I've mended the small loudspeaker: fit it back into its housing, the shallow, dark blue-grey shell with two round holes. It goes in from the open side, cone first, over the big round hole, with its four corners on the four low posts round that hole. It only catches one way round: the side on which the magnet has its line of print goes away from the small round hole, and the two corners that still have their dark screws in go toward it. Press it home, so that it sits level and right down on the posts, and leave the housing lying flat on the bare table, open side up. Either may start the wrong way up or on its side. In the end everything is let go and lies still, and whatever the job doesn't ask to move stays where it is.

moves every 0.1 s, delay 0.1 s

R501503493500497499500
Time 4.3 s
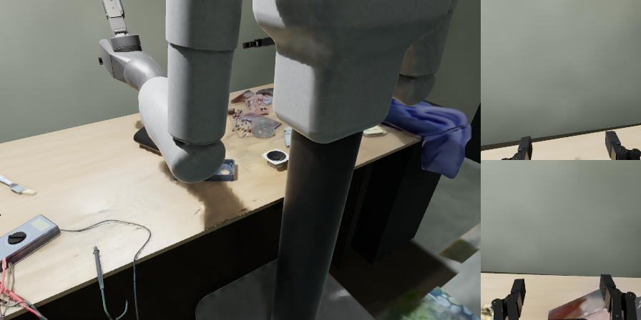C533 R510567535438528574577504563073e595558419 L413563476460525588591498542072e481561351

R502505487500495498500
R506513470499489495500
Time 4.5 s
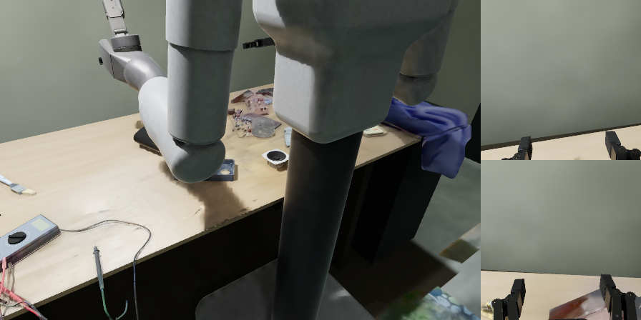C533 R511567534437529572576503565073e597558419 L413563476460525588591498542072e481561351

R507518456499484494500
R510523448499481492500
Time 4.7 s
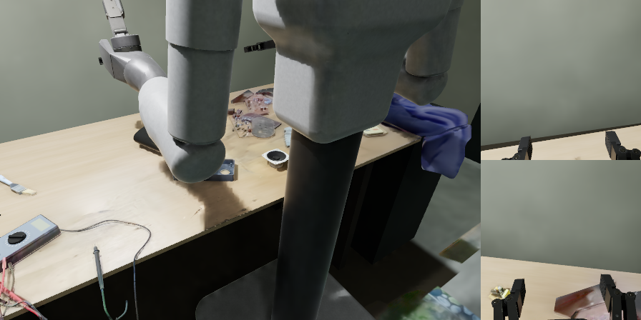C533 R511569527431531566569501572073e603557418 L413563476460525588591498542072e481561351

R510525443499479491500
R512525442499478490500
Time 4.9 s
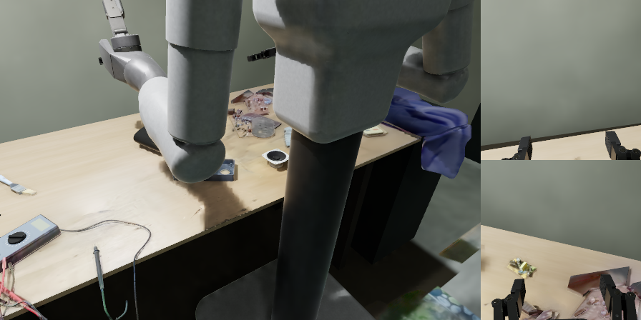C533 R513574516424535555558497581073e612554416 L413563476460525588591498542072e481561351

R512525441498478491500
R511525441498478491500
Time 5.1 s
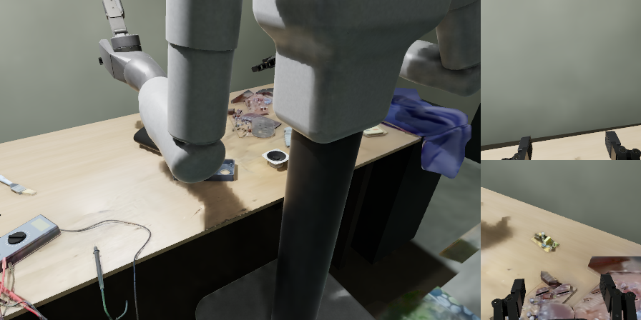C533 R516579502418542539541494591073e622549415 L413563476460525588591498542072e481561351

R511525441499478491500
R512525442499478491500
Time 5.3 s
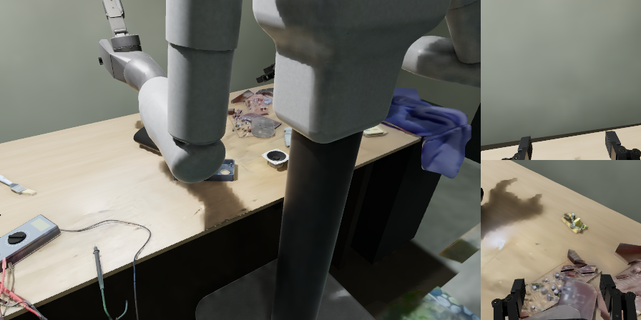C533 R517583493416546529529493595073e627546415 L413563476460525588591498542072e481561351

R512525442499479490500
R511524442499479490500
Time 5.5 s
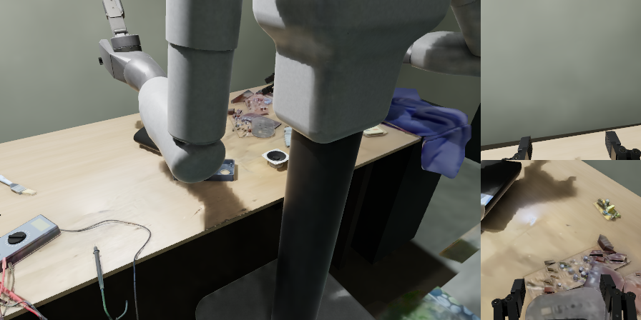C533 R520589478416553512510492599073e634541417 L413563476460525588591498542072e481561351

R511523440498478491500
R511524441499478491500
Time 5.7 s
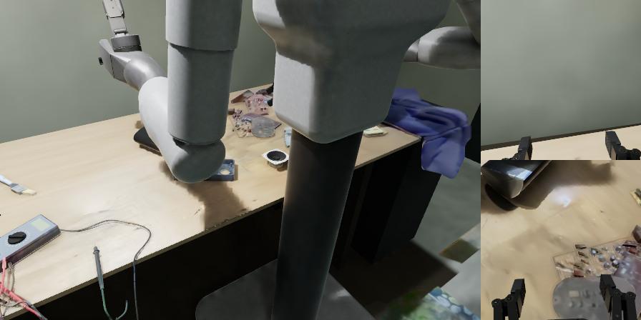C533 R522592469418557502498493600073e637538418 L413563476460525588591498542072e481561351

R511523442499478492500
R510521443498479492500
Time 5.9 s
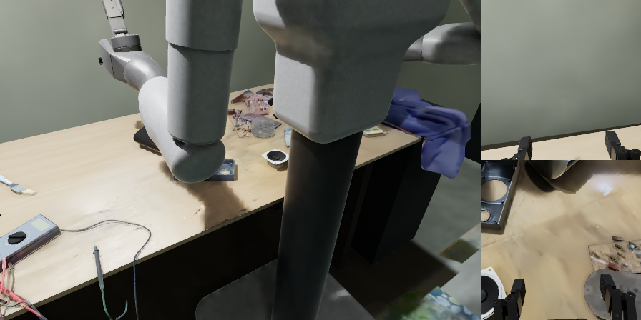C533 R524597457422562489481494598073e639536420 L413563476460525588591498542072e481561351

R510520447499480492500
R507516457499483494500
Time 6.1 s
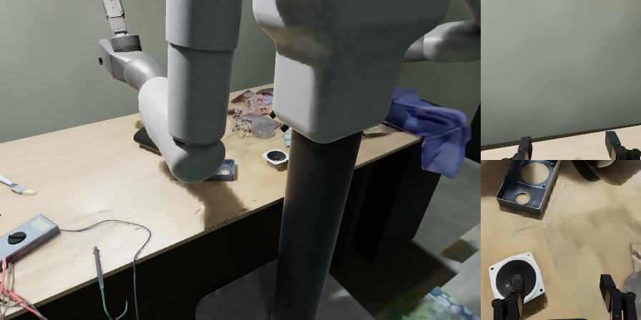C533 R526602446429566477467497594073e640534423 L413563476460525588591498542072e481561351

R506512466499486495500
R504508479500491497500
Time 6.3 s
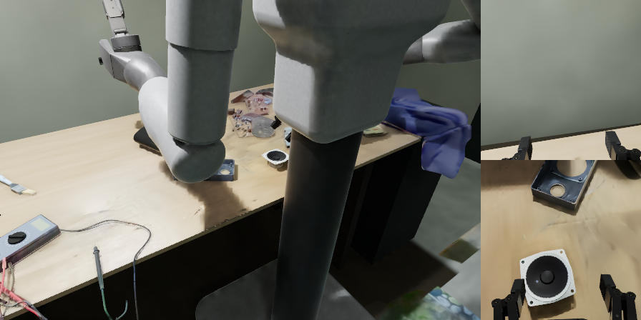C533 R528605438435569469456499590073e640534425 L413563476460525588591498542072e481561351

R502505487500495498500
R501502494
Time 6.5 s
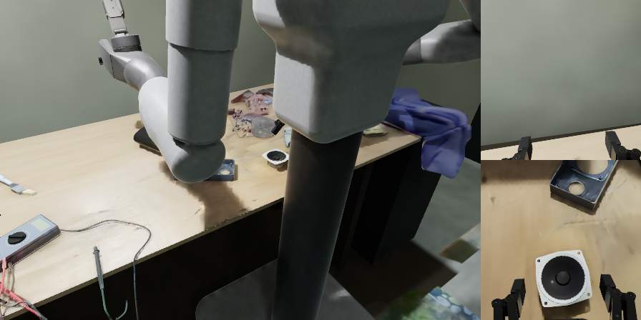C533 R529606434438570465451500587073e639534426 L413563476460525588591498542072e481561351

R500501498
hold
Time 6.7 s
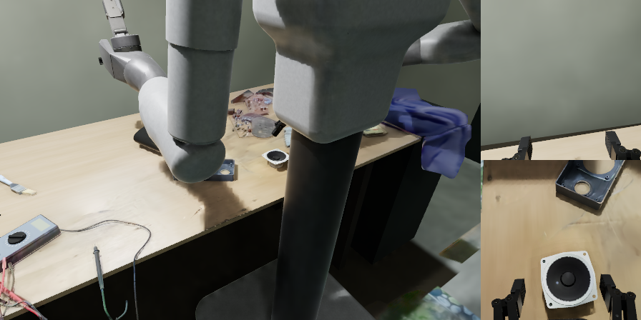C533 R529607433439570464450500587073e639534426 L413563476460525588591498542072e481561351

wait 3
R502502505500496500500
R505505509500493500500
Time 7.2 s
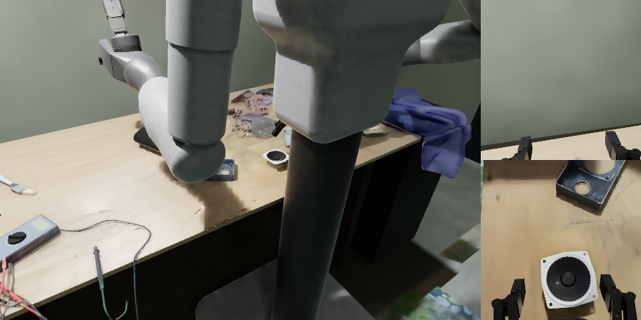C533 R529607433439570464449501586073e639534426 L413563476460525588591498542072e481561351

R503511512501492500500
R501515510501492500500
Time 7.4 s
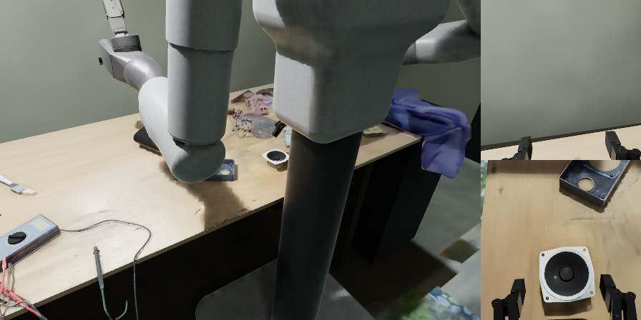C533 R530608435441571460444500583073e637535429 L413563476460525588591498542072e481561351

R496514504500495500500
R493512499
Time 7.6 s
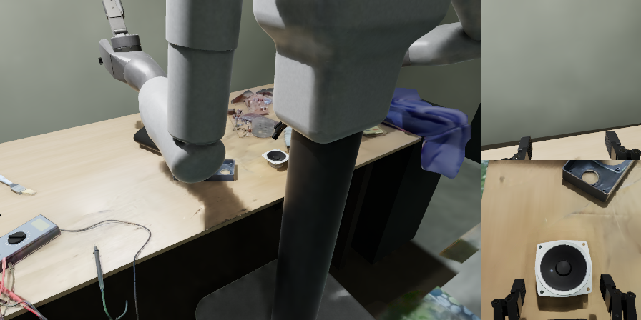C533 R530611436444571458440500580073e635537431 L413563476460525588591498542072e481561351

R494508496
R496505497
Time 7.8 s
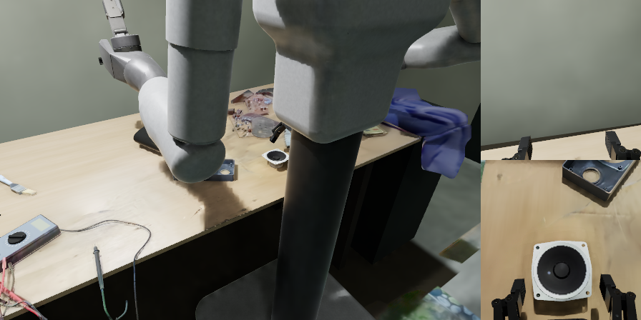C533 R529614436444571457440501580073e633538431 L413563476460525588591498542072e481561351

R498502499
hold
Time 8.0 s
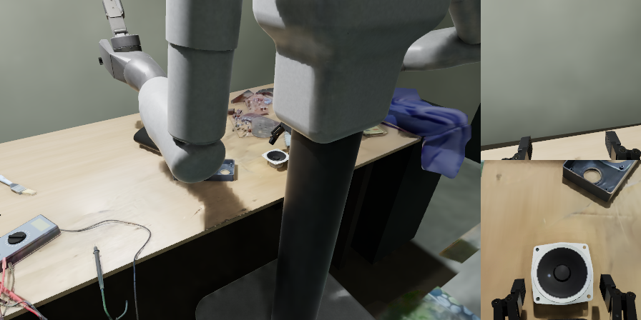C533 R528614435444571457440501580073e633539431 L413563476460525588591498542072e481561351

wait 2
R498502499
R497503498
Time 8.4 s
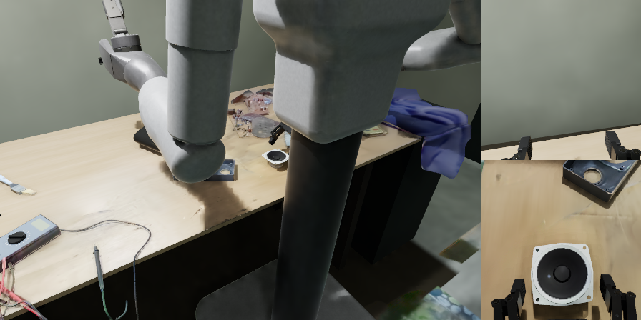C533 R528615435444571457439500580073e632539431 L413563476460525588591498542072e481561351

R497504498500501501500
R497504498
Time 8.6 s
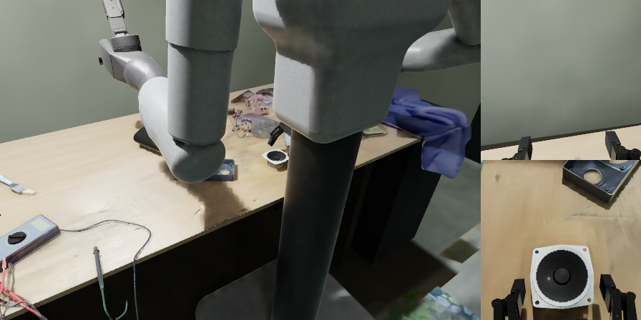C533 R527615435444571457440500580073e632540430 L413563476460525588591498542072e481561351

R497505496
R497505495
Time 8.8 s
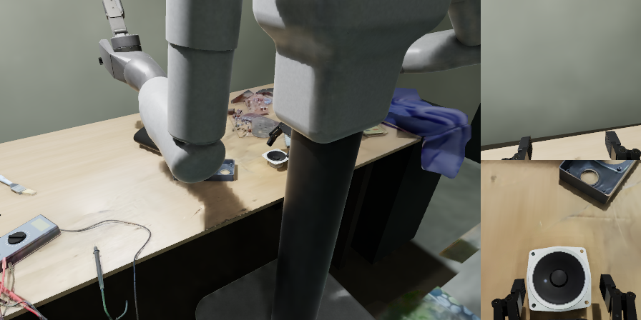C533 R527616435443570458440499580073e632540430 L413563476460525588591498542072e481561351

R497505496
R497505497
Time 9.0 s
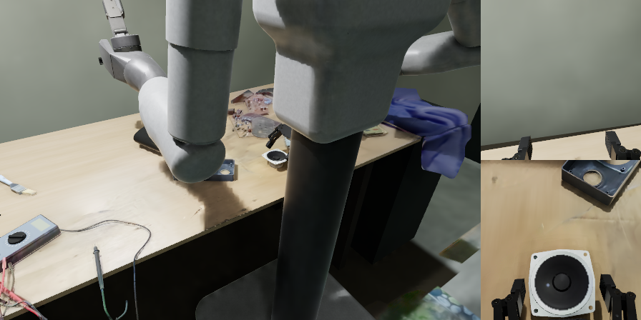C533 R526617434443570458440500580073e631541430 L413563476460525588591498542072e481561351

R496505497
R496504497
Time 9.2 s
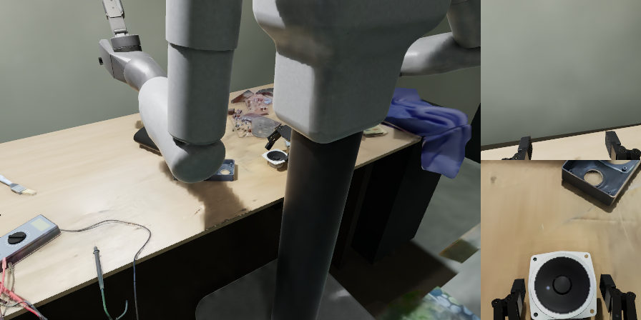C533 R526618433443570458440500580073e630541429 L413563476460525588591498542072e481561351

R498502498
hold
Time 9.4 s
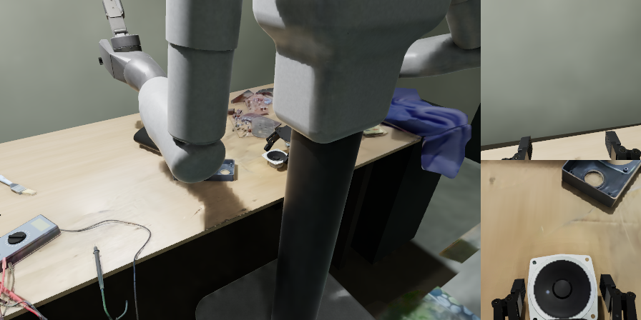C533 R525619433443570458440500580073e630542429 L413563476460525588591498542072e481561351

hold
hold
R500500500500500500460
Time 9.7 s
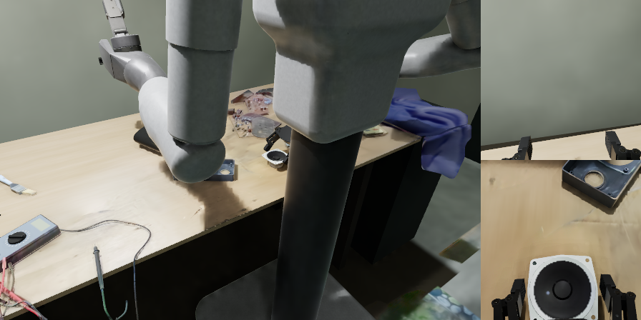C533 R525619433443570458440500580073e630542429 L413563476460525588591498542072e481561351

R500500500500500500460
R500500500500500500460
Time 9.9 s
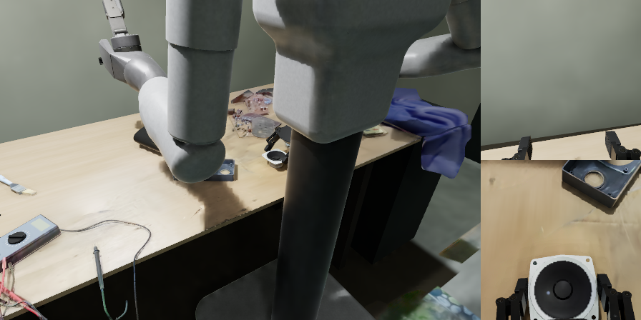C533 R525619433443570458440500580066e630542429 L413563476460525588591498542072e481561351

R500500500500500500460
R500500500500500500460
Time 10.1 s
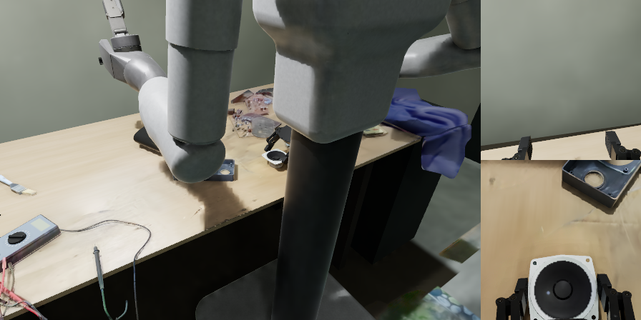C533 R525619433443570458440500580066e630542429 L413563476460525588591498542072e481561351

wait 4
R501494501 L505502497501502501500
R503487502 L510504494502504501500
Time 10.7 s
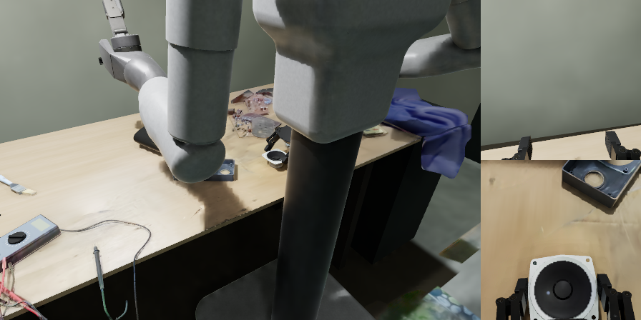C533 R525619433443570458440500580066e630542429 L413563476460525588591498542072e481561350

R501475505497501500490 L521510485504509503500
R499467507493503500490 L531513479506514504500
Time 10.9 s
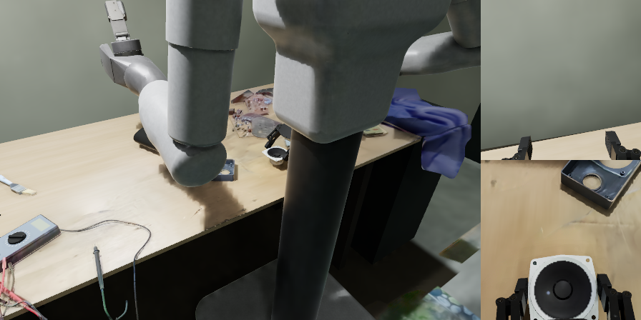C533 R525615433443570457440501580066e631541430 L417563474464522591593498537072e482560346

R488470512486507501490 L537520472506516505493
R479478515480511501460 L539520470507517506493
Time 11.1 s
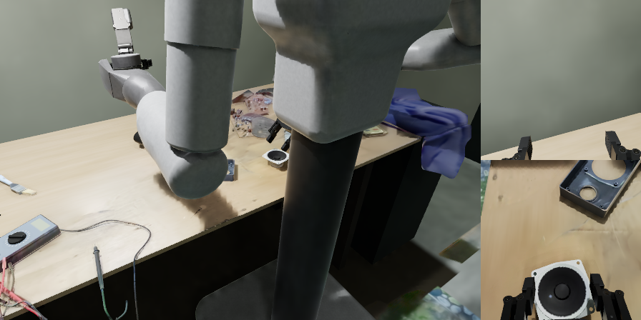C533 R524609434442567453443507582044e631541431 L424565470474515595596500527071e483559338

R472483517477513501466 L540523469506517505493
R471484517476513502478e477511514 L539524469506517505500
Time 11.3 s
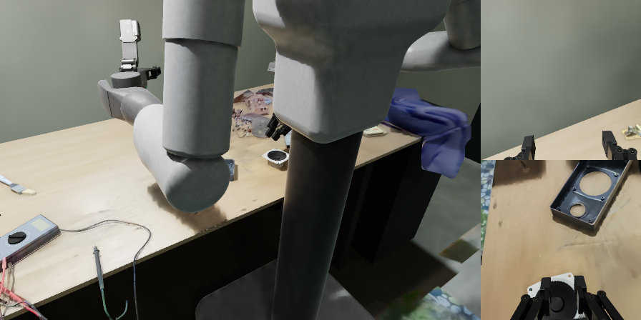C533 R520605436437558448449520584015e627543432 L432568465486508599599503514066e484557330

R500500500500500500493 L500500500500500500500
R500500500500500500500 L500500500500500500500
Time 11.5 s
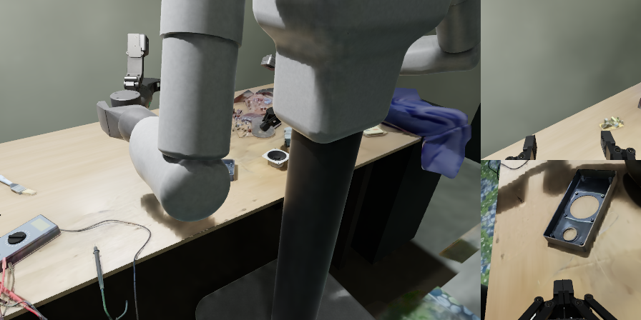C533 R516602439433552447455528584000e624544433 L438572460493506600600505506064e484556326

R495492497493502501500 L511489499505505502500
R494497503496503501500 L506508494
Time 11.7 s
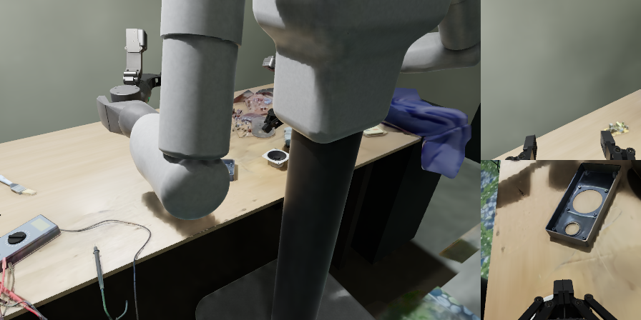C533 R516602438433551446454530584000e625544434 L438570461494503600600505505064e484556327

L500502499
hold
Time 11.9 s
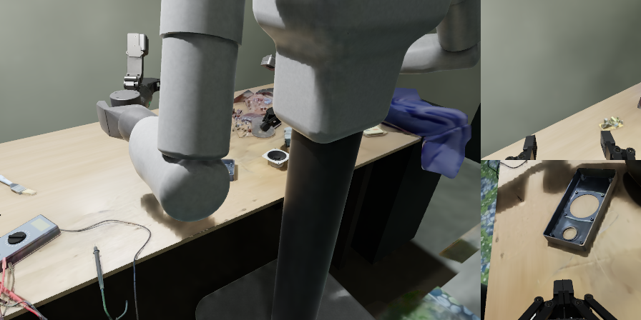C533 R515601439432550446455531584000e624544434 L439571460495504600600505504064e484556326

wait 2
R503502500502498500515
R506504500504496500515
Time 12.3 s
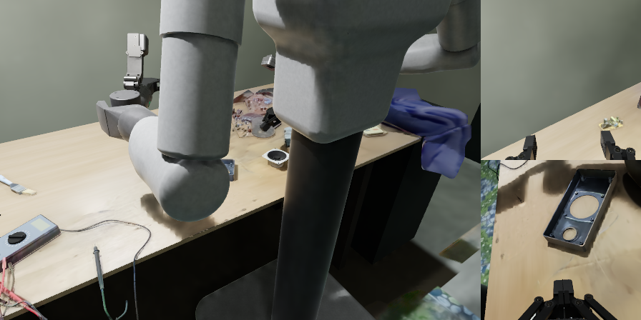C533 R515601438432550446455530584001e624544434 L439571460496504600600505504064e484556326

R514508500510491500540
R520511500515487500540e510484519
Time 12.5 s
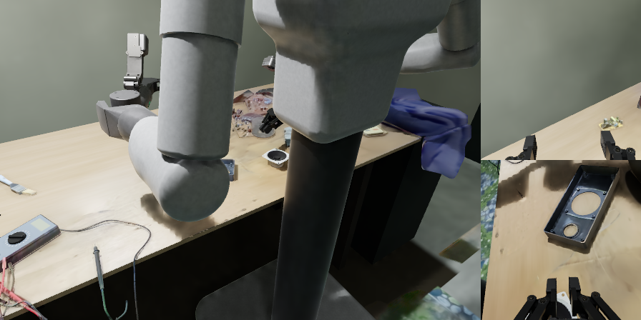C533 R518603438435553445450525583024e626542436 L439571460496504600600505504064e484556326

R524513500518484500540e512481522
R526515501519483499530
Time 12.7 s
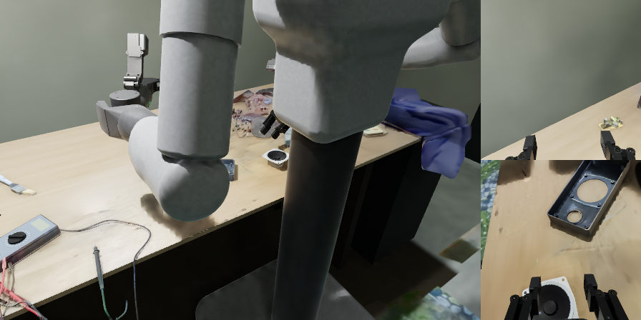C533 R521605438439558446444517581048e627540438 L439571460496504600600505504064e484556326

R521514499516486499518
R516514497513488500507
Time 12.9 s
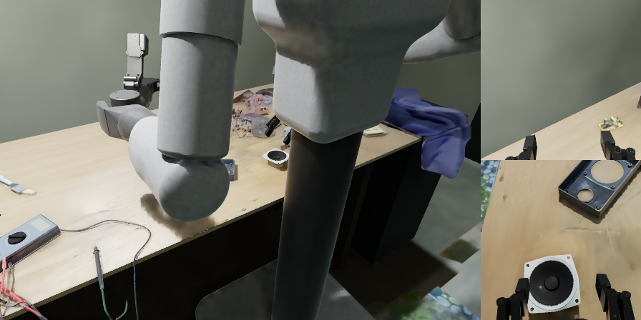C533 R526609439446566447435507575068e629537441 L439571460496504600600505504064e484556326

R506512495507493500500
R499511495503497500500e497500505
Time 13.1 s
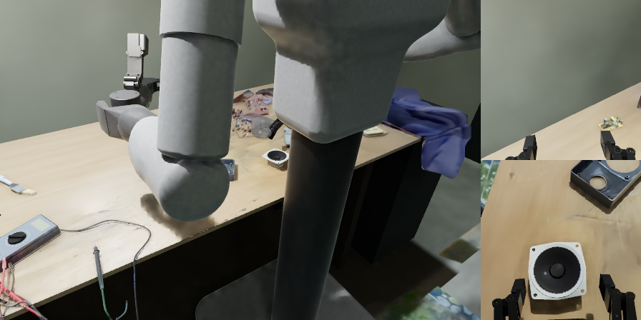C533 R529612438450570449429501571072e630536442 L439571460496504600600505504064e484556326

R496508497e497500505
R498505498
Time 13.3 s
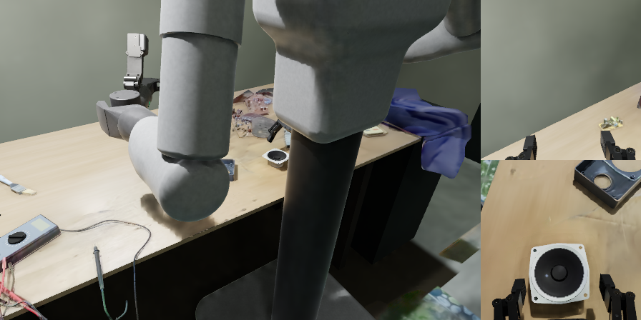C533 R528613437450570449429500570072e629536442 L439571460496504600600505504064e484556326

R499502500
hold
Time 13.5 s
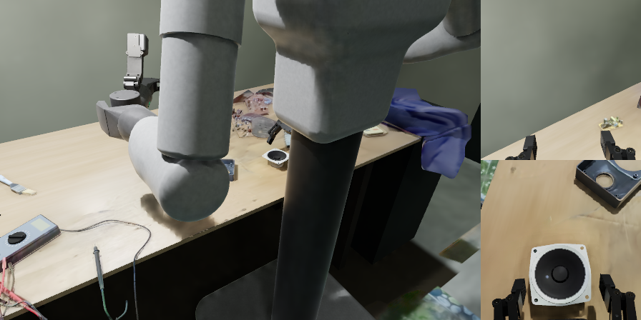C533 R528614436451570449428500570072e629536443 L439571460496504600600505504064e484556326

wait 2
R499502500
R499504498
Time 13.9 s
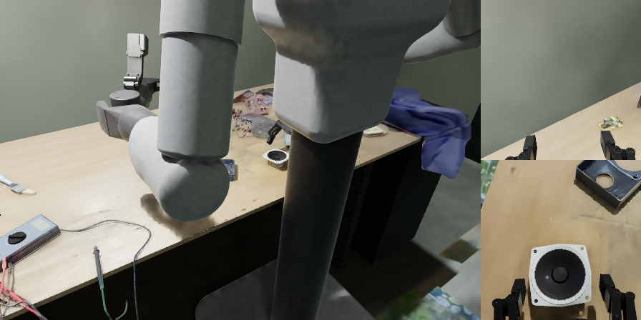C533 R528615436451570449428500570072e629537443 L439571460496504600600505504064e484556326

R498504496
R497505496
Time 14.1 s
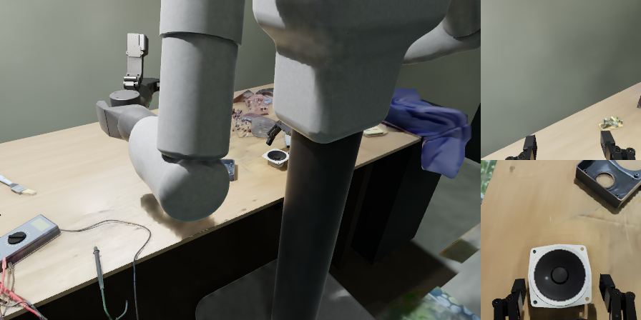C533 R528615436451571449428500570072e629537442 L439571460496504600600505504064e484556326

R497505496
R497505496
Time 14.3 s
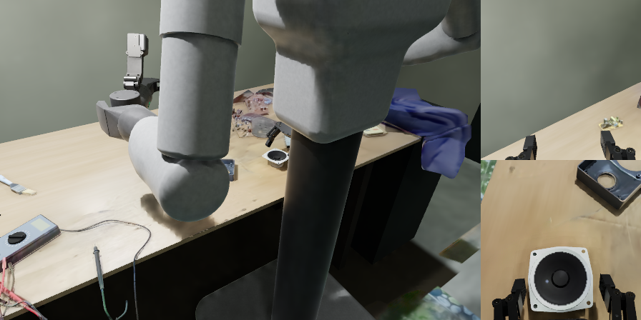C533 R527616435451571449428500570072e628538442 L439571460496504600600505504064e484556326

R497505497
R497505497
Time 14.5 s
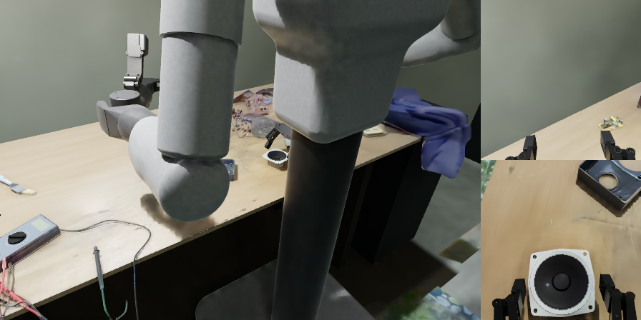C533 R526618434451571449428500570072e627538442 L439571460496504600600505504064e484556326

R497505497
R496505497
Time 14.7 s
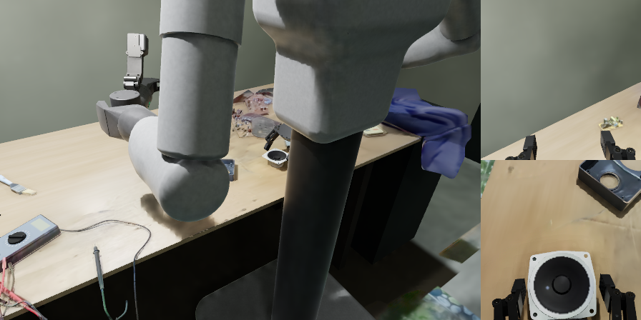C533 R526618434451571449428500570072e627539441 L439571460496504600600505504064e484556326

R498503498
hold
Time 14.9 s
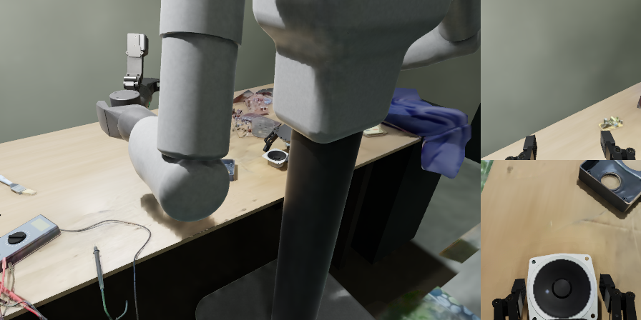C533 R525619433451571449428500570072e626539441 L439571460496504600600505504064e484556326

hold
hold
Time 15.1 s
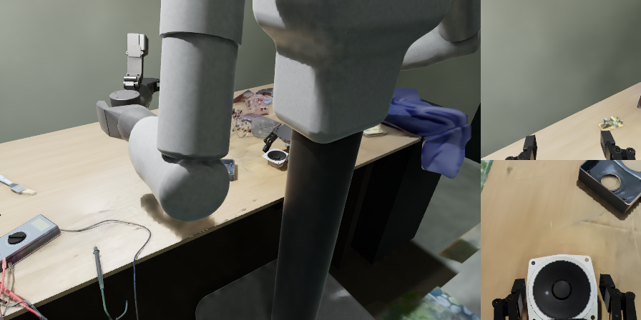C533 R525619433451570449428500570072e626540441 L439571460496504600600505504064e484556326

R500500500500499500460
R500500500500499500460
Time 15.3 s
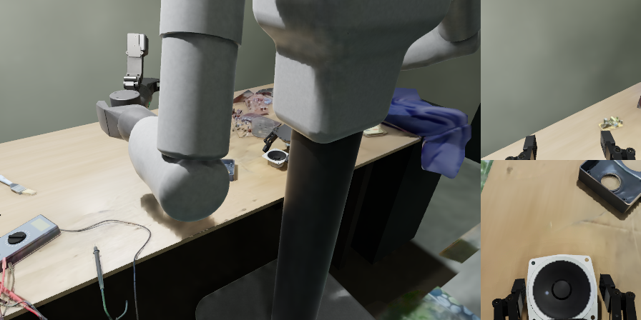C533 R525619433451570449428500569069e626540441 L439571460496504600600505504064e484556326

R500500501500500500460
R500500500500500500460
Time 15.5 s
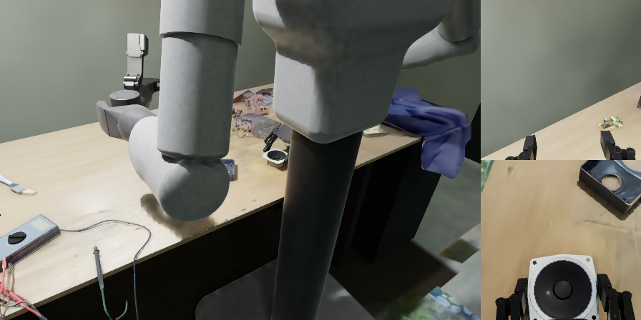C533 R525619433451570449428500569066e626540441 L439571460496504600600505504064e484556326

R500500500500500500460
hold
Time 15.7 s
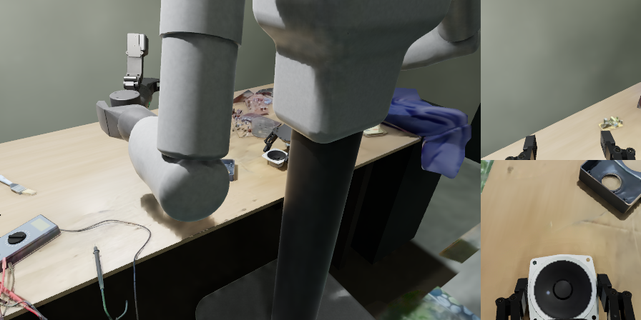C533 R525619433451570449428500569066e626540441 L439571460496504600600505504064e484556326

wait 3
R501496501 L503501497501501501500
R502492502 L507502495501502501500
R502481504499501500490 L515506487502505502500
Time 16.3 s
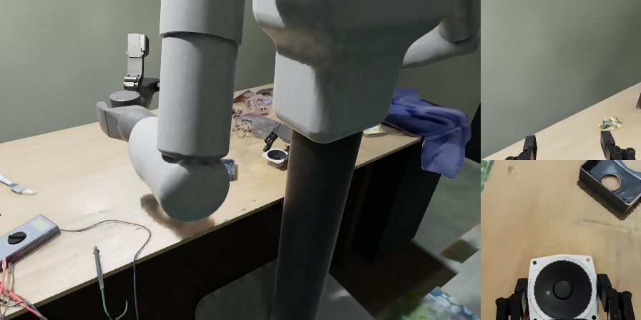C533 R525619433451571449428500569066e626539442 L440571460497503600600506503064e484555325

R503473504498501500490 L521508481503507503500
R497473505492504500490 L524513477503508503500
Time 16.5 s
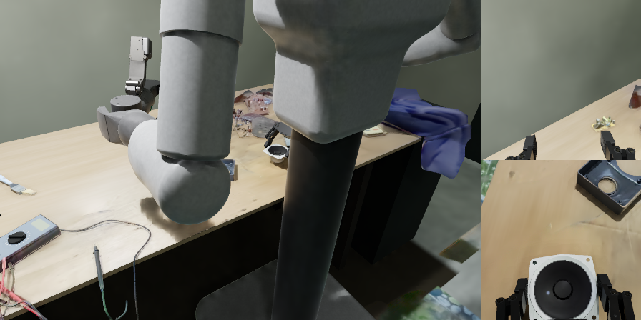C533 R526614434451570449428501570066e628538442 L443572457501501600600508499064e484555323

R491476505486508500490 L526513476504509503500
R483481507481511500490 L527513475504510503500
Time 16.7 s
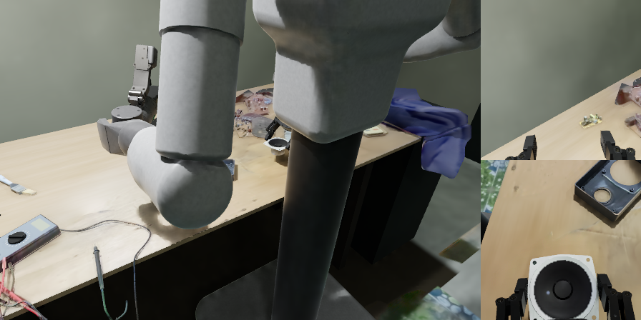C533 R525609435449566445431506572066e628537443 L449574452507498600599510493064e485553320

R479484507478513500490e487507506 L528513475503510503500
R477485507477514499490e486507506 L528513475503509503500
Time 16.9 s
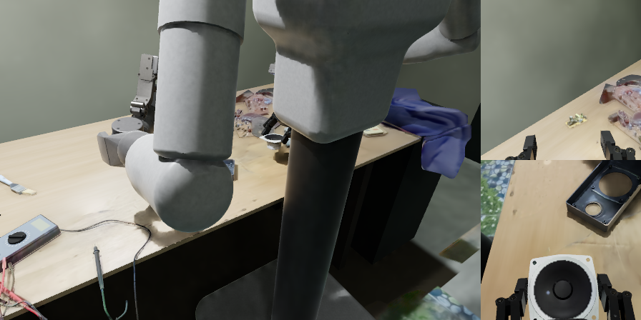C533 R522605435444557440437518576066e626539443 L454576447515495599598513486064e485552317

R479487507477513498490 L528513475504509503500
R477485505476514500490 L528513475504510503500
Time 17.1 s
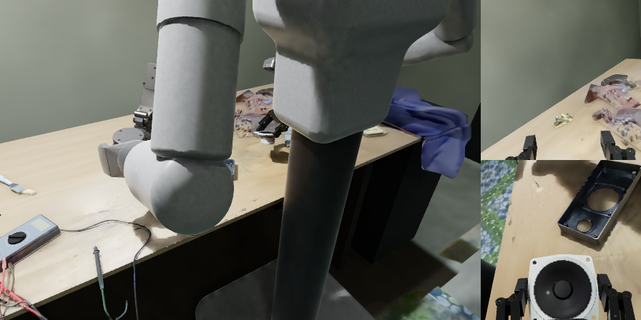C533 R517602437438548437445532577066e623540444 L460578442522493597597516480064e485550315

R477485507476514500490 L528513475503510503500
R478486505476514499490e489508497 L528512475503510503500
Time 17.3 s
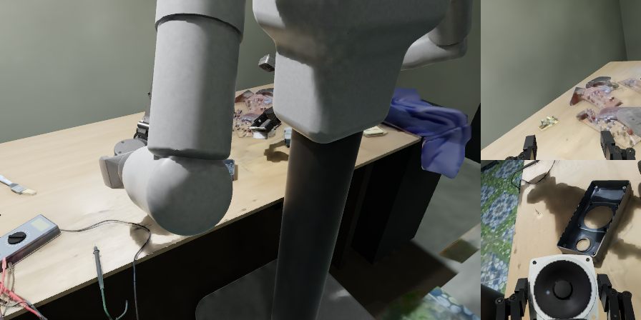C533 R512599438432537436453545576066e620543443 L466580437529490595594519473064e485549313

R478486505476514499490e491506497 L528512475504510503500
R479487505476513499490 L526511479503509502500
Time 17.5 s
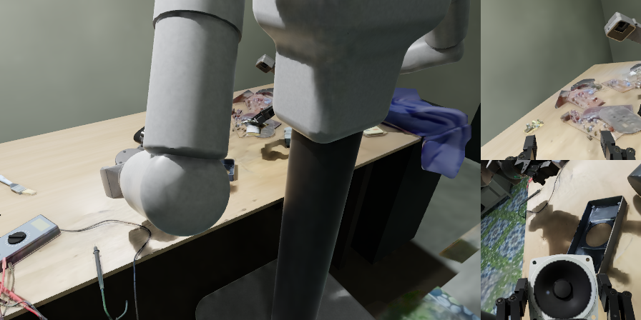C533 R508596439426526438461559571066e618544441 L471582432536488593592522467064e484549312

R478486505476514500490 L525510483503507502500
R478486505475514500490 L521506491503505502500
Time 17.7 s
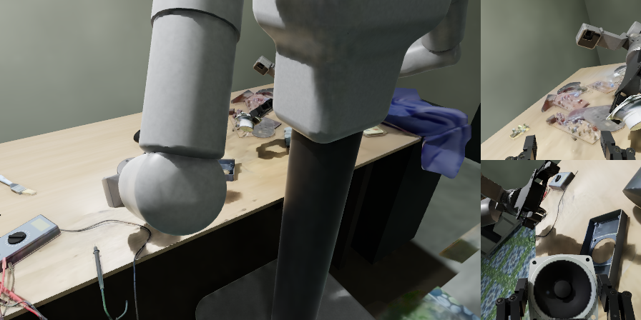C533 R503593440420516442468570563066e616546440 L477584428542487590589525462064e483548312

R479486504475514499490 L518504498501504501500
R480487504476513499490 L514500507
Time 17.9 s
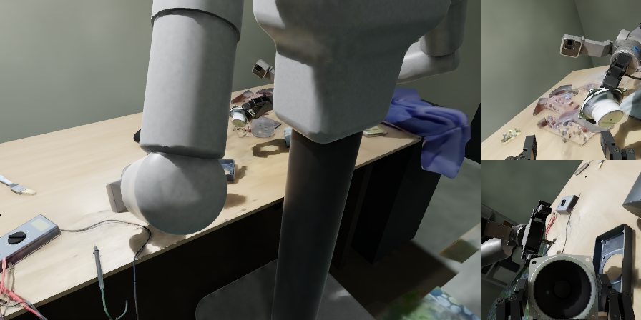C533 R499590441414506449475581553066e614549436 L480586426545486588588526459064e484548312

R481486503478512500490e495508480 L510497512
R484489503482511500490 L507495513
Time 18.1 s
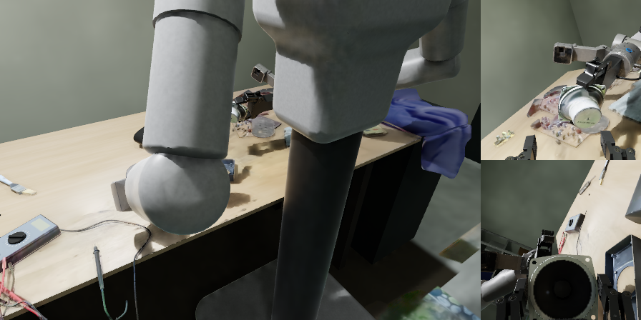C533 R494587442410499457480589541066e613551432 L483586428546487588587526458064e485549312

R488491501485508500490 L506496511e510506508
R492493500489505501490 L504497508e509505507
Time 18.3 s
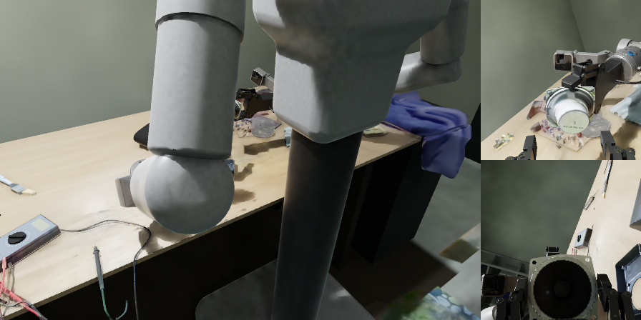C533 R491585443407495464483594531066e612552428 L484586430546487588587526458064e486550314

R495494500494504501490 L502497506
R498497501497502500490 L501498503
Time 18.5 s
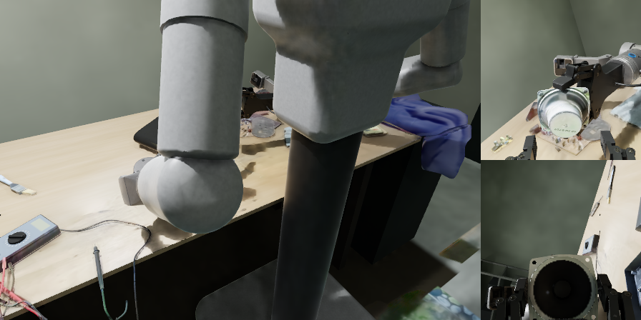C533 R490584443406493468484595525066e612553426 L485586431546486588587526458064e488551315

R499498499 L500498502
R499498500 L500498502
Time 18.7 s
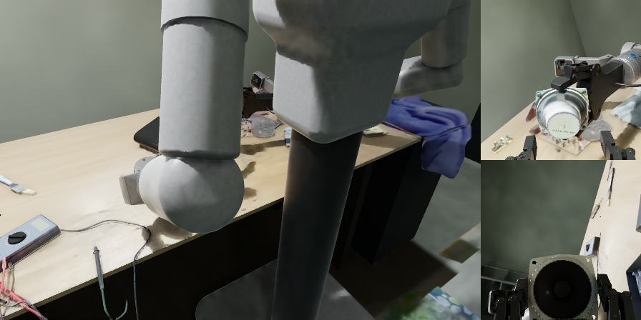C533 R490584443405492468484596524066e612553425 L485586431546486588587526458064e488551315

R500498500 L500498501
hold
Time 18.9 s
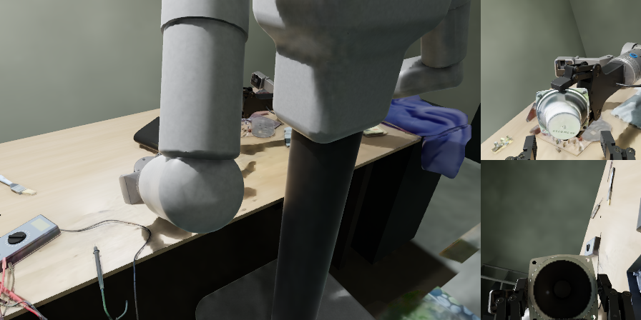C533 R490584443406492468484596524066e612553425 L485585432546486588587526458064e488551315

R500498501
hold
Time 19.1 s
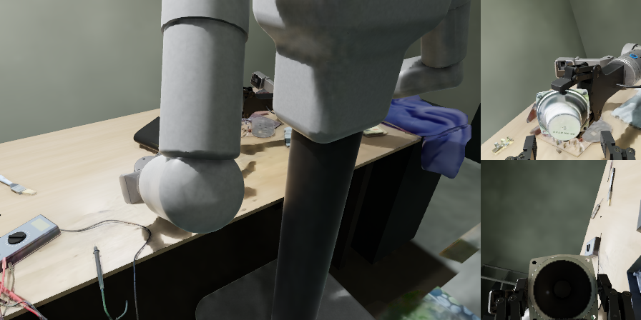C533 R489584443405492468484596524066e612553425 L485585432546486588587526458064e488551315

hold
L501499504
L502499508501500499500
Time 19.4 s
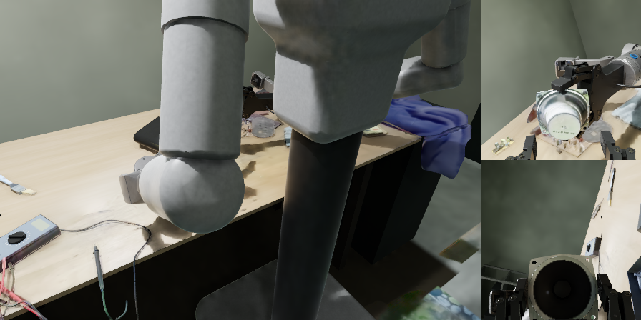C533 R489584443405492468484596524066e612553425 L485585432546486588587526458064e488551315

L504498512
L506499514
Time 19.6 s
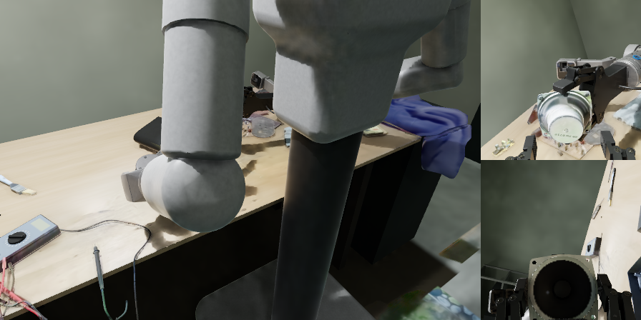C533 R489584443405492468484596524066e612553425 L486585434546485588587526459064e488552316

L506499513
L505498511
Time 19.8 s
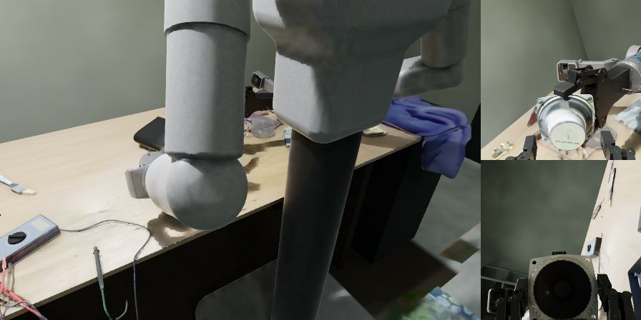C533 R489583443405492468484596524066e612553425 L487585436546485588587526459064e489552318

L504499507
L503499504
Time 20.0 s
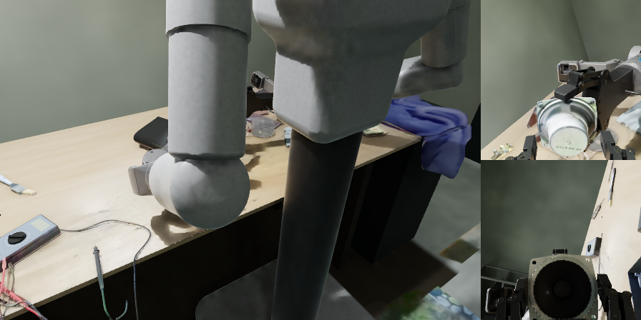C533 R489583443405492468484596524066e612553425 L488584438546485588587526459064e489553319

L502499502501501500460
L501499501501501500460
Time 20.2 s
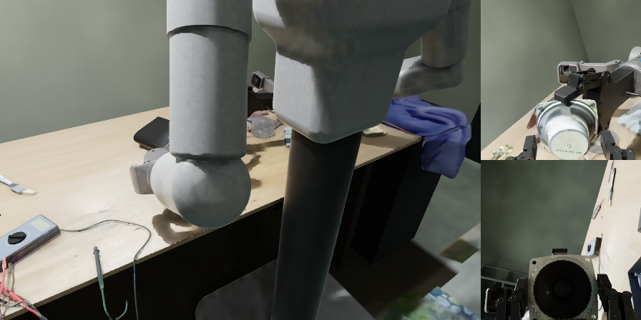C533 R489583443405492468484596524066e612553425 L488584439546485587587526459057e490553320

L501500500500500500460
L500501500500500500461
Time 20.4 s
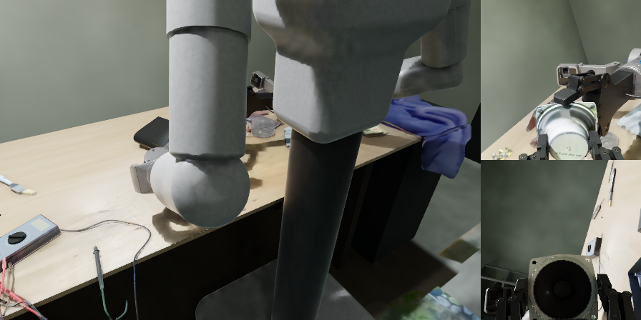C533 R489583443405492468484596524066e612553425 L488584439547484587587526458040e489554320

L500501500500500500461
L500501500500500500461
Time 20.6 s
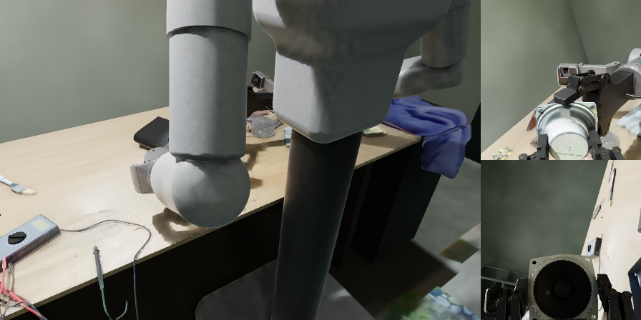C533 R489583443405492468484596524066e612553425 L488584439546484587587526458040e489554320

hold
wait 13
R500500500500500500514
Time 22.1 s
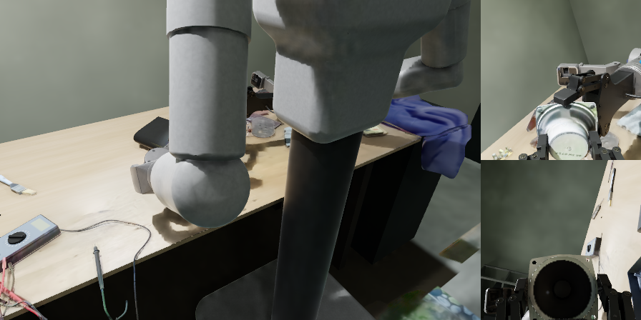C533 R490584443405492468484596524066e612553425 L488584439546484587587526458040e489554320

hold
hold
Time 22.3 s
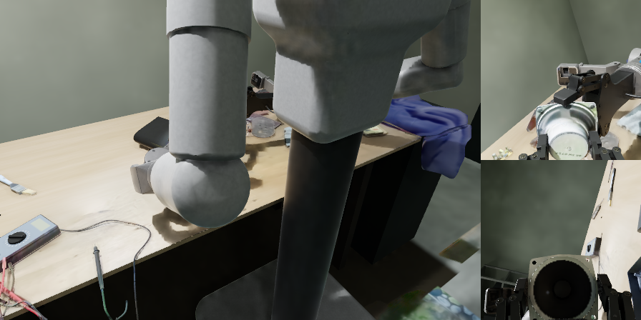C533 R490583443405492468484596524069e612553425 L488584439546484587587527458040e489554320

R500500500500500500496
R500501500500500500495
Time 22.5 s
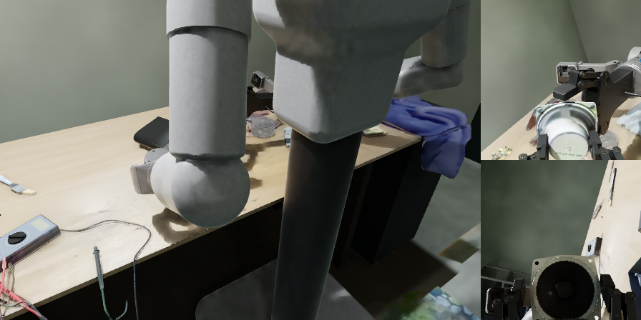C533 R490583443406492468484596524072e612553425 L488584439547484587587527458040e489554320

hold
hold
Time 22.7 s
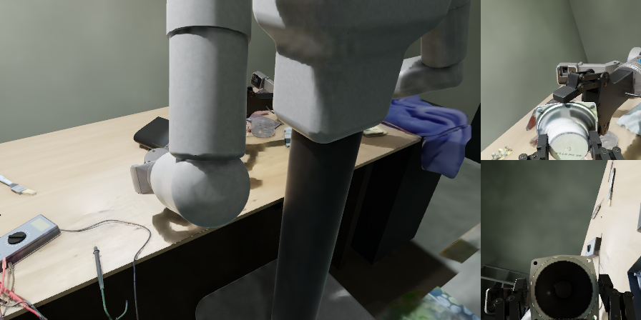C533 R490584443405492468484596524069e612553425 L488584439547484587587527458040e489554320

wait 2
R506499505500500500504 L498500498
R512499510 L496500497
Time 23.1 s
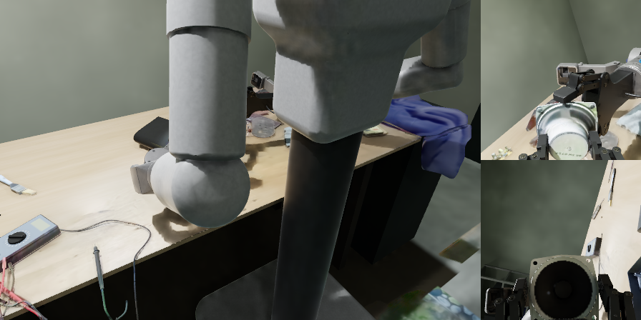C533 R490583443406492468483596524069e612553425 L488584439547484587587526458040e489554320

R518500516 L494501495499500501490
R521501519502500499500 L495502494498501502490
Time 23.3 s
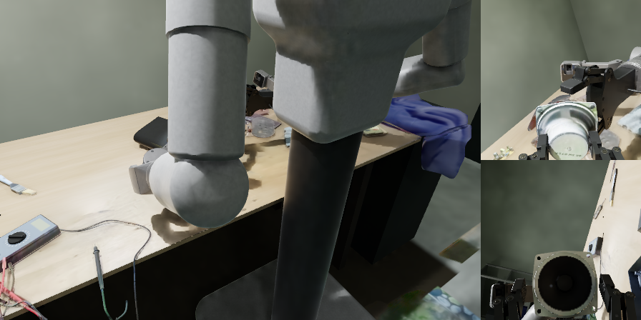C533 R493583445406491468483596524071e613552426 L487584439546484587587526459040e489553320

R529498527510500498500 L495505494494504508490
R537494533517499496500 L495507493490507514490
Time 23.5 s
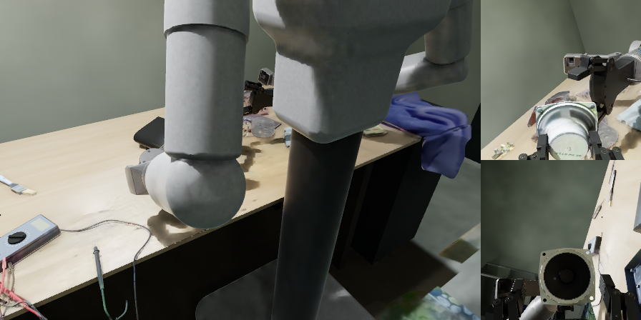C533 R497582449406492467483595526072e616550428 L486585438548488587586527457040e487553318

R541491537521499496500 L493508492487509520490
R542490537522499496500 L493509492485510522490
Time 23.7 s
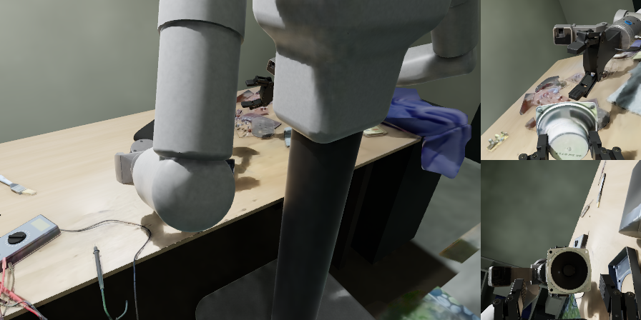C533 R505581456406499466485591538072e622546432 L485588436553502585580533449040e484551316

R531493527516499496500 L493508492484511523490
R520497517511500497500 L494508492484511523490
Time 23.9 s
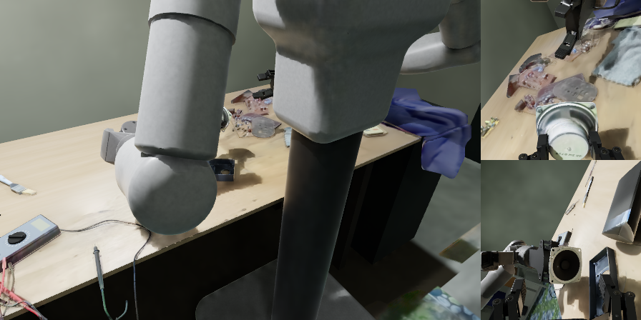C533 R513578463406505465486585551072e627542436 L484591434557521579570538439040e480549314

R512499509506500499500 L494507493485511523490
R509500507504500499500 L495507494485511523490
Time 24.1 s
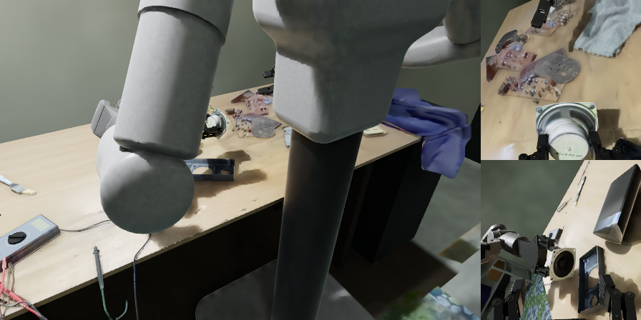C533 R516577465407509465487582556072e629539437 L482593432558540571559540430040e475547313

R506502505503500498500 L495508494484512523490
R505501505 L495507494484512523490e458490514
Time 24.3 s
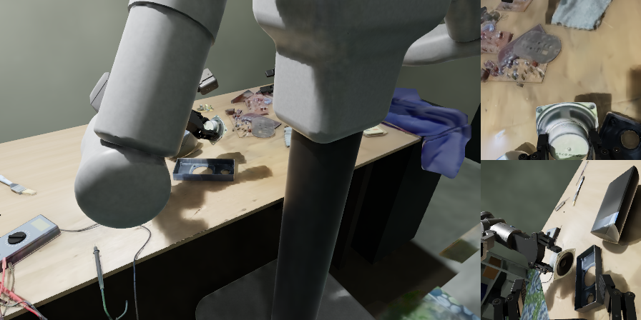C533 R517577467407510465487580558072e630538438 L480597430554562557543538418040e467546315

R503501503 L494507494485512523490e454488519
R502502502501500500500 L495508493484512523490
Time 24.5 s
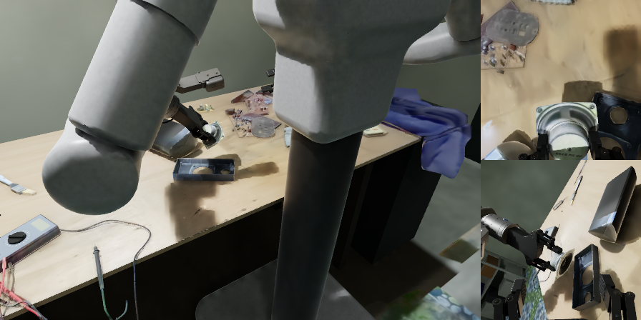C533 R518577467407511465487580559072e630538438 L479599428546577545530534411040e459544319

R501502501 L495508494484512523490
R501502502e503496504 L495507496485512523490e466495541
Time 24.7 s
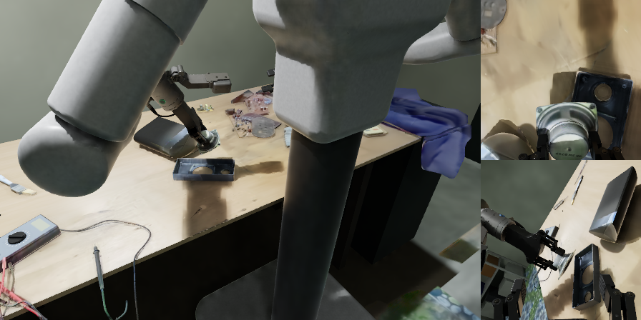C533 R518577467407510465487580559072e631538438 L477601426538586534521528406040e454543324

R500501502e503495505 L495508496485512522490e447475552
R501502502 L492509494484512523490
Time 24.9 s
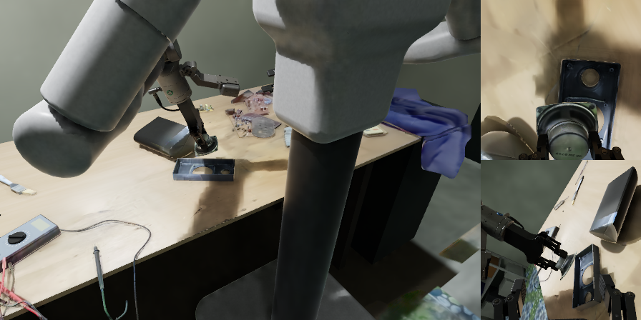C533 R518577467407510465487580559072e631537439 L477603425526594521510519402040e446542333

L489512494486510521490
L489514495488509518490e468462564
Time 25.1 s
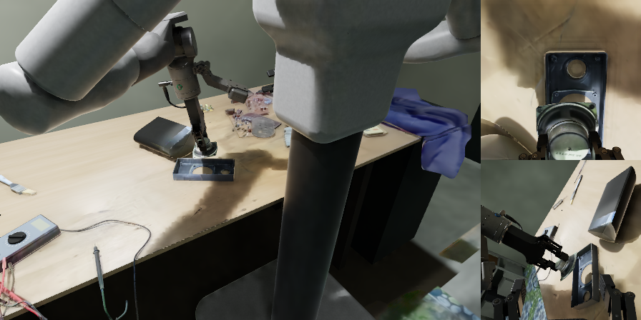C533 R518577467407511465487580559072e631537439 L476605424513599510501509400040e436534345

L491515497493506511490
L493514501498503506490
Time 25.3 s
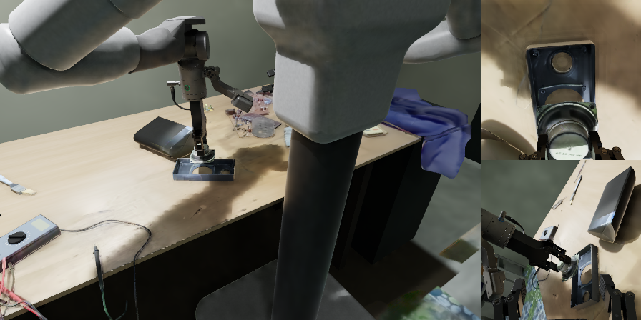C533 R518577467407511465487580559072e631537439 L475608423504600502495502400040e431528355

L498512500
L500508499e495490509
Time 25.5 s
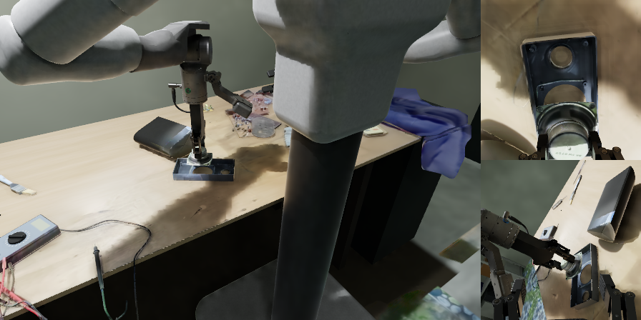C533 R518577467407511465487580559072e631537439 L474611423500600501494501400040e430527358

L500504499e494489508
L495501500
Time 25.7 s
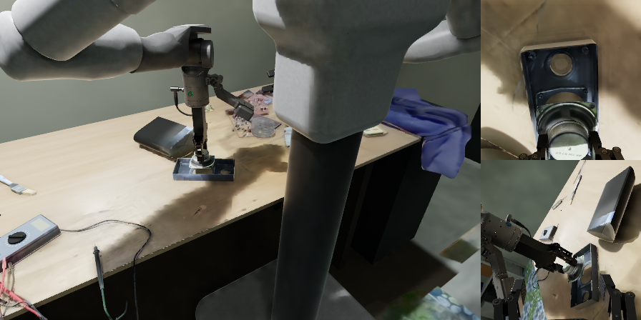C533 R518577467407511465487580559072e631537439 L475612423501600500493500400040e429526360

L497501500
L498501500
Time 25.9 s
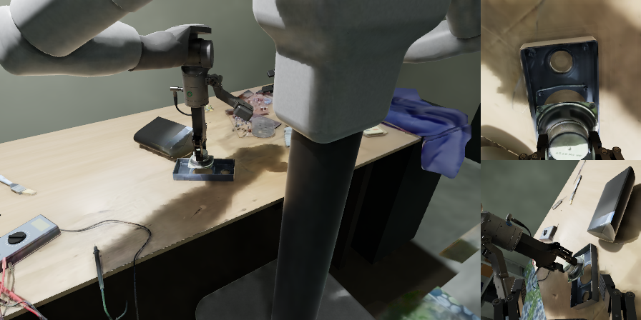C533 R518577467407511465487580559072e631537439 L474612423501600500493501400040e429525360

L498500500
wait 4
L500502500
L501504500500499499490
L502506501
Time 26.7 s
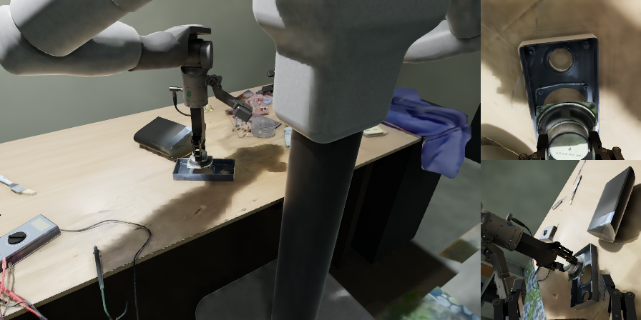C533 R518577467407511465487580559072e631537439 L474613423500600500494500400040e429525360

L504506500500498498490e497492509
L504505501e495489511
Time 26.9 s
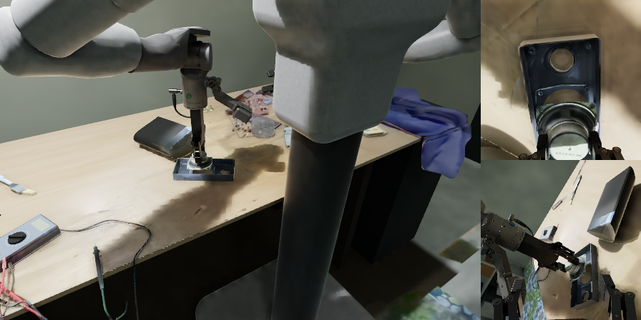C533 R518577467407511465487580559072e631537439 L474614423501600500495500400040e429525361

L498504501
L500504501
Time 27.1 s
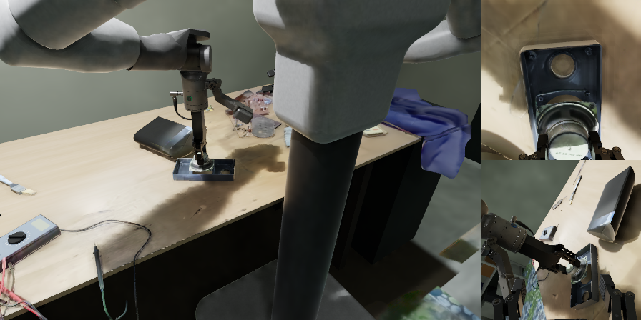C533 R518577467407511465487580559072e631537439 L474615423502600501496501400040e428523362

L501505500
L502506500e499495508
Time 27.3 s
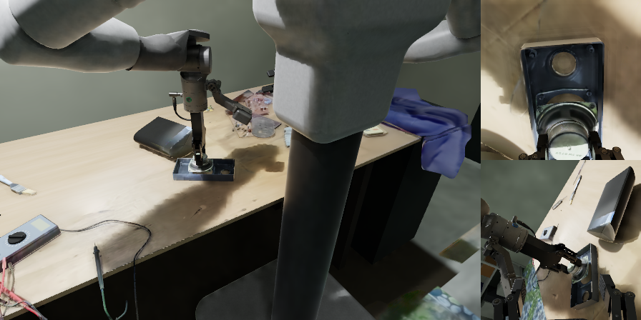C533 R518577467407511465487580559072e631537439 L474616423501600501496501400040e428523363

L502506499e498493509
L500504501
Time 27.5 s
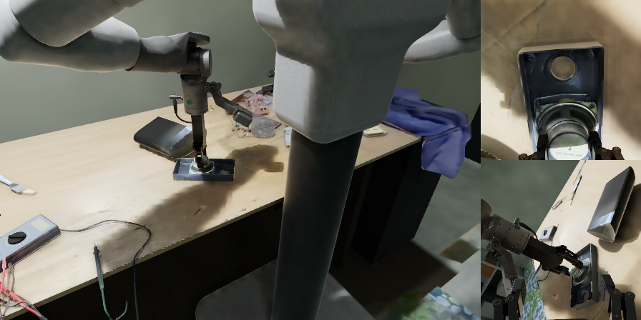C533 R518577467407511465487580559072e631537439 L475617423502600500496501400040e428522364

L500505501
L501505499
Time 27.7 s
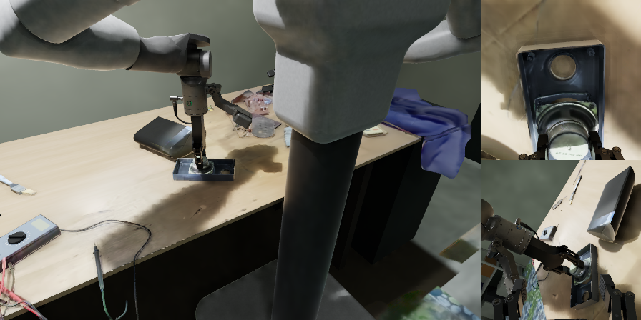C533 R518577467407511465487580559072e631537439 L474618423502600501496501400040e428521365

L502505497
L502505496e499496504
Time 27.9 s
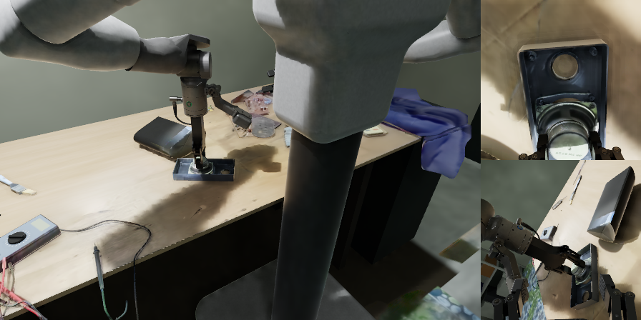C533 R518577467407511465487580559072e631537439 L474618423502600501496501400040e428521365

L500500500
L500500500500500500490
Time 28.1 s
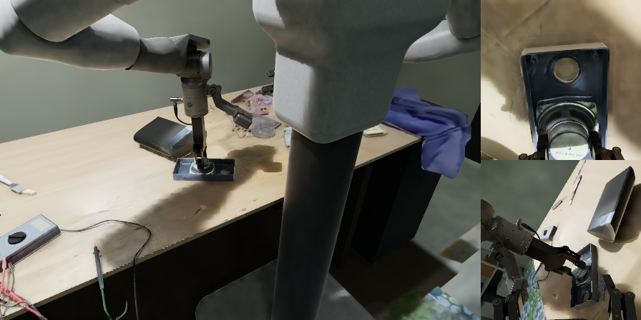C533 R518577467407511465487580559072e631537439 L474619423502600501496501400040e427520365

hold
hold
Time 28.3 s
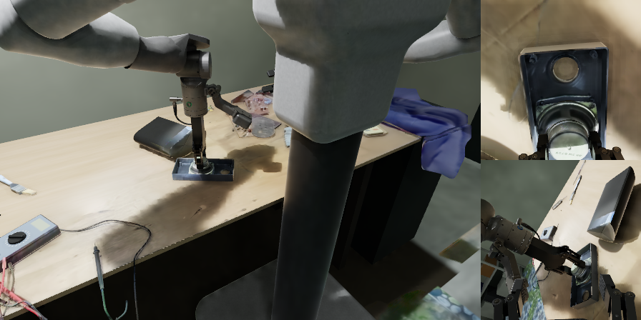C533 R518577467407511465487580559072e631537439 L474619423502600501496501400040e427520366

hold
hold
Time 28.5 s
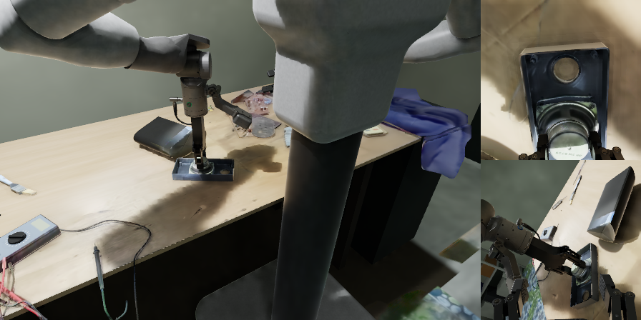C533 R518577467407511465487580559072e631537439 L474619423502600501496502400040e427520366

L501499500
L501498500
L501497500500501500490
L501497499499502500490
L500497499
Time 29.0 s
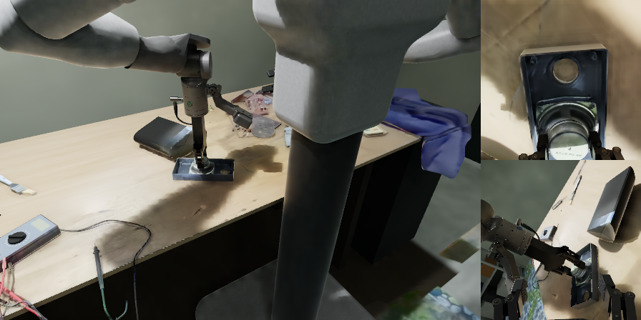C533 R518577467407511465487580559072e631537439 L475618423502600501496501400040e427520366

Le498495504
hold
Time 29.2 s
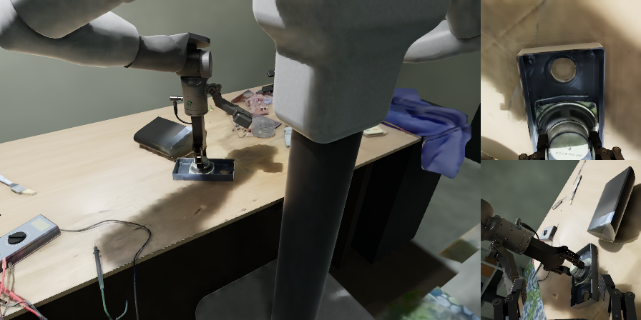C533 R518577467407511465487580559072e631537439 L475618423502600501495501400040e427519366

hold
hold
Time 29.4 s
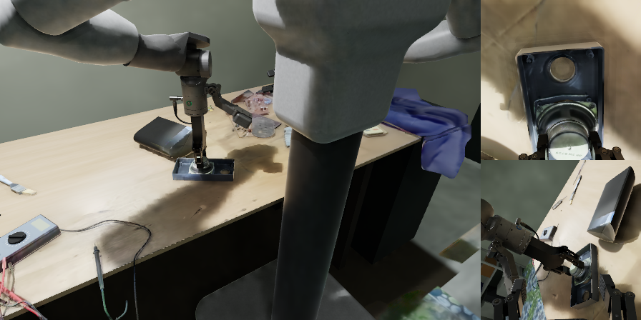C533 R518577467407511465487580559072e631537439 L474618423502600500495501400040e427519367

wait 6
L500502500
L500503500500501500490
L500504500
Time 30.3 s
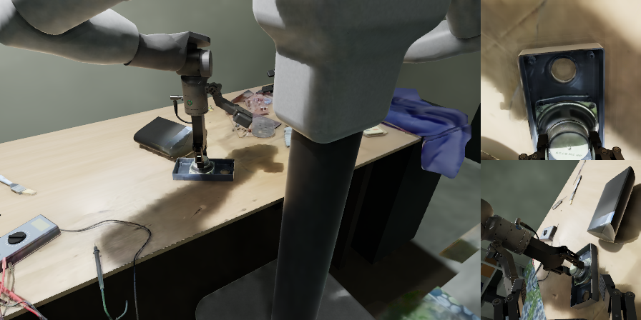C533 R518577467407511465487580559072e631537439 L475618423502600501494501400040e427519367

L499504500
L499504499
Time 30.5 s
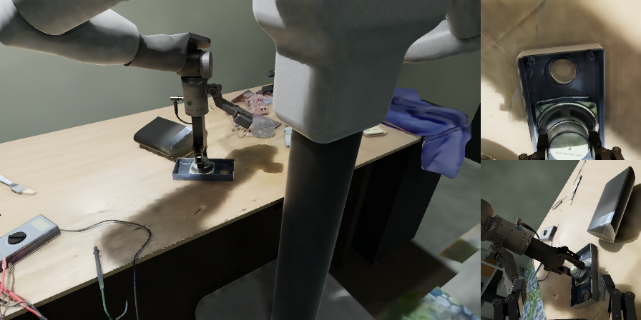C533 R518577467407511465487580559072e631537439 L475618423502600501494501400040e427519367

L499504498
L499504497
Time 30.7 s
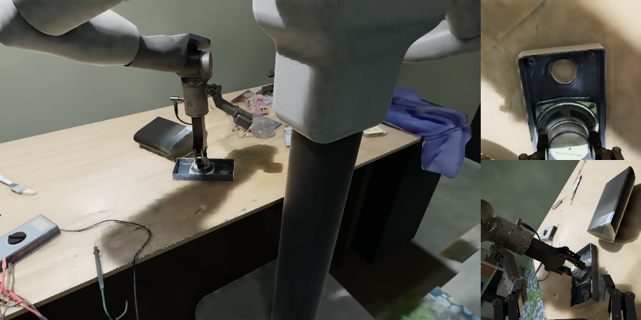C533 R518577467407511465487580559072e631537439 L475618423502600501494501400040e427519367

L498505496e499496501
L499506496e499496502
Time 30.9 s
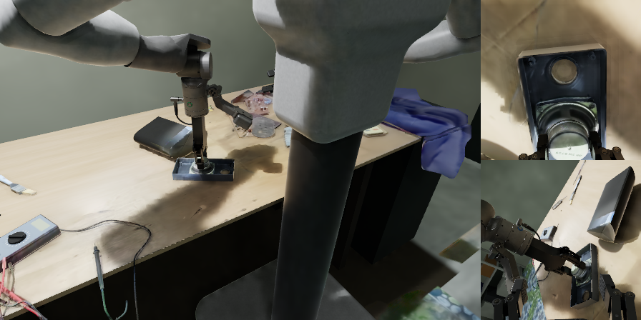C533 R518577467407511465487580559072e631537439 L475619423503600501494502400040e427518367

L500500500
L500500500500500500490
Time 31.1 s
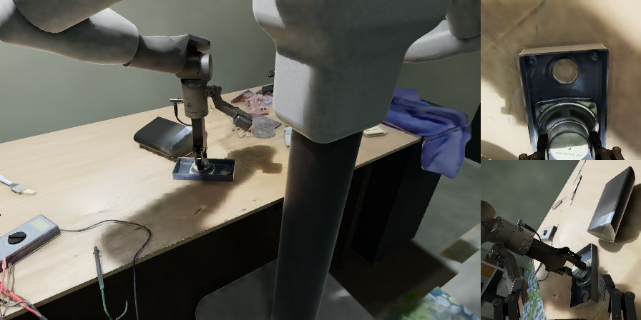C533 R518577467407511465487580559072e631537439 L475619423503600501494501400040e427518368

L499499503
hold
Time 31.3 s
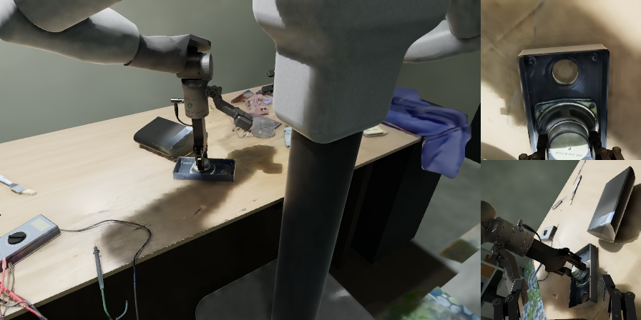C533 R518577467407511465487580559072e631537439 L475619423503600501493501400040e427518368

hold
hold
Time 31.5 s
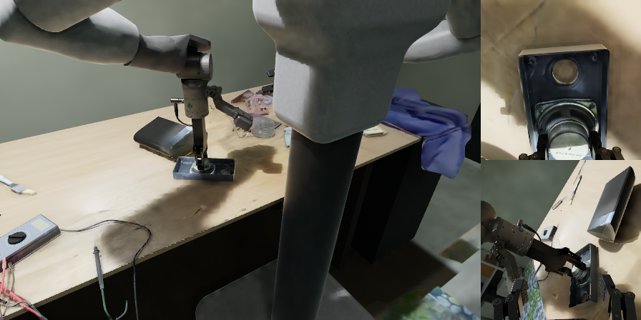C533 R518577467407511465487580559072e631537439 L475619423503600502494502400040e427518368

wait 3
L500501500
L500503500
L500503500
L499503500
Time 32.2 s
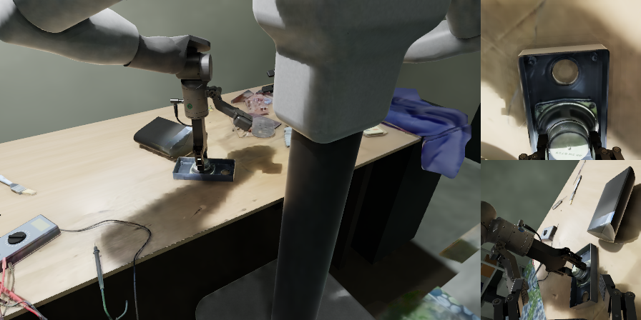C533 R518577467407511465487580559072e631537439 L475620423503600502494502400040e427518368

L500502500500500500514
L500502500500500500514
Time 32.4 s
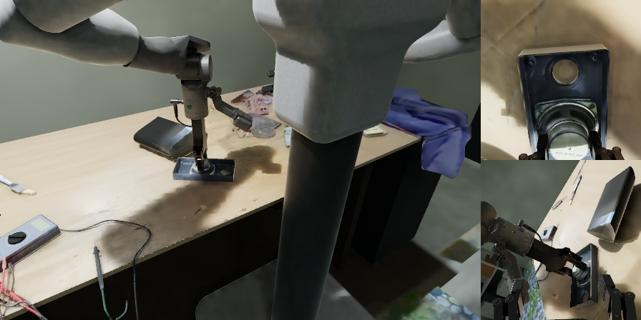C533 R518577467407511465487580559072e631537439 L475620423503600502494502400040e427518368

L500502500500500500513
hold
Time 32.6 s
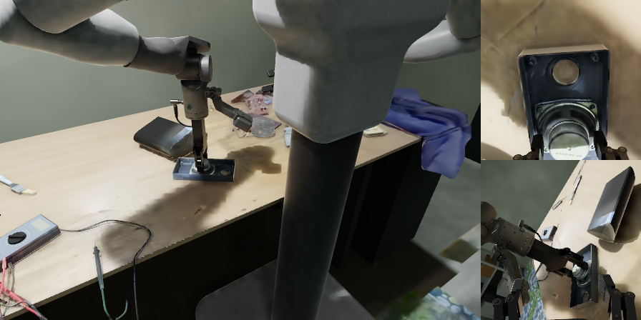C533 R518577467407511465487580559072e631537439 L475620423503600502494502400051e427518368

hold
hold
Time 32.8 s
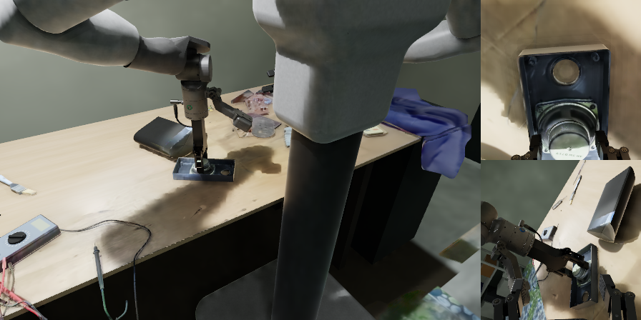C533 R518577467407511465487580559072e631537439 L475620423503600502494502400053e427518368

hold
L500492500
L500483500
L495472501
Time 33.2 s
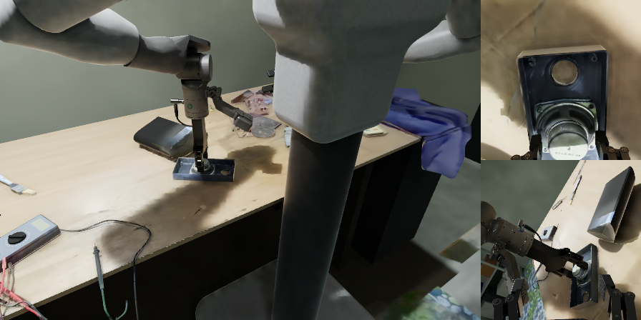C533 R518577467407511465487580559072e631537439 L475619423503600501493501400053e426517367

L491465502
L491470503
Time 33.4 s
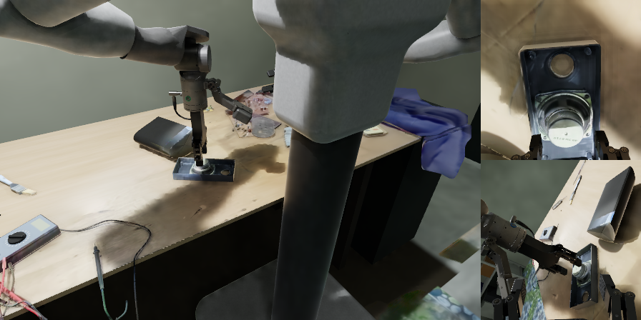C533 R518577467407511465487580559072e631537439 L474613423503600501493501400053e425515366

L493479503
L496490500e496488501
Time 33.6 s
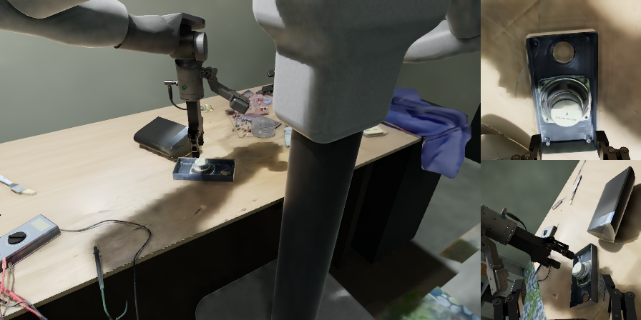C533 R518577467407511465487580559072e631537439 L472608423503600501493502400053e424512365

L499496500e498492503
L499498500
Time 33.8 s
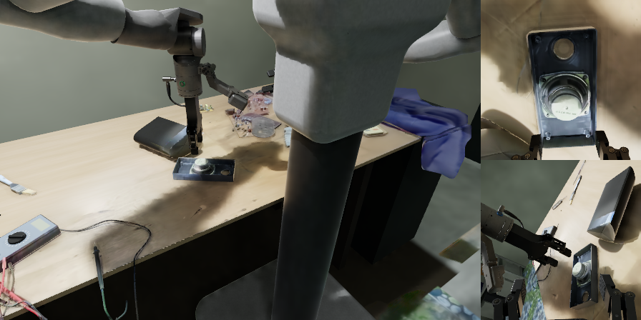C533 R518577467407511465487580559072e631537439 L472606423503600502494502400053e423510365

hold
hold
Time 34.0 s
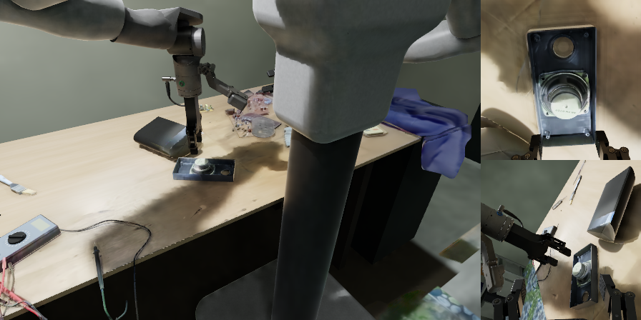C533 R518577467407511465487580559072e631537439 L472606423503600502494502400053e423509365

hold
hold
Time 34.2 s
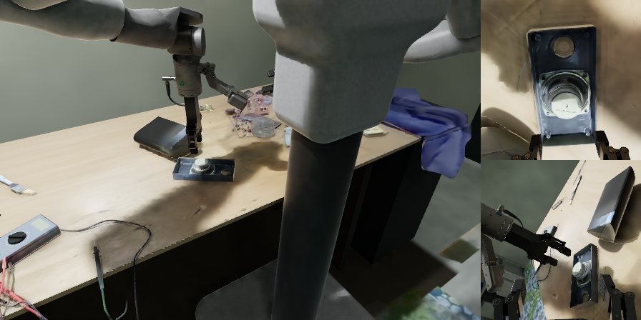C533 R518577467407511465487580559072e631537439 L472606423503600502494502400053e423509365

hold
hold
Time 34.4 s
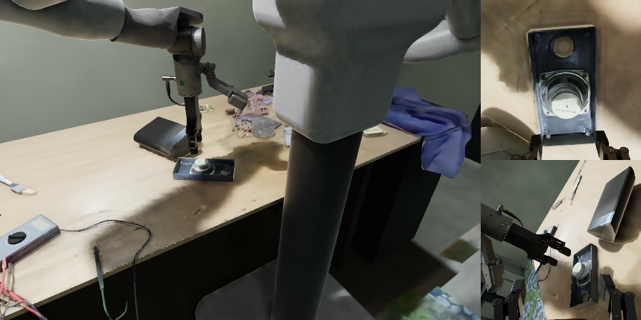C533 R518577467407511465487580559072e631537439 L472606423503600502494502400053e423509365

hold
hold
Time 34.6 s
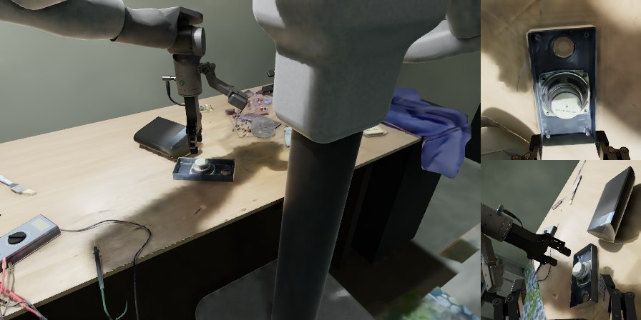C533 R518577467407511465487580559072e631537439 L472606423503600502494502400053e423509365

hold
hold
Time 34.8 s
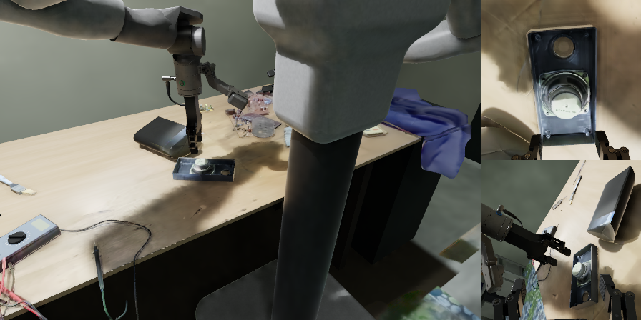C533 R518577467407511465487580559072e631537439 L472606423503600502494502400053e423509365

hold
hold
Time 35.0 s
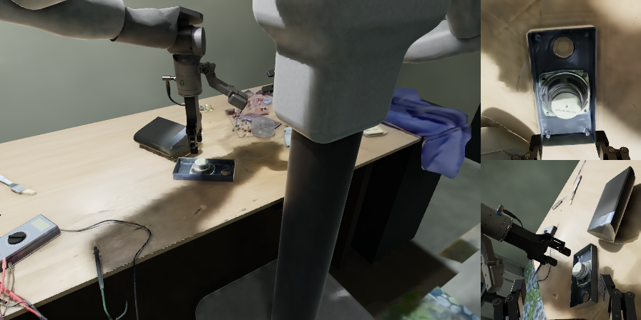C533 R518577467407511465487580559072e631537439 L472606423503600502494502400053e423509365

done
